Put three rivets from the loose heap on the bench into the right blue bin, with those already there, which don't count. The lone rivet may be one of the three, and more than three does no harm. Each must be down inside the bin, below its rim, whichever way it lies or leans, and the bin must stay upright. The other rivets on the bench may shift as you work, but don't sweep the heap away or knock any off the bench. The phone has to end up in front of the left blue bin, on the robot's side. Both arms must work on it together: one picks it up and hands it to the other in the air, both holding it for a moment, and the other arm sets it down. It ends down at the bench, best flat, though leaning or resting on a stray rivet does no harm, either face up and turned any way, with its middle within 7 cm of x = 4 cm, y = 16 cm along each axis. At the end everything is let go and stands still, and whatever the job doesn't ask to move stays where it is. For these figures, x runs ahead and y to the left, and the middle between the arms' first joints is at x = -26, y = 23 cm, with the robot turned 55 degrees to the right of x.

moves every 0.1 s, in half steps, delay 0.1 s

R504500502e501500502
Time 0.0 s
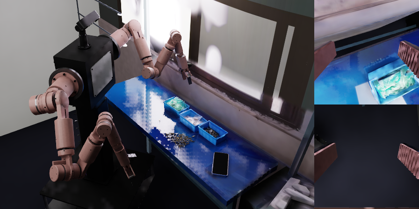C534 R474789521529595492535481408081e418760507 L550787727528596491532482407082e497758710

R519498507505500496500e503500503 L504498499
R537498516509500492500e504504507 L504498499
R554498522512502490500e510504512
R569498528515502487500e512506516
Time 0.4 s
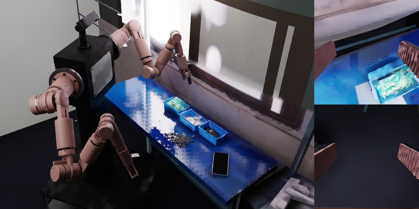C534 R482790524534594497533485407081e419761509 L550787727528596491532482407082e497758710

R581498530517502486500e514508520
R592496534520504483500e517508525
R602496536520506480500e518510527
R608500536520506480500e518508530
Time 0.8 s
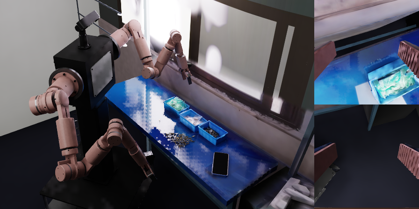C534 R503789531547588509529494404081e422763515 L550787727528596491532482407082e497758710

R611502534520506480500e520508533
R612504533518508482500e523508536
R612506533516510481500e524506537
R611510531514510480500e521506537
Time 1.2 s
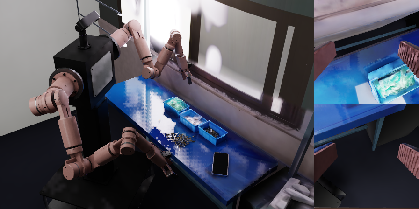C534 R528790538561577516522503402081e426765522 L550787727528596491532482407082e497758710

R604516529513510481500e523504539
R597522530510510484500e524502540
R590524534507508486500e524500540
R582526535504508486500e523498539
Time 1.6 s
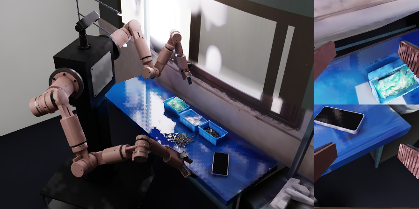C534 R550796544572567516515508401081e430766531 L550787727528596491532482407082e497758710

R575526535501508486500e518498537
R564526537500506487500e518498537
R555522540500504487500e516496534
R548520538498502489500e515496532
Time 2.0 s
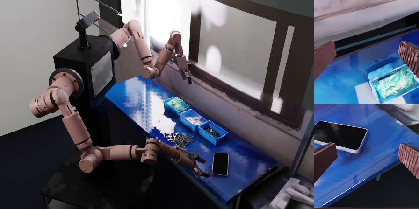C534 R565802552580558512510506401081e434766539 L550787727528596491532482407082e497758710

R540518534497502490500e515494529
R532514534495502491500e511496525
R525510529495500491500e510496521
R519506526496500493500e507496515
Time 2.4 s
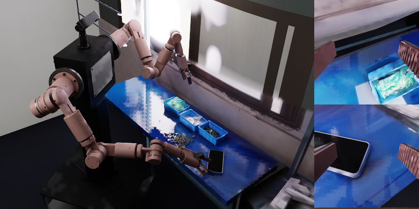C534 R572806558585553509510501400081e436765545 L550787727528596491532482407082e497758710

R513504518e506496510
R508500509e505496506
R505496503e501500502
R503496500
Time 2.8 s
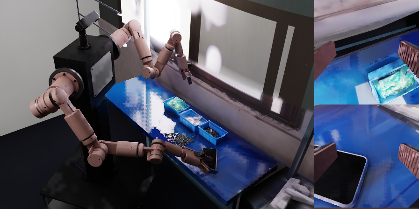C534 R574807561585552509510500400081e437765547 L550787727528596491532482407082e497758710

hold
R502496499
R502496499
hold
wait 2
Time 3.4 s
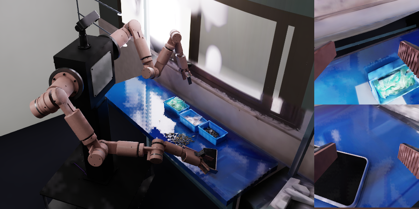C534 R574806562585552509510500400081e438764547 L550787727528596491532482407082e497758710

hold
R503500503500500500460
R504502505498498501460
R507504505500498506460
R509506508499498508460
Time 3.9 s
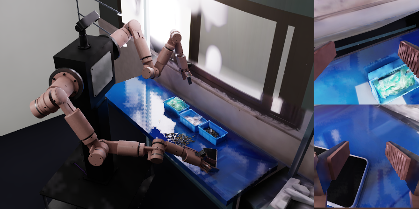C534 R575807562584553509510500401037e440763547 L550787727528596491532482407082e497758710

R509504511498496507463
R509504511498496507478
R511504509498496510500
R512502511499496508500
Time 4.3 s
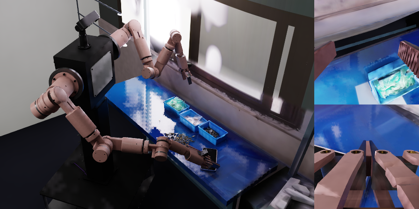C534 R577808564580559510513499401000e445758549 L550787727528596491532482407082e497758710

R509502511499496508500
R508506509499498508500
R509504508500498506500
R505508506
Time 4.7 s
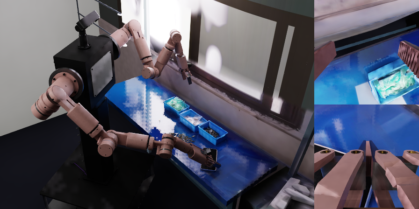C534 R578810566576564512516499401000e449752550 L550787727528596491532482407082e497758710

R503510503
R501512502
R500510500
R500506500
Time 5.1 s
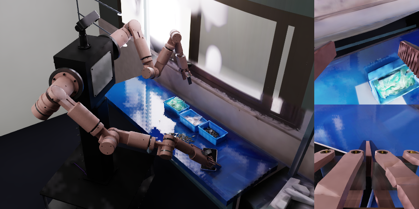C534 R579812566576564512516500401000e451750551 L550787727528596491532482407082e497758710

R497504500500498503500
R494502500
R492500499500498506500
R489500502497498508500
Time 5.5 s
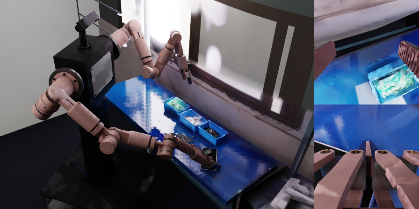C534 R578812567574566514518500402000e451749551 L550787727528596491532482407082e497758710

R487500500497498508500
R487500500498496507500
R487500498498496507500
R486500499499496508500
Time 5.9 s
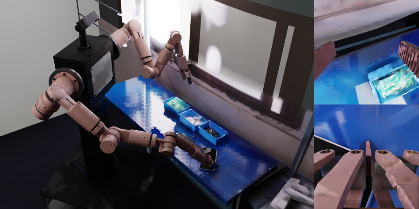C534 R576811567570570514520499402000e452748550 L550787727528596491532482407082e497758710

R487500500499496508500
R486502502498496507500
R483502502498496507500
R484502500498498507500
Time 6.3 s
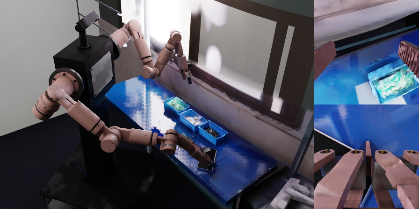C534 R573811568566574515523500403000e453746549 L550787727528596491532482407082e497758710

R486502502498498507500
R484502503497496508500
R481500503498496507500
R480502504
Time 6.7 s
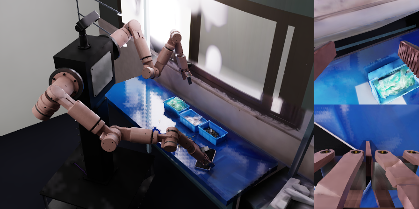C534 R569811568561577516525500403000e453746548 L550787727528596491532482407082e497758710

R481502503
R479504503
R480504504
R480504504
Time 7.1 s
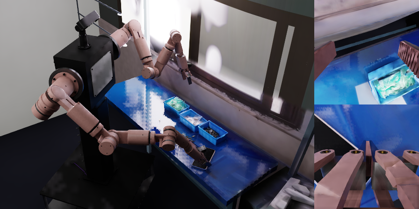C534 R566811569562577516525500403000e450750546 L550787727528596491532482407082e497758710

R480504504500498500500
R478506505
R480504507498498501500
R480504507
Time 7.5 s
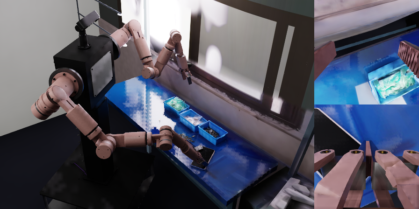C534 R562810570562577516526499404000e447754544 L550787727528596491532482407082e497758710

R480506507
R480504507501498502500
R483498504
R486494502
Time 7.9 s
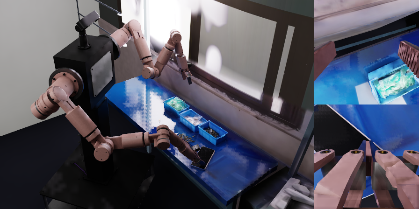C534 R558810571561578517527499404000e445756543 L550787727528596491532482407082e497758710

R487486500
R490482501
R493486504503490495540
R492492509505480490540
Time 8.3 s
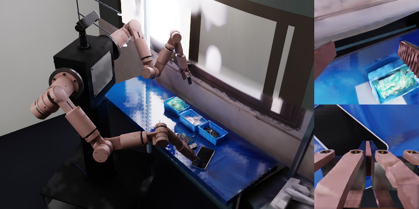C534 R555808573560577520531501405008e442758540 L550787727528596491532482407082e497758710

R488500510508476488540
R488504510510474487540
R491508505506484492540
R492504507505486493527
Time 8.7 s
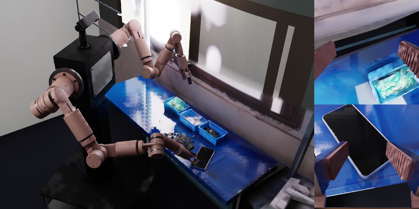C534 R553808575562570535547502412069e438761536 L550787727528596491532482407082e497758710

R492502509506482492511
R492504507508482491500
R494504502505490496500
R495504504503492497500
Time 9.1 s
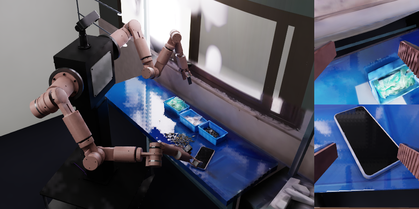C534 R551810576561565545557503418080e436762534 L550787727528596491532482407082e497758710

R495500507505486493500
R494502505505488493500
R495502507505490493500
R495502507505490496500
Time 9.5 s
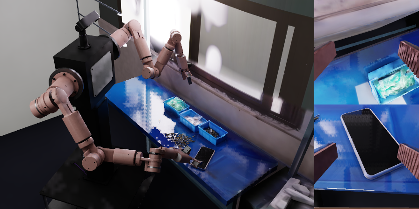C534 R550809578560560553565501424080e436763534 L550787727528596491532482407082e497758710

R495500504505490496500
R495502504505492496500
R497502503503494497500
R497500503502492496500
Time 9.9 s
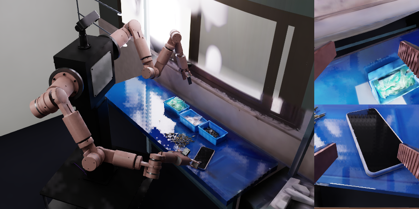C534 R549810578558557558570502429080e436762534 L550787727528596491532482407082e497758710

R498500504502492496500
R498500504503494497500
R498500504503494497500
R497500503503492497500
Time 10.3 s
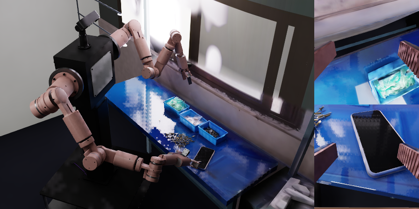C534 R548810579556555562574501433080e438761534 L550787727528596491532482407082e497758710

hold
R500500503502498499500
R497500505502494496500
R497500505503492495500
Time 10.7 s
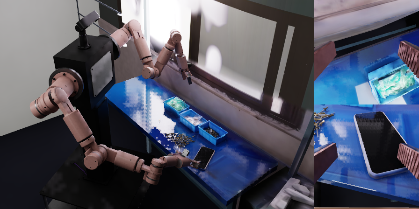C534 R548810580554553565577500436080e439760535 L550787727528596491532482407082e497758710

R497502503503494497500
R498500501502496499500
hold
hold
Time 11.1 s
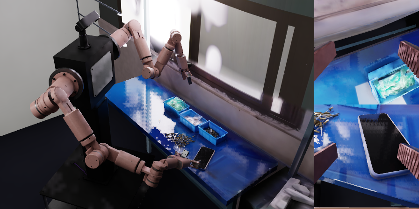C534 R547810580553551568579499439080e440759535 L550787727528596491532482407082e497758710

hold
hold
R504498499500504503460
R509496495498506504460
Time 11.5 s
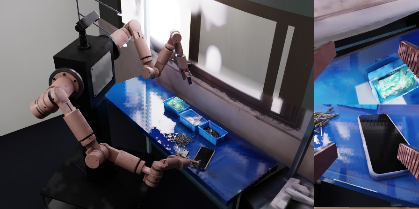C534 R548810580553551567578501438071e440759535 L550787727528596491532482407082e497758710

R515496490494510505460
R520496486494516508460
R521496487494516508464
R521496487492516507478
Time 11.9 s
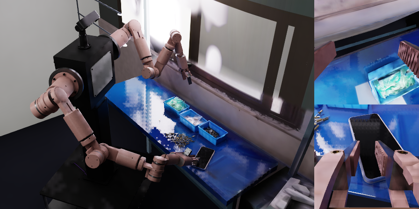C534 R551810578556557560571503430004e440759535 L550787727528596491532482407082e497758710

R520500486492514507500
R521500485494514508500
R522498486494516508500
R521498487492516507500
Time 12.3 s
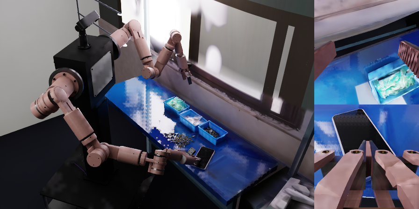C534 R556810574560564549561503421000e442757535 L550787727528596491532482407082e497758710

R521498487492516507500
R521500487494514508500
R521500487495514507500
R522498486494516508500
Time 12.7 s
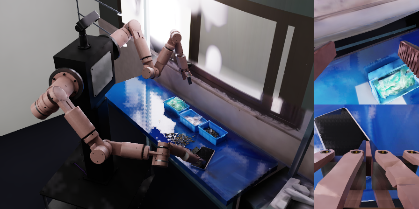C534 R561809571561569538551502414000e445753537 L550787727528596491532482407082e497758710

R521498487494516508500
R522496489494516505500
R519504489494510505500
R519506492497504503500
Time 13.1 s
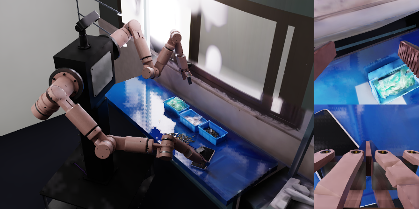C534 R565810568561574528541500409000e449749540 L550787727528596491532482407082e497758710

R515508495
R509508498
R504510499
R500512500
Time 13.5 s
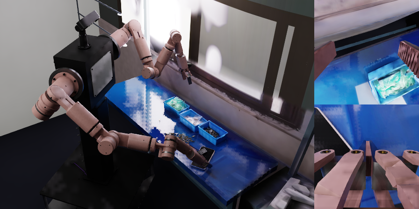C534 R567812567561575527541500409000e452746542 L550787727528596491532482407082e497758710

R500510500
R500508500
R496504501
R491500502
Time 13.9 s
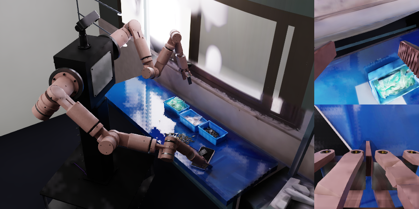C534 R568813567561574527541500409000e451747542 L550787727528596491532482407082e497758710

R487502503
R483502504
R481502506
R483502504
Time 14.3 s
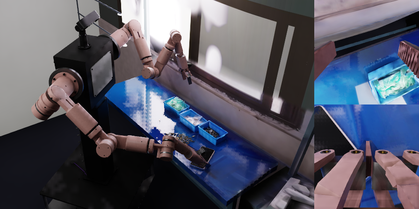C534 R565812569562574528541500409000e448750541 L550787727528596491532482407082e497758710

R481502506
R482500507
R481502506
R480504507
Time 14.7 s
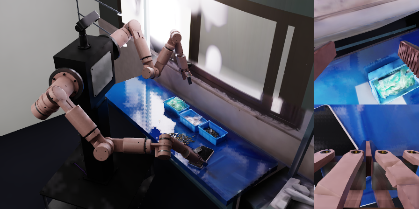C534 R561811571562573528541500409000e445754538 L550787727528596491532482407082e497758710

R481504508
R482502507
R487494503
R490488503
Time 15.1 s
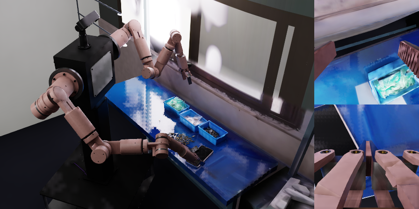C534 R558811572562574527541500409000e443756537 L550787727528596491532482407082e497758710

R494484502
R494482502500498500500
R491488508505486493540
R488498513509478489540
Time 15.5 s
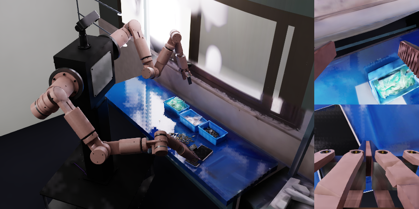C534 R556808574561572533546501411008e441757535 L550787727528596491532482407082e497758710

R491504505506490495540
R494504505506490495540
R492504512506484492540
R491504511506486492527
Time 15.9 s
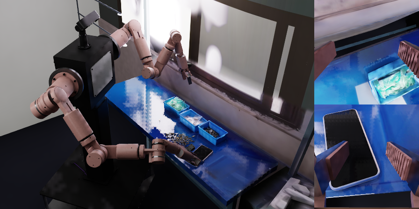C534 R554809576561567543556502417069e439759533 L550787727528596491532482407082e497758710

R494502505505490496512
R494502505505492496500
R494500508505488493500
R494504508503488495500
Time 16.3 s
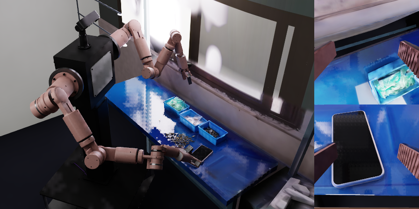C534 R552809578560562550563502422080e438760533 L550787727528596491532482407082e497758710

R495502507505490496500
R495502507505492496500
R497502505505494496500
R494502505505492496500
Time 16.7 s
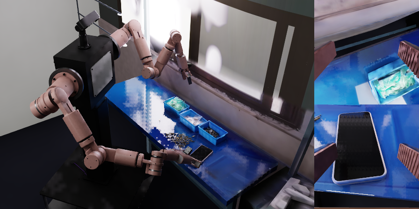C534 R551809579559558556568502427080e438761533 L550787727528596491532482407082e497758710

R495500504503492497500
R498500504503494497500
R498502504502496496500
R497502503503496497500
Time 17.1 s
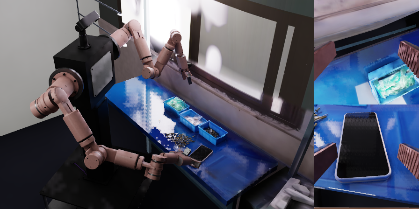C534 R550810580557556560572501430080e438760534 L550787727528596491532482407082e497758710

R497500503503494497500
R498500504
R498500504502496499500
hold
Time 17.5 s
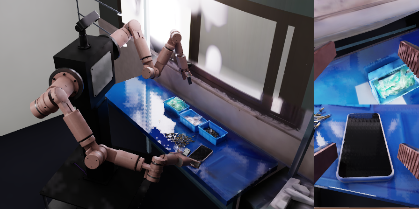C534 R549811581556554563575501433080e439760535 L550787727528596491532482407082e497758710

R498500501502496499500
R498500504502494496500
R498500504
R495500504503496497500
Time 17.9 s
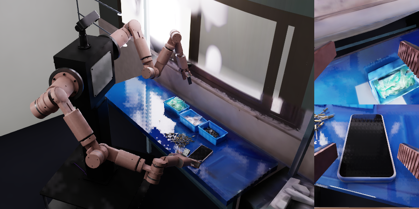C534 R549811581555553565576501435080e440759535 L550787727528596491532482407082e497758710

R495502504503494497500
hold
hold
hold
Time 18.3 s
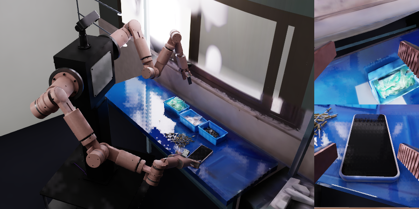C534 R548811582553551567578501437080e441759536 L550787727528596491532482407082e497758710

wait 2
R501500502
R504502502
R504502502502502499500
hold
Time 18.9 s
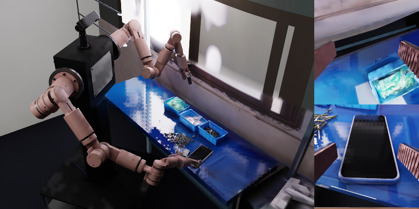C534 R549810582554551567578500437080e441758536 L550787727528596491532482407082e497758710

R503502500
R506502500
R504504502500502500500
hold
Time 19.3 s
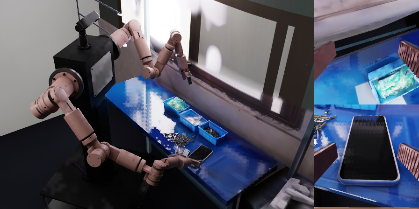C534 R550811582555550567577500437080e441758537 L550787727528596491532482407082e497758710

hold
hold
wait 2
R500504500
R500506500
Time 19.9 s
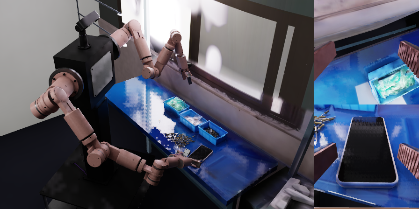C534 R550811582555550567577500436080e441758537 L550787727528596491532482407082e497758710

R500510500
R501512502
R503512503
R503512503500502500500
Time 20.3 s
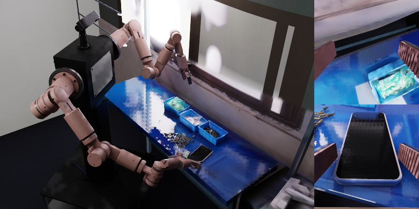C534 R550814583555550567577500436080e442758538 L550787727528596491532482407082e497758710

R501508502
R501504502
hold
hold
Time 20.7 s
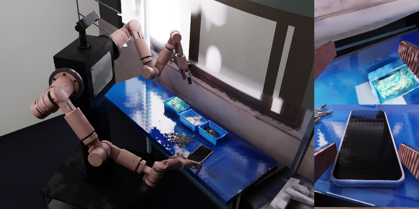C534 R550815583556550567577500436081e442758539 L550787727528596491532482407082e497758710

R500500500500500500485
R500500500500500500485
R500502500500500500488
R500500500500500500488
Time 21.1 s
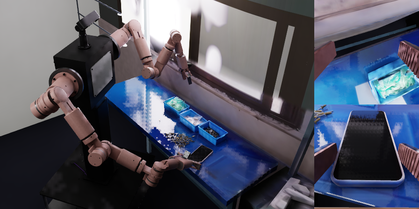C534 R550815583556550567577500436079e442758539 L550787727528596491532482407082e497758710

R500500500500500500488
R500496500
R499490498
R496484495
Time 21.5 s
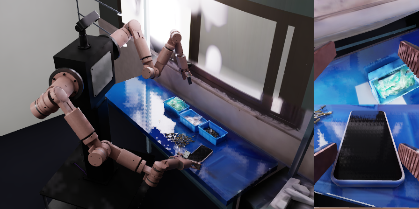C534 R550814583555550566577500436079e442759538 L550787727528596491532482407082e497758710

R496478493
R495478494
R496478495
R496484495
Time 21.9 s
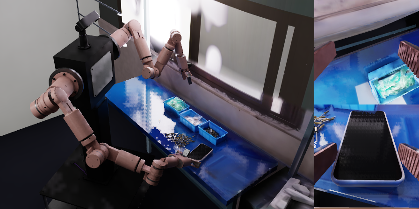C534 R549810582556550566576501435079e440760536 L550787727528596491532482407082e497758710

R497488497
R499494498
hold
hold
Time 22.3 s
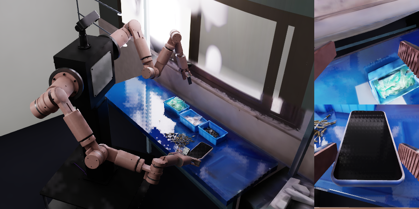C534 R549808582556550566576500436079e439760535 L550787727528596491532482407082e497758710

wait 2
Re502498499
R500498503497500503490e502498499
R502496506e503496497
R502494509494500502490e502496496
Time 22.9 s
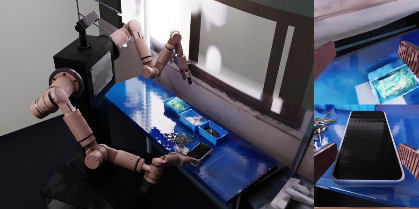C534 R549808582554552566577501436079e439760535 L550787727528596491532482407082e497758710

R500492513491502505490e500496494
R502488517491502505490e502494493
R500488518490500503490e505490493
R501486520489502502490e503490492
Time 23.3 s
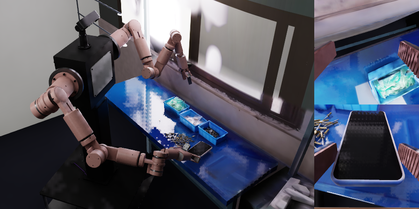C534 R549806586553559561576500435079e440758533 L550787727528596491532482407082e497758710

R500482524489504502490e502490490
R499478527489504502490e504488489
R498476531489504499490e506486489
R495474534490504498490e502486487
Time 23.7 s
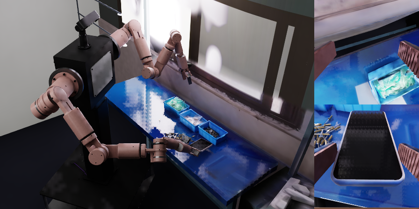C534 R549802591555564554573495432079e441756531 L550787727528596491532482407082e497758710

R490474538492504497490e504486486
R488470542492506494490e504486486
R482470544495506494490e504484486
R476468549496502493490e504484486
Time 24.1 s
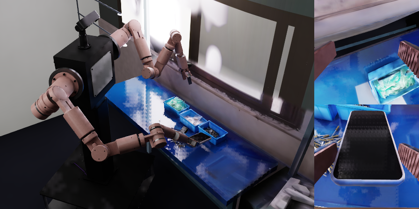C534 R546795600559565548569490428079e441753528 L550787727528596491532482407082e497758710

R471470552499502493490e504482486
R463472555502502493490e503482485
R458474555503498492490e503482485
R453476556506498492490e503482485
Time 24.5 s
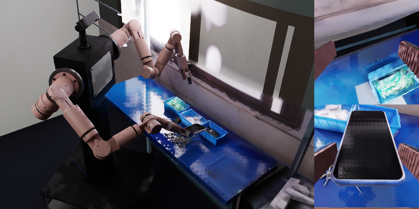C534 R538789612563561548567487427079e442749525 L550787727528596491532482407082e497758710

R448478556506498495490e502482487
R442480555507494496490e502484487
R441482551510494497490e501484486
R438486545509494498490e501484486
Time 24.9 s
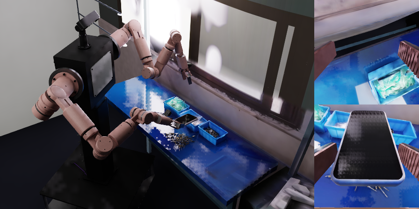C534 R527784624564555553568491427079e443746522 L550787727528596491532482407082e497758710

R439488542510494499490e501486489
R442490537511494501490e501488489
R447494530508494501490e499488490
R453496525507494502490e502490493
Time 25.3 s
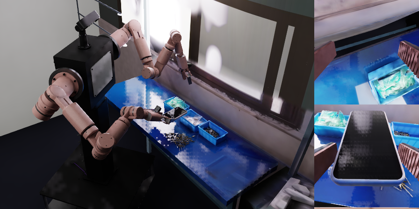C534 R514782632562551560571497430079e443743520 L550787727528596491532482407082e497758710

R462496520505494503490e500492494
R472498513e500494497
R484500506e500496497
R494500502e499498498
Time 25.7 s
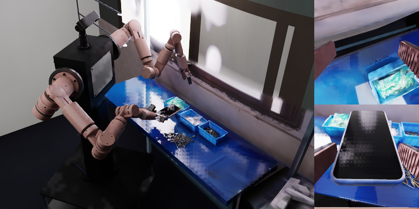C534 R508782635560550562573499431079e443742519 L550787727528596491532482407082e497758710

hold
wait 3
L505498496500504500500e501500502
L514494483502518496500e504498502
L524488464505534493500e506496500
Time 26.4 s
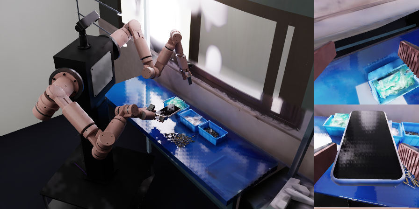C534 R508782635560551562573499431079e443741519 L551786725529595490526482405082e498757711

L532482446506548492500e511492501
L538476428508562488500e515490503
L536474413510572487500e518488503
L529474401511582485500e521486503
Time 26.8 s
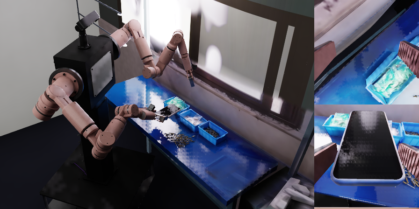C534 R508782635560551562573499431079e443741519 L559782709530594481478488403082e501755711

L518476395511588485500e522484505
L504480391512592487500e525482505
L488484391514596488500e525480505
L471492396512596490500e524480503
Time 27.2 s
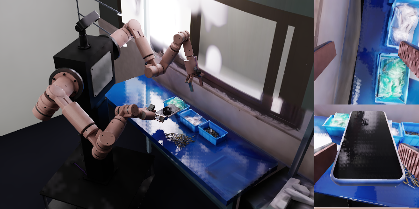C534 R508782635560551562573499431079e443741519 L560777685521593470418501443082e506752712

L458498405511594491500e522480505
L448502418510590494500e522480505
L440508433509584498500e521478503
L436512447508580501500e521480503
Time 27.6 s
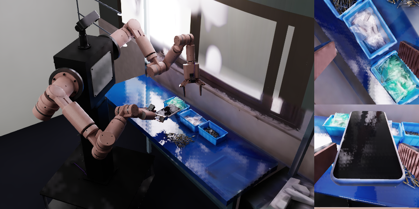C534 R508782635560551562573499431079e443741519 L548778666503595468401507512082e510748713

L438512461507572502500e518480503
L441512474504560505500e515484503
L446510483502550506500e513486502
L457508490502540506500e510488502
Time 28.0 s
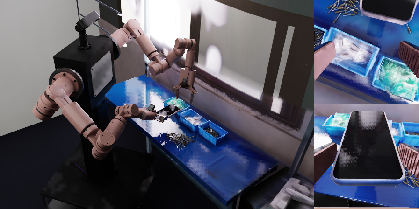C534 R508782635560551562573499431079e443741519 L535780659485595474419503558082e514744713

L468506493501530504500e508490501
L485502497501516502500e504496502
L494500500e502498499
hold
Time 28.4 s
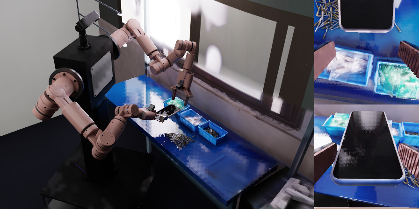C534 R508782635560551562573499431079e443741519 L531781658480595477427501569082e515743713

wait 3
L499506498
L497510497
L495518494497500500500
L495522491
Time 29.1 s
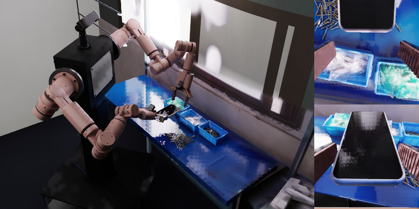C534 R508782635560551562573499431079e443741519 L530783658480595476427502569082e514744714

L497514497
L493512495
L491514489
L492510494498502501500e504504507
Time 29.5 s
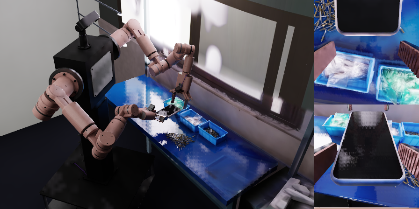C534 R508782635560551562573499431079e443741519 L529786656480595476428503569082e513746714

L492504494e502502506
L492504491
L490502488
L492500494
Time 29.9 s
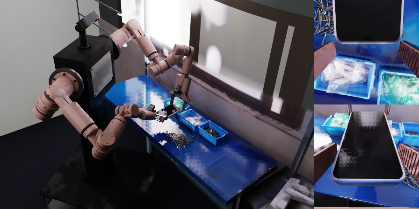C534 R508782635560551562573499431079e443741519 L527787654480595475428503570082e513746714

L493500495
L493502492
L492500491
L491500492
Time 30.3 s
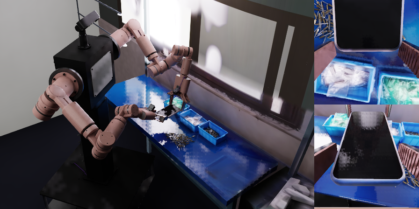C534 R508782635560551562573499431079e443741519 L526787652480595475428503570082e512747713

L493500495
L495500494
L495500494
L496500495
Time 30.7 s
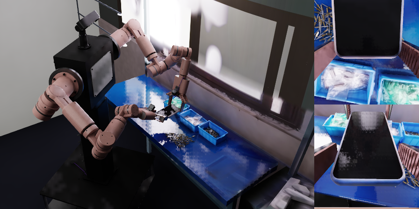C534 R508782635560551562573499431079e443741519 L525787651480595475428503570082e511747712

L496500495
L495500497
L496500495
L496500495
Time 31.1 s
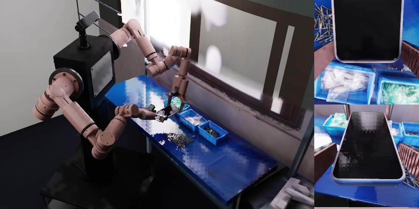C534 R508782635560551562573499431079e443741519 L524787650480595475428503570082e511747711

L497500497
L497500497
hold
L496500498
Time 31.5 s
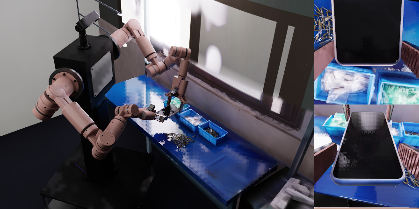C534 R508782635560551562573499431079e443741519 L523787650480595475428503570082e510747711

L495500497
L496500495
hold
L497500497
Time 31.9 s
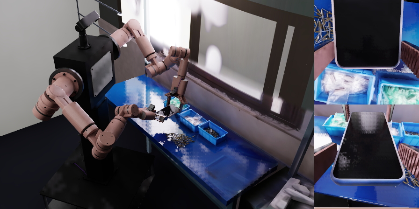C534 R508782635560551562573499431079e443741519 L522787649480595475428503570082e510747710

L497500497
L499500498500500500484
L500500500500500500484
L500500500500500500488
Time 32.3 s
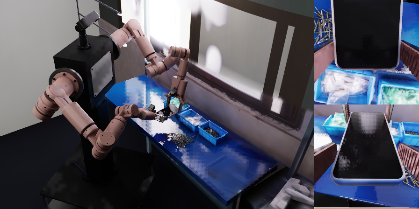C534 R508782635560551562572499431079e443741519 L522787649480595475428503570079e510747710

L499500498500500500488
L499500498500500500488
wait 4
R500500500503500500514
hold
hold
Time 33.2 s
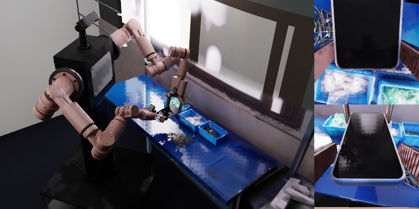C534 R508782635560550563573499431080e442741518 L522787649480595476428503570079e510747710

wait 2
R497498497
R493496495
R491492492
R490488488
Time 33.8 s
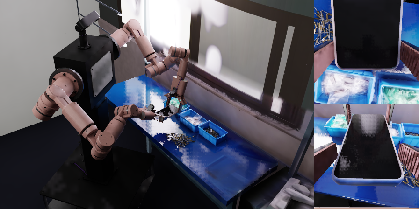C534 R507780634560550563573500431080e442741517 L522787649479595475429503570079e510747710

R490488488
R490488488
R492484491
R495480494
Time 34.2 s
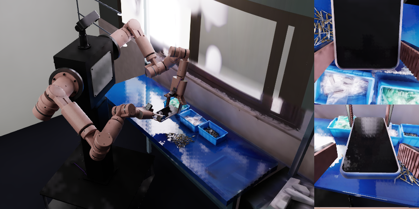C534 R504777632559549564573500432080e441739515 L521787648479595475428502569079e510747710

R497484497
R500490497
R499494498
hold
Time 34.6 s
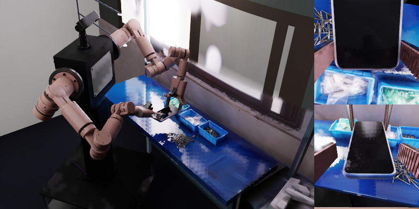C534 R504775632559549564573500432080e442738514 L521787648479595475428502570079e510747710

hold
hold
L502504506e500506506
L503516519500498497490e501518520
L504530536500496494490e504534539
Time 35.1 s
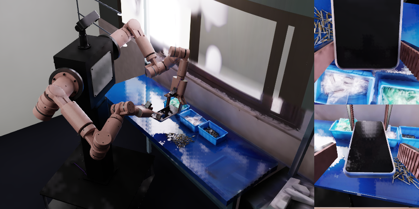C534 R504775631559549564573500432080e442737514 L522788650481595475428504569079e510749713

L500544552500498494490e503546556
L491554566502500496490e500554571
L478558579503502495490e495556580
L461558586505506496490e489556589
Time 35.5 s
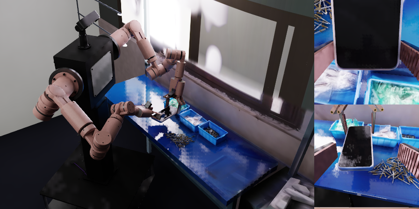C534 R504775631559549564573500432080e442737514 L520798663485596475428507569079e509759727

L445556589504510499490e485550592
L437550589504510502490e480544591
L430542584504510505490e478536582
L434530573504510505490e479526571
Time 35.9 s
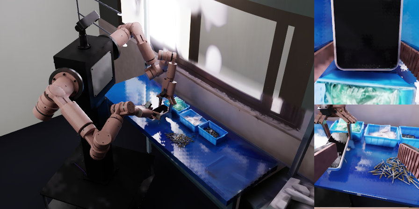C534 R504775631559549564573500432080e442737514 L507809682483596479433504574079e506768744

L446520557503510503490e485516553
L468512533501506502490e491510532
L486506512e496504511
hold
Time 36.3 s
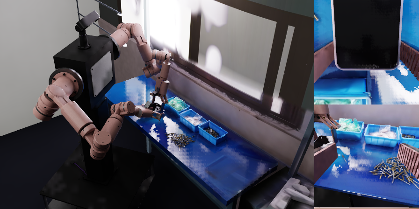C534 R504775631559549564573500432080e442737514 L499812690480596481437502577079e504772753

hold
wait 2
R497500497 L500504500
R493500492 L501508502
R491500487 L500512500497500500490
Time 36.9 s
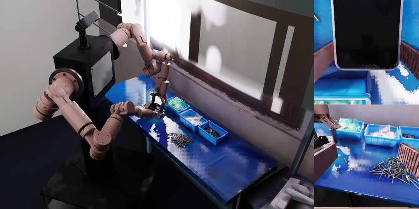C534 R503774631560549564573500432080e441737513 L499812690481596481437503577079e503772754

R487500482 L500516500
R484502482 L498518501499500498490
R484500482 L500516500
R484500482 L498514501
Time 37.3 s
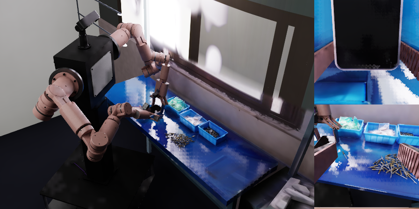C534 R500774627560549563573500432080e439736509 L499816690481596479437504577079e501773756

R487500482 L498512501
R484502482 L500510500
R484502482 L500506500
R487500482
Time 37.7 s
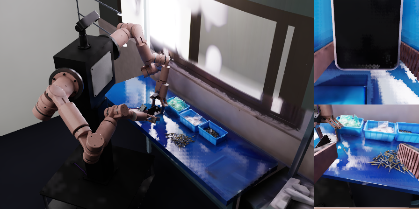C534 R497774623560549563573500432080e435735505 L499817689482596479436504577079e500774757

R486500480
R484500482 L500502500498500501514
R484500482
R492500491
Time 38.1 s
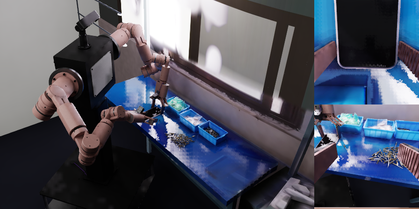C534 R493774619560549563573500432080e432733502 L500817689481596478436505577082e500774757

R494500490 L498496501
R488500486 L498494501
R491502489 L500496500
R492500491 L500492500
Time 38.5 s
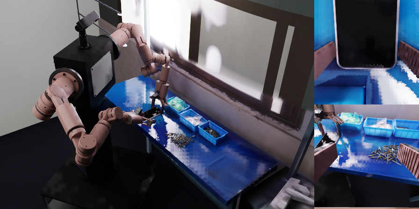C534 R491774617560549563573500432080e430732499 L499817690481596479436504577082e500774757

R491500489 L500488500
R492502488 L500490500
R493500492 L500494500
R495498494 L500492500
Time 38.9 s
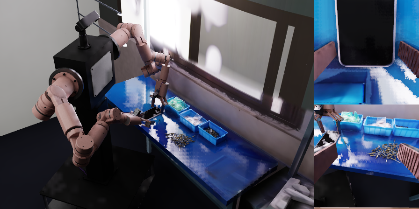C534 R490774615560549563573500432080e428731498 L499815690481596479437504577082e501773757

R495496494 L500490500
R496496495 L502490499
R496496495 L502490499
R496498495 L500492500
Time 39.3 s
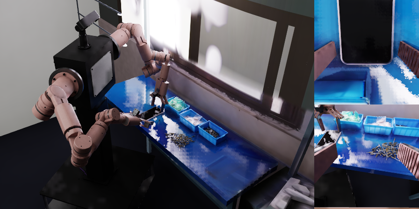C534 R489774614560550563573500432080e427730496 L499813690481596479436504577082e502772756

R497490497 L500488500
R497480500e509474498 L500480500
R499480498e509474498 L502482499
R499486498 L500488497
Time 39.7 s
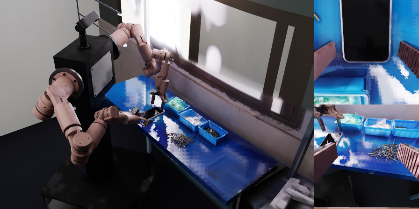C534 R488770614560549564573500432080e428727496 L499810690481596479436504577082e503772754

R499494498 L499494498
hold
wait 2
L503502495502496499500e501500492
L507508481508484501500e498502470
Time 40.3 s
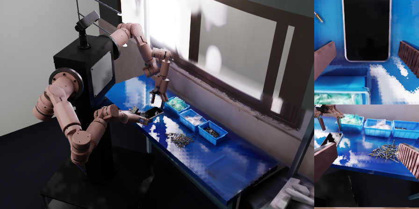C534 R488770613559549564573500432080e428726496 L500809689482596479435504576082e504771751

L510514462514468501500e496500443
L512516447518458500500e492498423
L512514440521452497500e487492408
L512506437522450492500e485486402
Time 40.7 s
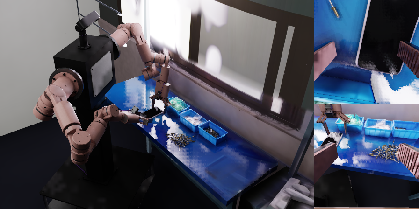C534 R488770613559549564573500432080e428726496 L503813679487598488414495551082e502770738

L509498440521454487500e482480405
L505490448517462486500e482476418
L504488459511472488500e483478438
L501490473505484493500e489486462
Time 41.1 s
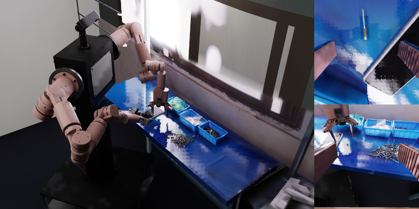C534 R488770613559549564573500432080e428726496 L505812669499600499402499521082e499767722

L499496490503494497500e495494485
hold
hold
hold
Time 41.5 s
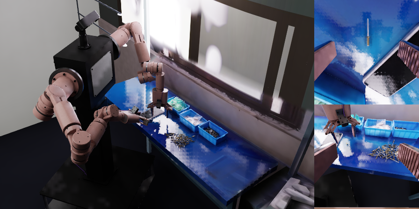C534 R488770613559549564573500432080e428726496 L505811667500600500402500519082e498766718

hold
L498500501500498500460
L498502501500498500460
L500502503500496500460
L498502504500494500461
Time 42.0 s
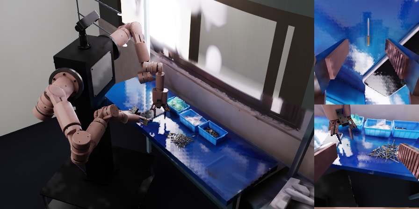C534 R488770613559549564573500432080e428726496 L505811668500600501401500517037e498766718

L498502501499496498476e511500509
L500504503500496500490e513498512
L502504506500496500500
hold
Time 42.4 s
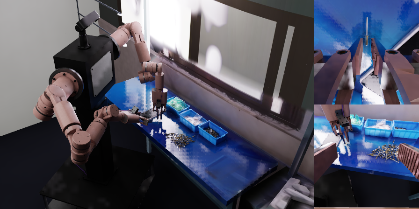C534 R488770613559549564573500432080e428726496 L504812668500600500401500514013e499766719

L498502501500496500500
hold
hold
Le509498508
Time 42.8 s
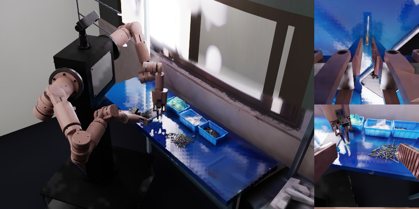C534 R488770613559549564573500432080e428726496 L504812668500600500401500513013e499766720

Le509498508
hold
hold
hold
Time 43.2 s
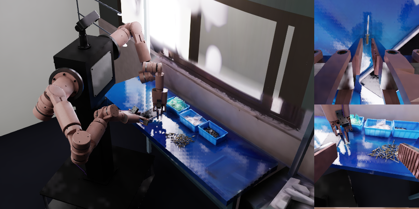C534 R488770613559549564573500432080e428726496 L504812668500600500401500512013e500766720

hold
L500504500
L500506500
L500506500
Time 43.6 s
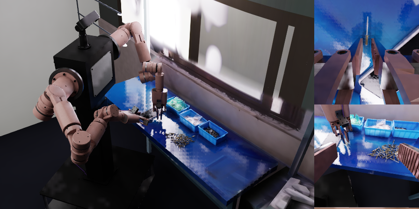C534 R488770613559549564573500432080e428726496 L504812668500600500401500512013e500766720

L500508500
L498508501
L500508503e511498509
L501506502e511498509
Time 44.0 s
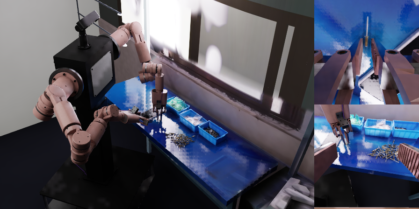C534 R488770613559549564573500432080e428726496 L504815668500600500401500512013e500766721

L501504502
L500502500500500500487
L500500500500500500487
hold
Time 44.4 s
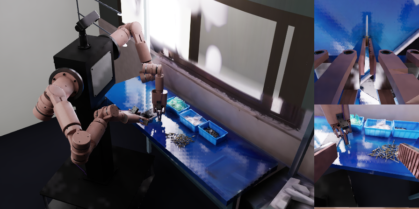C534 R488770613559549564573500432080e428726496 L504815668500600500401500512002e501766722

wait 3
L500496500
L501492502
L503484503497498500498
L500480503
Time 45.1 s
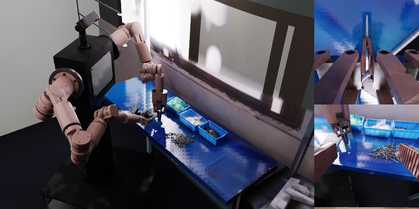C534 R488770613559549564573500432080e428726496 L504813669500600499401501512002e501766722

L503478500492486497498
L505476496485476495498
L503478497482474497498e502512524
L505478496480472496498e502512527
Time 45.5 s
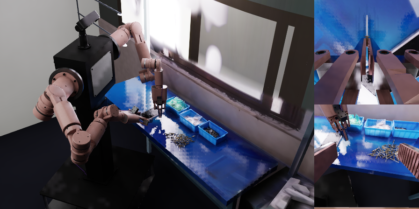C534 R488770613559549564573500432080e428726496 L505808668504599489400504496002e499768724

L507478499481472493498
L504478499480472496498
L503478497480472496498
L505478496481472493498
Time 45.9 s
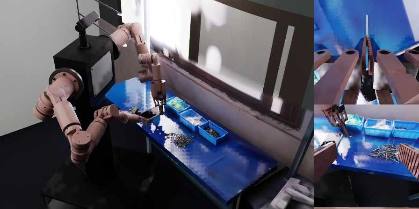C534 R488770613559549564573500432080e428726496 L507802667513596476404506472002e497771728

L503478497480472496498
L503478497480472496498
L503484497485478495498
L502488499489486496498
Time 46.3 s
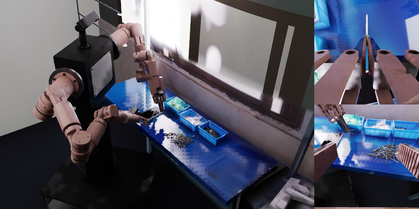C534 R488770613559549564573500432080e428726496 L508798666523591466412504452002e493774730

L500494500494494500498
Le486504493
Le489504494
hold
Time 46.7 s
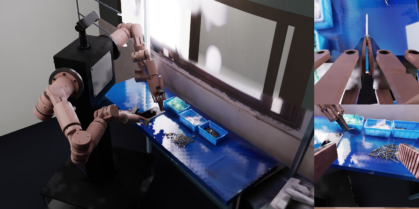C534 R488770613559549564573500432080e428726496 L508797667524590464413503450002e491775730

hold
hold
L505500496e502498496
L516498488502500496498e506494492
L533498477503498492498e515488487
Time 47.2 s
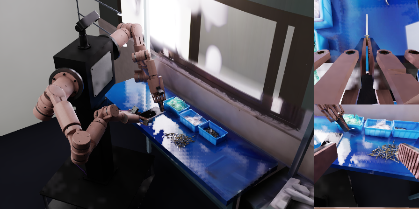C534 R488770613559549564573500432080e428726496 L510797666525590465414505450002e492775729

L548496464502498490498e521482485
L562494455502500490498e527478482
L575494452504498489498e531472478
L588492448504496489498e534466476
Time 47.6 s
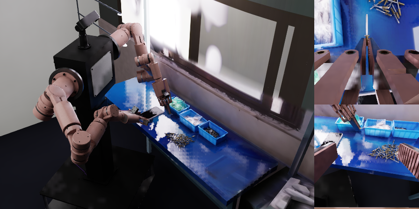C534 R488770613559549564573500432080e428726496 L523796656533589468415513449002e497770726

L596490446502496490498e535462473
L602488450502494493498e536458472
L604486453500492497498e536452472
L606482454499492498498e533450471
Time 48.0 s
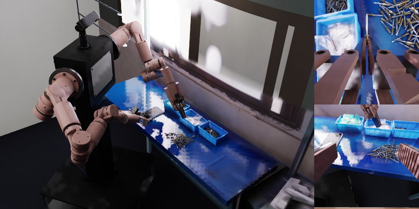C534 R488770613559549564573500432080e428726496 L545795645538588470418517446002e505761720

L601482458496494501498e529450472
L596482462493494504498e527450477
L588482467493492504498e524448476
L576480469491492505498e520450477
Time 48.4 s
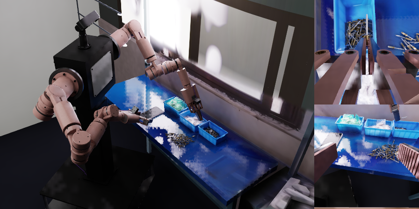C534 R488770613559549564573500432080e428726496 L566792636538587469420513441002e511750715

L566482472490494506498e517452480
L554484477489496509498e514458483
L541486480491496508498e511462485
L531486481491496505498e508470491
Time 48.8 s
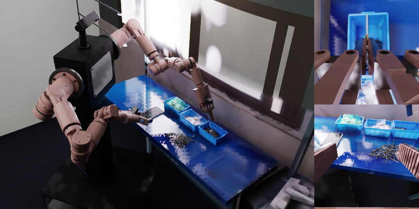C534 R488770613559549564573500432080e428726496 L578788631534587463422504438002e514742711

L521490487493498504498e505480493
L510494494e502488496
L504498499e500494497
L502500499
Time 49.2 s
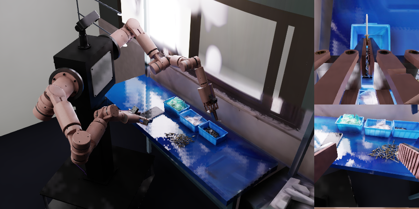C534 R488770613559549564573500432080e428726496 L581787629533586461422501437002e515738710

hold
hold
hold
L499504498
L497510500
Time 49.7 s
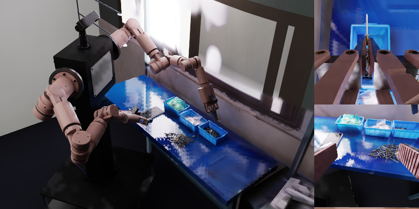C534 R488770613559549564573500432080e428726496 L581787629533586460422501437002e515738710

L497518500
L497524500
L497524500
L497524500501498502498
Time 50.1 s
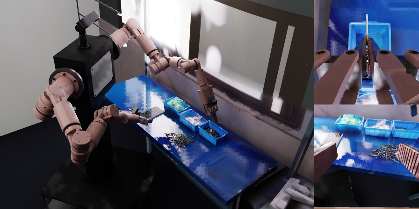C534 R488770613559549564573500432080e428726496 L580791629533586460422500437002e514740710

L497524500
L496524498
L497526500
L497526500
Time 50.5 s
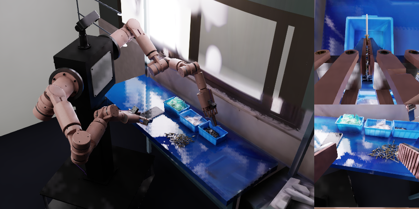C534 R488770613559549564573500432080e428726496 L580796629533586461423500436002e513742710

L497524500
L496524498501500502498
L496524498
L497524500
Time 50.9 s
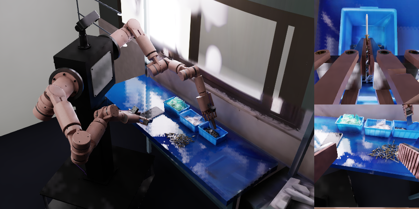C534 R488770613559549564573500432080e428726496 L579801628532586461423500436002e512744710

L497524500
L497524500
L497520500
L497514500
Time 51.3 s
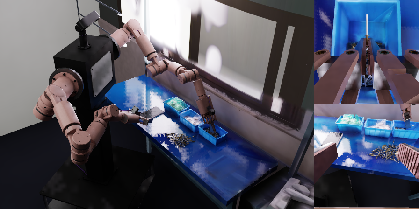C534 R488770613559549564573500432080e428726496 L579806628532586461423500436002e511745710

L500506500501500502526
L500502500501500502526
L500498500500500500519
hold
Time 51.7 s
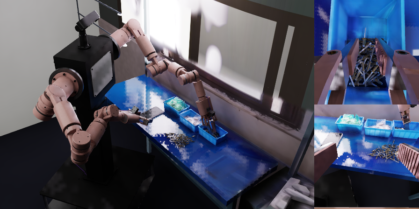C534 R488770613559549564573500432080e428726496 L579807628532587462423500436027e511745710

hold
hold
hold
L500496500
L500490500
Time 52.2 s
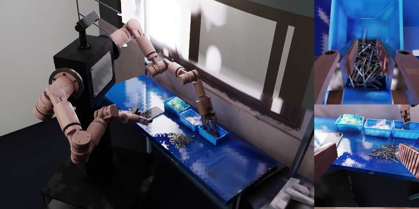C534 R488770613559549564573500432080e428726496 L579807628532587462423500436027e511744710

L500484500
L500478500
L502476499
L502478499
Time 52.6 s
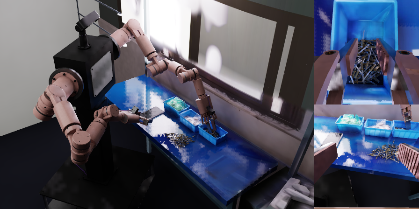C534 R488770613559549564573500432080e428726496 L578803628531587462423500437027e512744710

L500478500500500500537
L498478501500500500537
L496478501500500500525
L494478502500500500507
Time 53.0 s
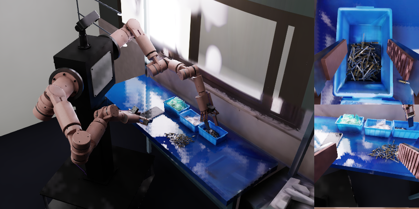C534 R488770613559549564573500432080e428726496 L577799628531587462422500437063e512742709

L496482501
L496488501
L498494501
L500500500
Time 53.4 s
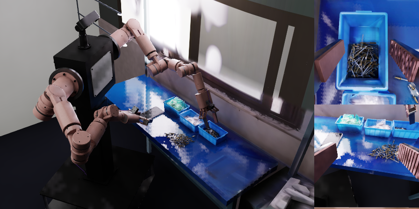C534 R488770613559549564573500432080e428726496 L577795628531587462422500437063e512742709

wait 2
L497500500e500502500
L490500495498498504500e500500500
L481502487498494507500e499496496
L471506485498490510500e498496494
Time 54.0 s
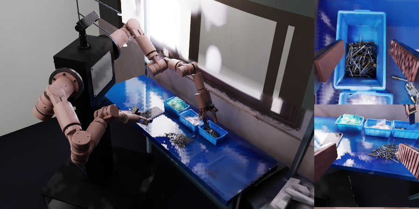C534 R488770613559549564573500432080e428726496 L575796628530587462425497434063e512742709

L463506482496488511500e498496494
L455506478496486514500e498494491
L448508476499484517500e497488487
L444508477500482518500e495486485
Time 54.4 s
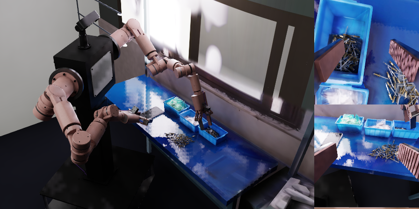C534 R488770613559549564573500432080e428726496 L565798623524590463434487426063e512740707

L439508478500480518500e497490487
L435512479500476518500e495490488
L432514485501474520500e494490487
L430514489504474520500e494488484
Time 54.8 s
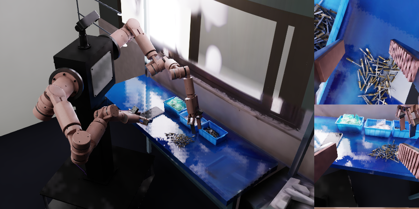C534 R488770613559549564573500432080e428726496 L551800619516593467452478415063e511737704

L433512492506472519500e493484482
L432514495506472519500e494486484
L435514498507470518500e493486485
L439514505509468513500e491486484
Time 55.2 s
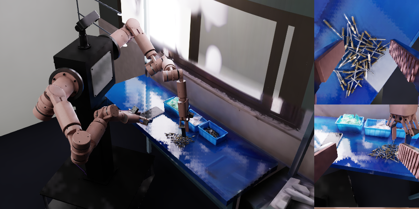C534 R488770613559549564573500432080e428726496 L536804618509596474478477405063e509734700

L441514508510470512500e493488485
L447516512510470512500e491486484
L449512512511470509500e491488487
L455512515511472506500e491488487
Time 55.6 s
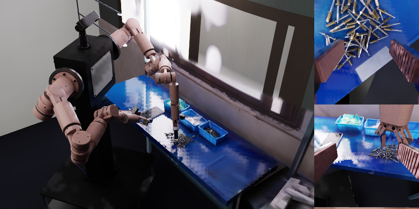C534 R488770613559549564573500432080e428726496 L524807620505599484504484401063e508732697

L461510515510474505500e494492490
L466510516510476505500e492492491
L471508515508478503500e492492491
L476506512507482502500e495494494
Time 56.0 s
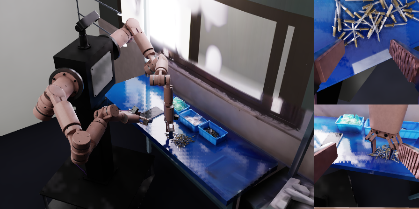C534 R488770613559549564573500432080e428726496 L516809624504600492525491403063e506729695

L482506510506486500500e496494495
L487504509504490502500e497496497
L494502505e499498498
Le500500500
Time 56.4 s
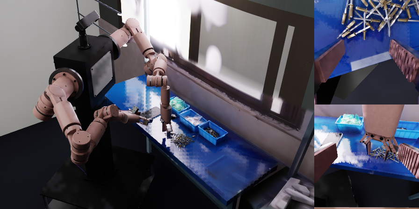C534 R488770613559549564573500432080e428726496 L513810625503600495532495405063e505729694

hold
hold
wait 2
L498500501500498500460
L498502501500498500460
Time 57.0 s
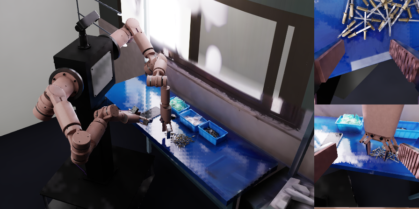C534 R488770613559549564573500432080e428726496 L513810625503600495533494406052e505729694

L501504502500500500460
L501504502500500500479e486522499
L501506502500498500493e483526499
L496508501
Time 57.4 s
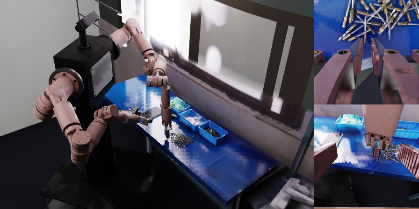C534 R488770613559549564573500432080e428726496 L514811625503600495533494406011e504731694

L498504501
L501504502
L501504502
L500504503
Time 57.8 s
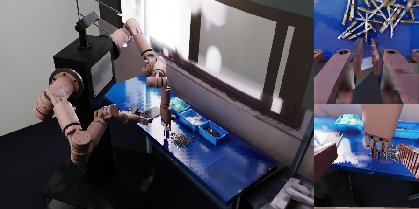C534 R488770613559549564573500432080e428726496 L513811626503600495533495406011e503732694

hold
Le493508498
Le492506497
L496500498
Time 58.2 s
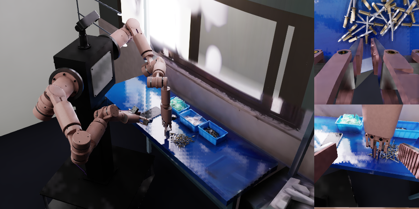C534 R488770613559549564573500432080e428726496 L514812626503600495533495406011e503733694

hold
hold
hold
hold
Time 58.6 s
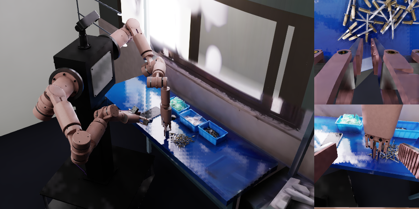C534 R488770613559549564573500432080e428726496 L514812626503600495533494406011e503733694

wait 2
L500504500
L500506500
L499506498
L499508498
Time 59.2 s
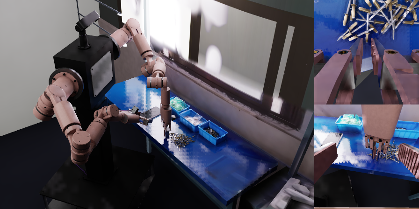C534 R488770613559549564573500432080e428726496 L513813626503600495533495406011e502734694

L500508500
L500508500
L500506500
hold
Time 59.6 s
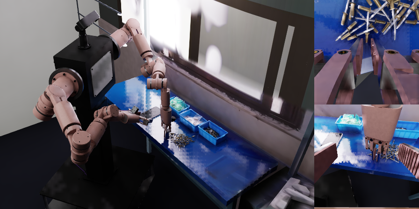C534 R488770613559549564573500432080e428726496 L513814626503600495534495406011e502734694

L502500499500500500489
L502500499500500500489
hold
hold
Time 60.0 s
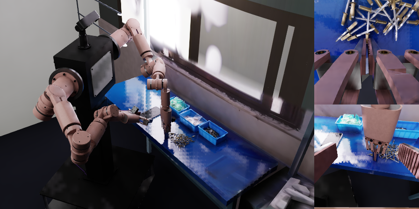C534 R488770613559549564573500432080e428726496 L513815626503600496533495406003e502734694

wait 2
L496496498
L493494498
L492488497
L489482496
L495482497499512493498
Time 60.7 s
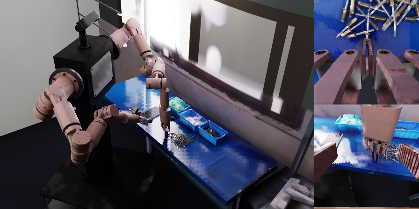C534 R488770613559549564573500432080e428726496 L512812625503600495533495406003e502734693

L500482497498522489498
L504484499498528489498
L508484501498534486498
L507486502500526487498e498522510
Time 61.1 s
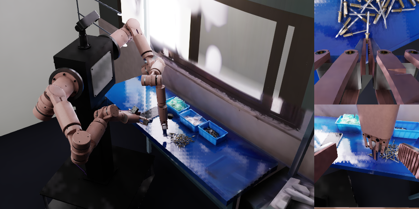C534 R488770613559549564573500432080e428726496 L512808624511599492511490401003e502735694

L504492502499518490498e492524507
L497498500497508497498
hold
hold
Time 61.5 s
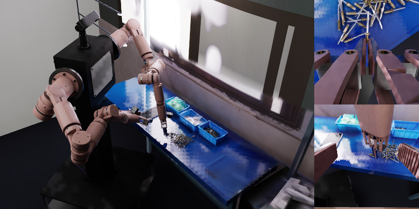C534 R488770613559549564573500432080e428726496 L512807624515598490503489401003e503738696

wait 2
L503500500e500498500
L509498498500504500498e503498500
L518496493499510498498e504500502
L526496491496514498498e507502508
L535496491496516498498e511502509
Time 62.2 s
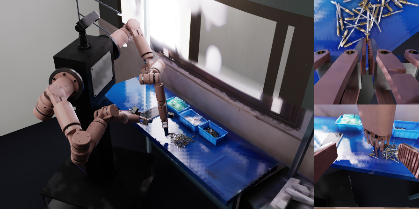C534 R488770613559549564573500432080e428726496 L516806624515598488496488401002e503738697

L542494490496518498498e511500509
L547492491495520497498e512502511
L556490491493522495498e513502512
L562490492495524494498e515502514
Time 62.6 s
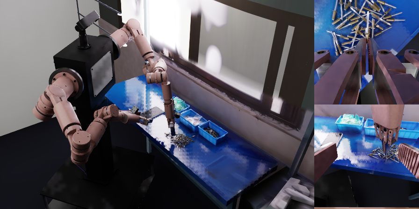C534 R488770613559549564573500432080e428726496 L526804621515597481478485404002e506739699

L566490494493524492498e515502514
L571488497494524490498e516504518
L575486501495526488498e514502517
L575486504494526487498e514504517
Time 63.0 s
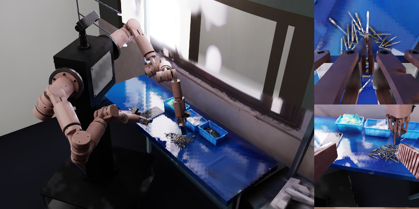C534 R488770613559549564573500432080e428726496 L542802620518595474457484411002e509739702

L576486506495524485498e514504520
L577486510497524484498e513500515
L576486514497524484498e513502518
L571486515498522486498e512502516
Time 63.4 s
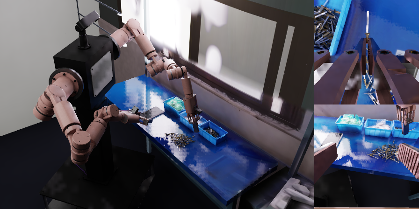C534 R488770613559549564573500432080e428726496 L558798622523591467438488422002e512740706

L565486518500520484498e509500513
L560488517500518484498e509502513
L554490517500514487498e508500512
L546490516501512489498e508500509
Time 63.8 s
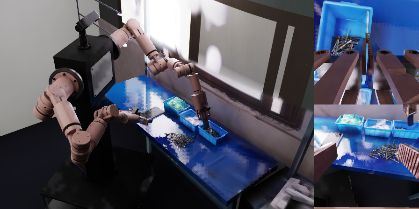C534 R488770613559549564573500432080e428726496 L572796625529588463427495432002e514740709

L536492514502510490498e505500506
L528496511500508494498e504500505
L515498505e503500503
L505498503e501502502
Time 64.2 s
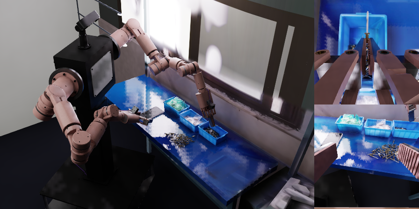C534 R488770613559549564573500432080e428726496 L578795628531587462423499437002e515740710

hold
hold
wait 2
L502506499500500497498
L502510499
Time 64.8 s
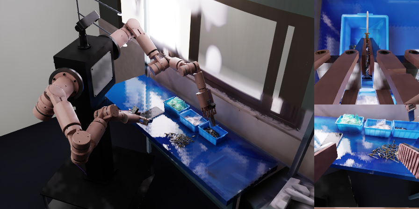C534 R488770613559549564573500432080e428726496 L579795628532587462423500437002e514740710

L500518503
L501522502
L501526502
L501524502
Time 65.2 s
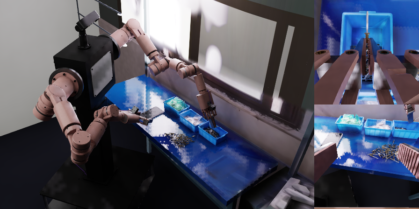C534 R488770613559549564573500432080e428726496 L579799628532587462423500436002e514742711

L501524502500502500498
L501524502
L501524502
L501524502
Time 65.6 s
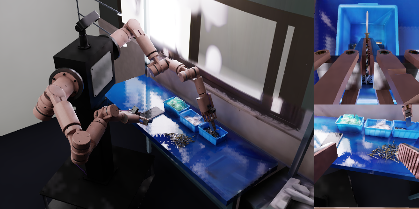C534 R488770613559549564573500432080e428726496 L579804628532586461422500437002e513743711

L501520502
L501514502
L501506502502502499526
L500502500502502499526
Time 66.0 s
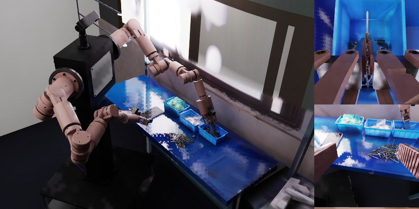C534 R488770613559549564573500432080e428726496 L580807629532587461422501438008e513744712

L500502500500500500519
hold
hold
hold
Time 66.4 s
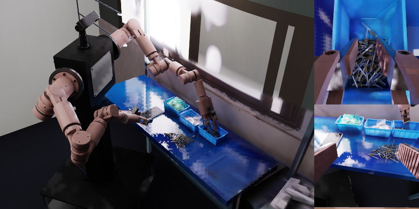C534 R488770613559549564573500432080e428726496 L580807629532587462422501438027e513744712

hold
L500494500
L500490500
L500484500
L500478500
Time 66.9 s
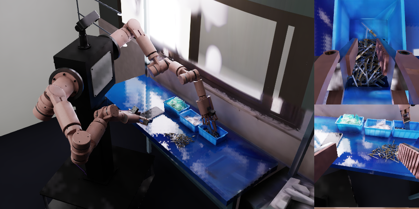C534 R488770613559549564573500432080e428726496 L579806629532587462422501438027e513744712

L500476500
L499478498
L500478500500500500537
L500478500500500500537
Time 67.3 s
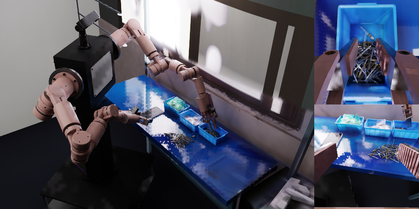C534 R488770613559549564573500432080e428726496 L579801629532587462421501438039e514743711

L497478500500500500525
L494478502500500500507
L494482502
L496488501
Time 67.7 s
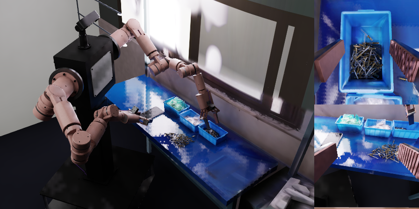C534 R488770613559549564573500432080e428726496 L578796629532587462421501438063e514742711

L498494501
hold
hold
hold
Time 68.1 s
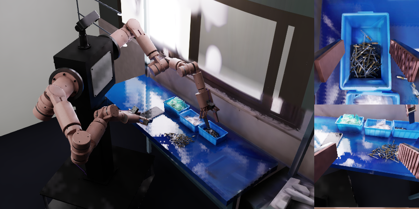C534 R488770613559549564573500432080e428726496 L578795629532587461421501438063e514741711

L482504492500502503500e499498496
L437514470505508509500e495490485
L383526453512516516500e492476470
L345534454520522520500e487468461
L328538471527522522500e484462453
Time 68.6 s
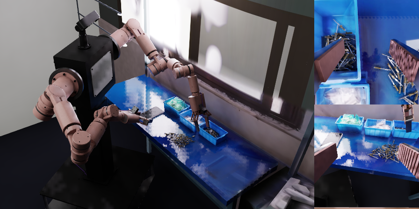C534 R488770613559549564573500432080e428726496 L554801621517593467416497446063e512738706

L330538496531520518500e479460454
L351534520535516513500e476464457
L382528535532512509500e476468463
L415518533525508505500e482476473
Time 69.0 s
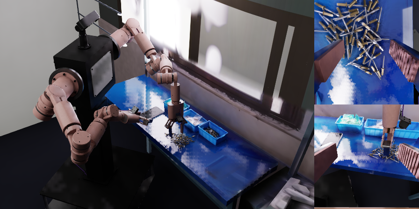C534 R488770613559549564573500432080e428726496 L521809624502599490410497456063e508731697

L454510524516504500500e490486485
L487504509e497496497
hold
hold
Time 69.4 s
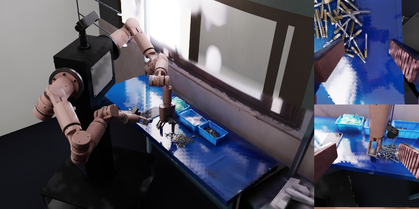C534 R488770613559549564573500432080e428726496 L515810627502600497409500458063e506728694

hold
hold
L500500500500500500460
L500502500500500500460
L500504500500500500461
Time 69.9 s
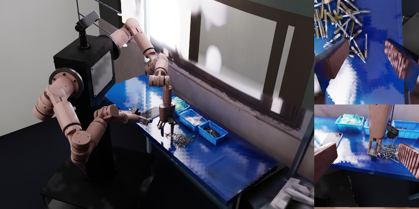C534 R488770613559549564573500432080e428726496 L515810627502600497409500458033e506729694

L500504500501500502481e486518496
L500504500501500502495e483520496
L493506498
L497506500
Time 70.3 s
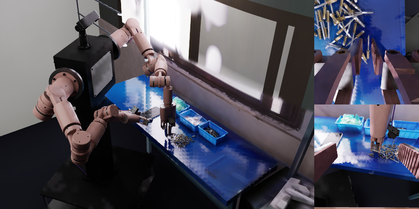C534 R488770613559549564573500432080e428726496 L516811628502600497410500457013e504730694

L500504500
L500504500
hold
hold
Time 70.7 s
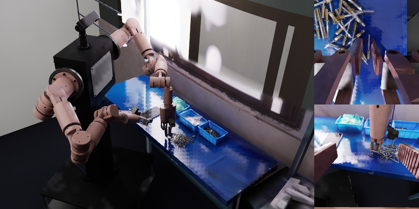C534 R488770613559549564573500432080e428726496 L516812628502600497410500457013e504731694

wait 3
L499502498
L496504498
L494506500
L494508500
L495506504
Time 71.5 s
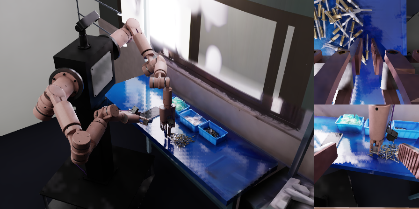C534 R488770613559549564573500432080e428726496 L515813627501600497409500458013e504732694

L497504508
L495504510
L496502511
L496502511
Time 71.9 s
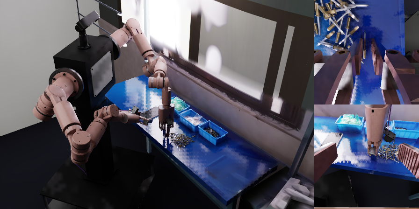C534 R488770613559549564573500432080e428726496 L513813629501600497409500458013e504734695

L495502512e497524508
L495502512e495524510
L491502511
L495500512
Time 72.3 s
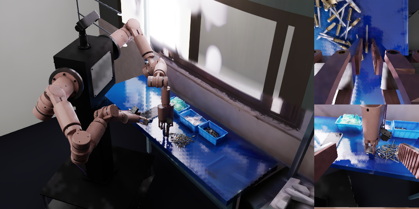C534 R488770613559549564573500432080e428726496 L512813631501600497409500458013e505738698

L495502512
L497504508
L500506506
L500504503
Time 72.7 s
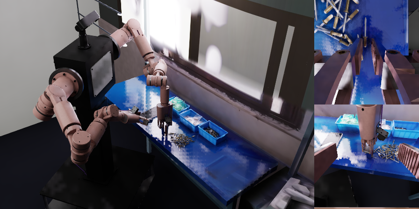C534 R488770613559549564573500432080e428726496 L511814633501600496409500458013e505740699

L498504501
L498504501500500500487
L500502500501500502487
L500502500501500502495
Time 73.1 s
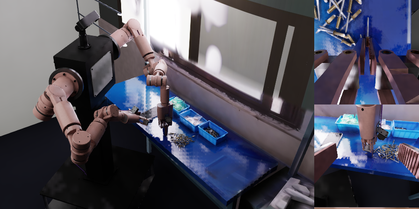C534 R488770613559549564573500432080e428726496 L513814634502600497409501458000e505740700

Le494508500
hold
L496502501
L497498500
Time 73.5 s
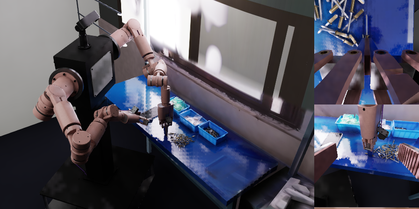C534 R488770613559549564573500432080e428726496 L513814634502600497409501458000e505740699

L499494498
L500488500499498498500
L502482499
L503482497489494494500
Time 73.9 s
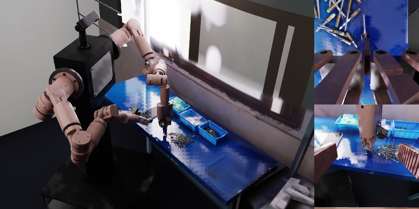C534 R488770613559549564573500432080e428726496 L511812634502600497409500458000e506742701

L506482498478490487500
L506488500474488485500
L506488500474486485500
L503492503481490487500e479554531
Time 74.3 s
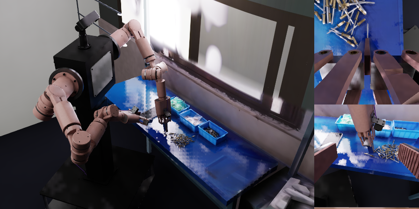C534 R488770613559549564573500432080e428726496 L513807632514597478415501448000e506750708

L501496502487494490500e472546519
L497500500493496498500
hold
hold
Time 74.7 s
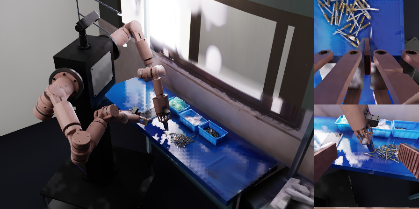C534 R488770613559549564573500432080e428726496 L514807633519595474416502446000e504757712

hold
L499502498500500500540
L499502498500500500540
L500500500500500500540
L500500500500500500536
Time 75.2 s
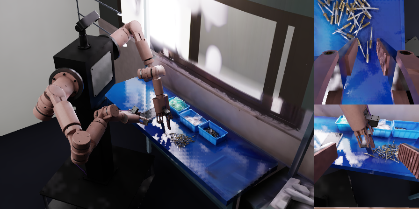C534 R488770613559549564573500432080e428726496 L514807633519595474416502445042e504757712

L500500500500500500522
L500500500500500500510
hold
hold
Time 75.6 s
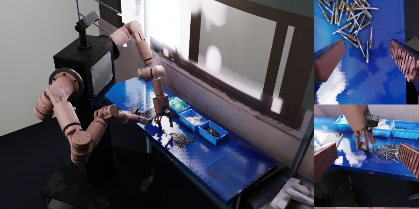C534 R488770613559549564573500432080e428726496 L514807633519595474416502445063e504757712

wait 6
L498502504504500502460
L495502507508500506460
L494502511511500509465
L490504513513500510484e488488476
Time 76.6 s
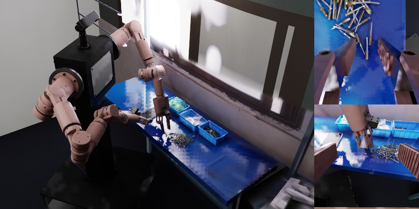C534 R488770613559549564573500432080e428726496 L513808635515597479416501445020e504755710

L492504509512500508500e486490478
L492502507511500509500
L495502510511500506500
L495502510511500506500
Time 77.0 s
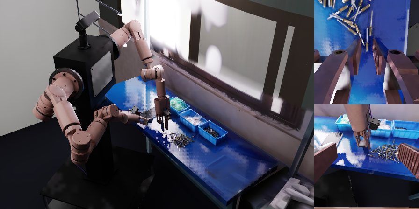C534 R488770613559549564573500432080e428726496 L511809637509599489416501445016e502752706

L495502507508500506500
L497502505507500505500
L495502507507500505500
L495502507507500505500
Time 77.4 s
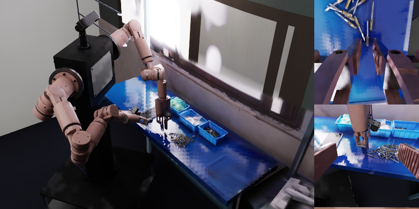C534 R488770613559549564573500432080e428726496 L510810639504600495416501445016e502749703

L497502505507500505500
L497502505505500503500
Le511486498
L498502501e513488502
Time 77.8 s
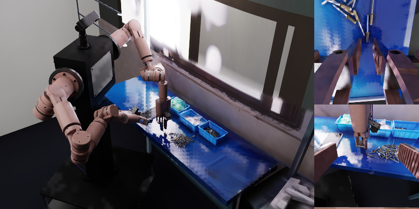C534 R488770613559549564573500432080e428726496 L508810640501600498416500446016e503747702

L504504502503500500500
L500504500
L498504501
L498504501
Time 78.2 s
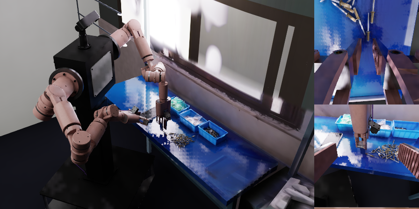C534 R488770613560549564573500432080e428726496 L509811640501600500416501445016e504746702

L500504500501500502500
L500504500
hold
L500504500
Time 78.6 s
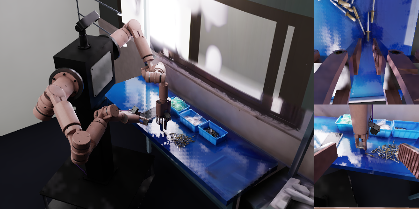C534 R488770613560549564573500432080e428726496 L509812641501600500416501445016e504746702

L500504500
L500504500e508494503
L500506500e508494503
L503504503
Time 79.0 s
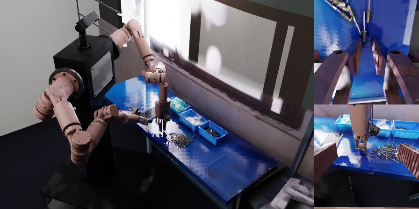C534 R488770613560549564573500432080e428726496 L509813640500600500416500446016e504746702

L500500500
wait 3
L503502500
L504504502
L503506500
L504508502
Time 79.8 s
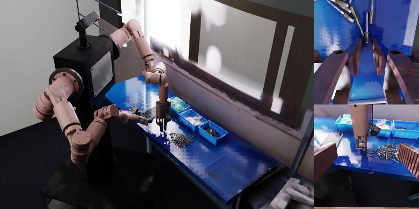C534 R488770613560549564573500432080e428726496 L509813640500600500416500445016e505746703

L501508502
L500508500
L500506500
L500504500
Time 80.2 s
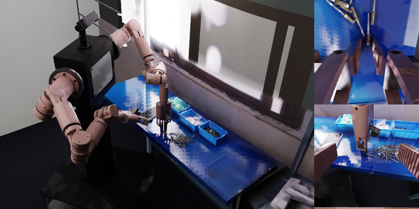C534 R488770613560549564573500432080e428726496 L510815640500600500416500445016e505746703

L500502500500502500484
L500500500500502500484
L501498502500500500493
L500496500
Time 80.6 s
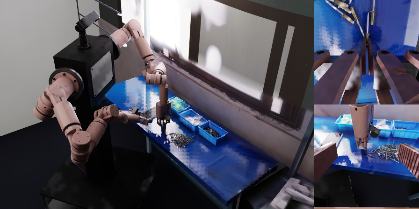C534 R488770613560549564573500432080e428726496 L510815640500600500416500446003e505746703

hold
hold
L500494500
L500490500
L500486500
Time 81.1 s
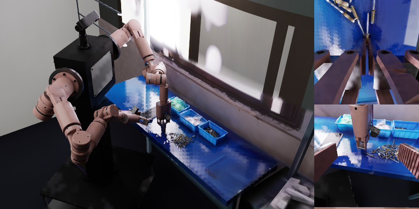C534 R488770613560549564573500432080e428726496 L510814641500600500416500446003e505747703

L502480499499500498498
L503480497487498490498
L505484496478494484498
L504488499476494484498
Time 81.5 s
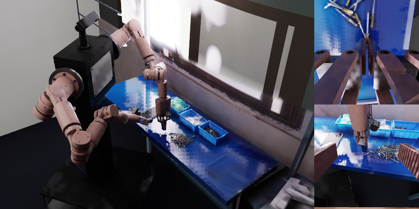C534 R488770613559549564573500432080e428726496 L510809640507599491417501444003e506750707

L506486500473496481498
L504492502478496484498
L501496502487498490498e474542522
L500498500493500495498e474528507
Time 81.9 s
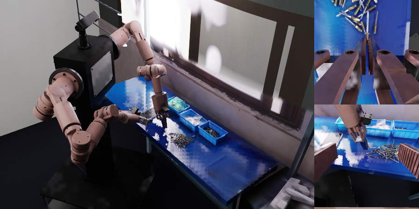C534 R488770613559549564573500432080e428726496 L513806640520595475419502441003e505758715

L494502500
hold
hold
hold
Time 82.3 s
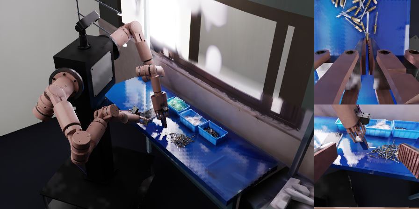C534 R488770613559549564573500432080e428726496 L512807640519595474419501441003e503760716

L512498495e502496496
L545492482497498497498e508488493
L589484468496496493498e518476490
L626476463495494491498e522466486
L650468463492494491498e525460486
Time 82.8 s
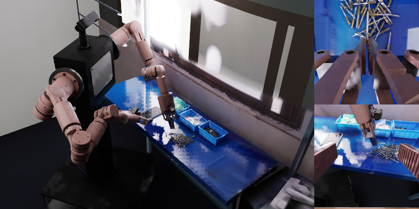C534 R488770613559549564573500432080e428726496 L530804634524593473421503439003e506756714

L660464471491496492498e525456486
L657462481489496494498e525454486
L643466488488496495498e522454486
L621472496489498496498e518456487
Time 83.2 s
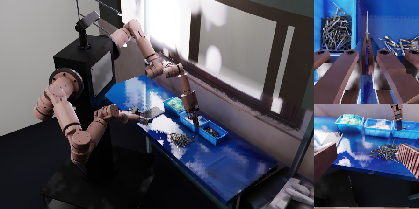C534 R488770613559549564573500432080e428726496 L563797629530589466422502438003e511747711

L595478500492498497498e512460487
L567484501493500498498e509468489
L536492498e505480493
L513496500e502490496
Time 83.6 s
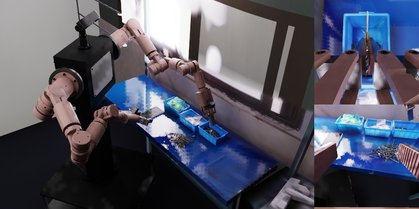C534 R488770613559549564573500432080e428726496 L579794630531587462422501438002e513741710

hold
hold
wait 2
L500506500
L500510500
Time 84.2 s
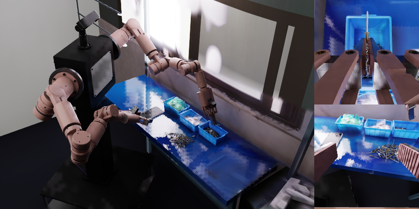C534 R488770613559549564573500432080e428726496 L579794629531587461422500438002e513740709

L499516498
L499522498
L497524500
L497522500
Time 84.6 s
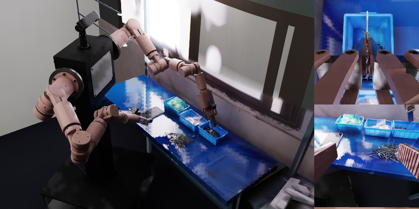C534 R488770613559549564573500432080e428726496 L579798629531587461422500438002e513742709

L498522501
L497522500
L499524498
L499524498
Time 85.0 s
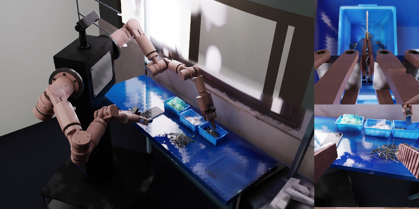C534 R488770613559549564573500432080e428726496 L579802629531587461422500438002e512744710

L498522501
L498522501
L497518500
L499514498
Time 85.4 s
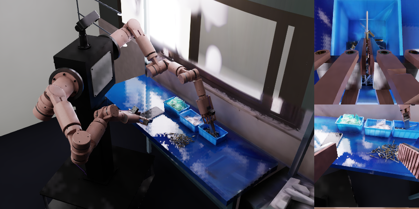C534 R488770613559549564573500432080e428726496 L579807629531587461422500438002e511745710

L500508500500500500526
L500502500500500500526
L500500500500500500519
hold
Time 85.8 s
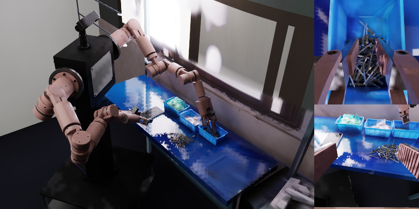C534 R488770613559549564573500432080e428726496 L579808629531587461422500438027e511745710

hold
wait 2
L498496501
L500490500
L500484500
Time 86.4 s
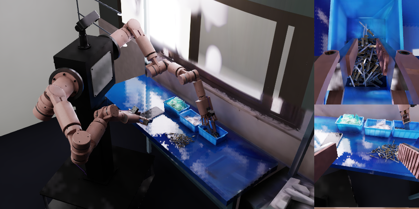C534 R488770613559549564573500432080e428726496 L578807629531587461422500438027e511745710

L500480500
L500478500
L500476500
L500476500500500500537
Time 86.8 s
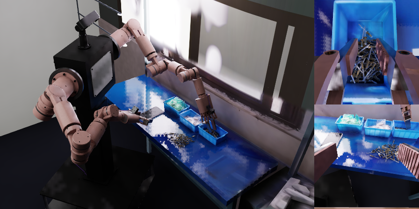C534 R488770613559549564573500432080e428726496 L578803628531587461421501438027e511744710

L500478500500500500537
L498478501498500501525
L494478502498500501507
L494484502
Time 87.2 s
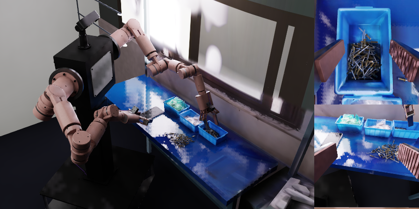C534 R488770613560549564573500432080e428726496 L577798629530587461421500438063e512743709

L496488501
L498494501
hold
hold
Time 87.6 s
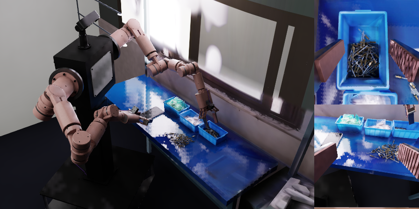C534 R488770613560549564573500432080e428726496 L576796629530587461421500439063e512743710

hold
hold
hold
hold
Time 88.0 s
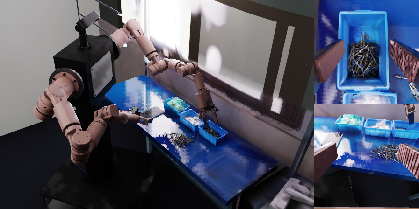C534 R488770613560549564573500432080e428726496 L576796629530587461421500438063e512743710

hold
hold
hold
hold
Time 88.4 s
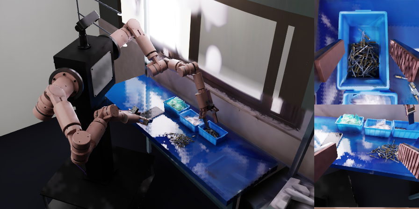C534 R488770613560549564573500432080e428726496 L577796629530587461421500438063e512743710

hold
hold
hold
hold
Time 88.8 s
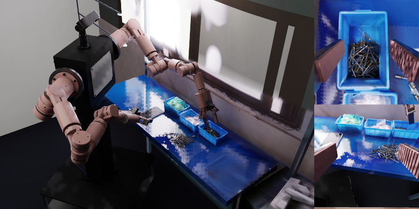C534 R488770613560549564573500432080e428726496 L577796629530587461421500438063e512743710

done
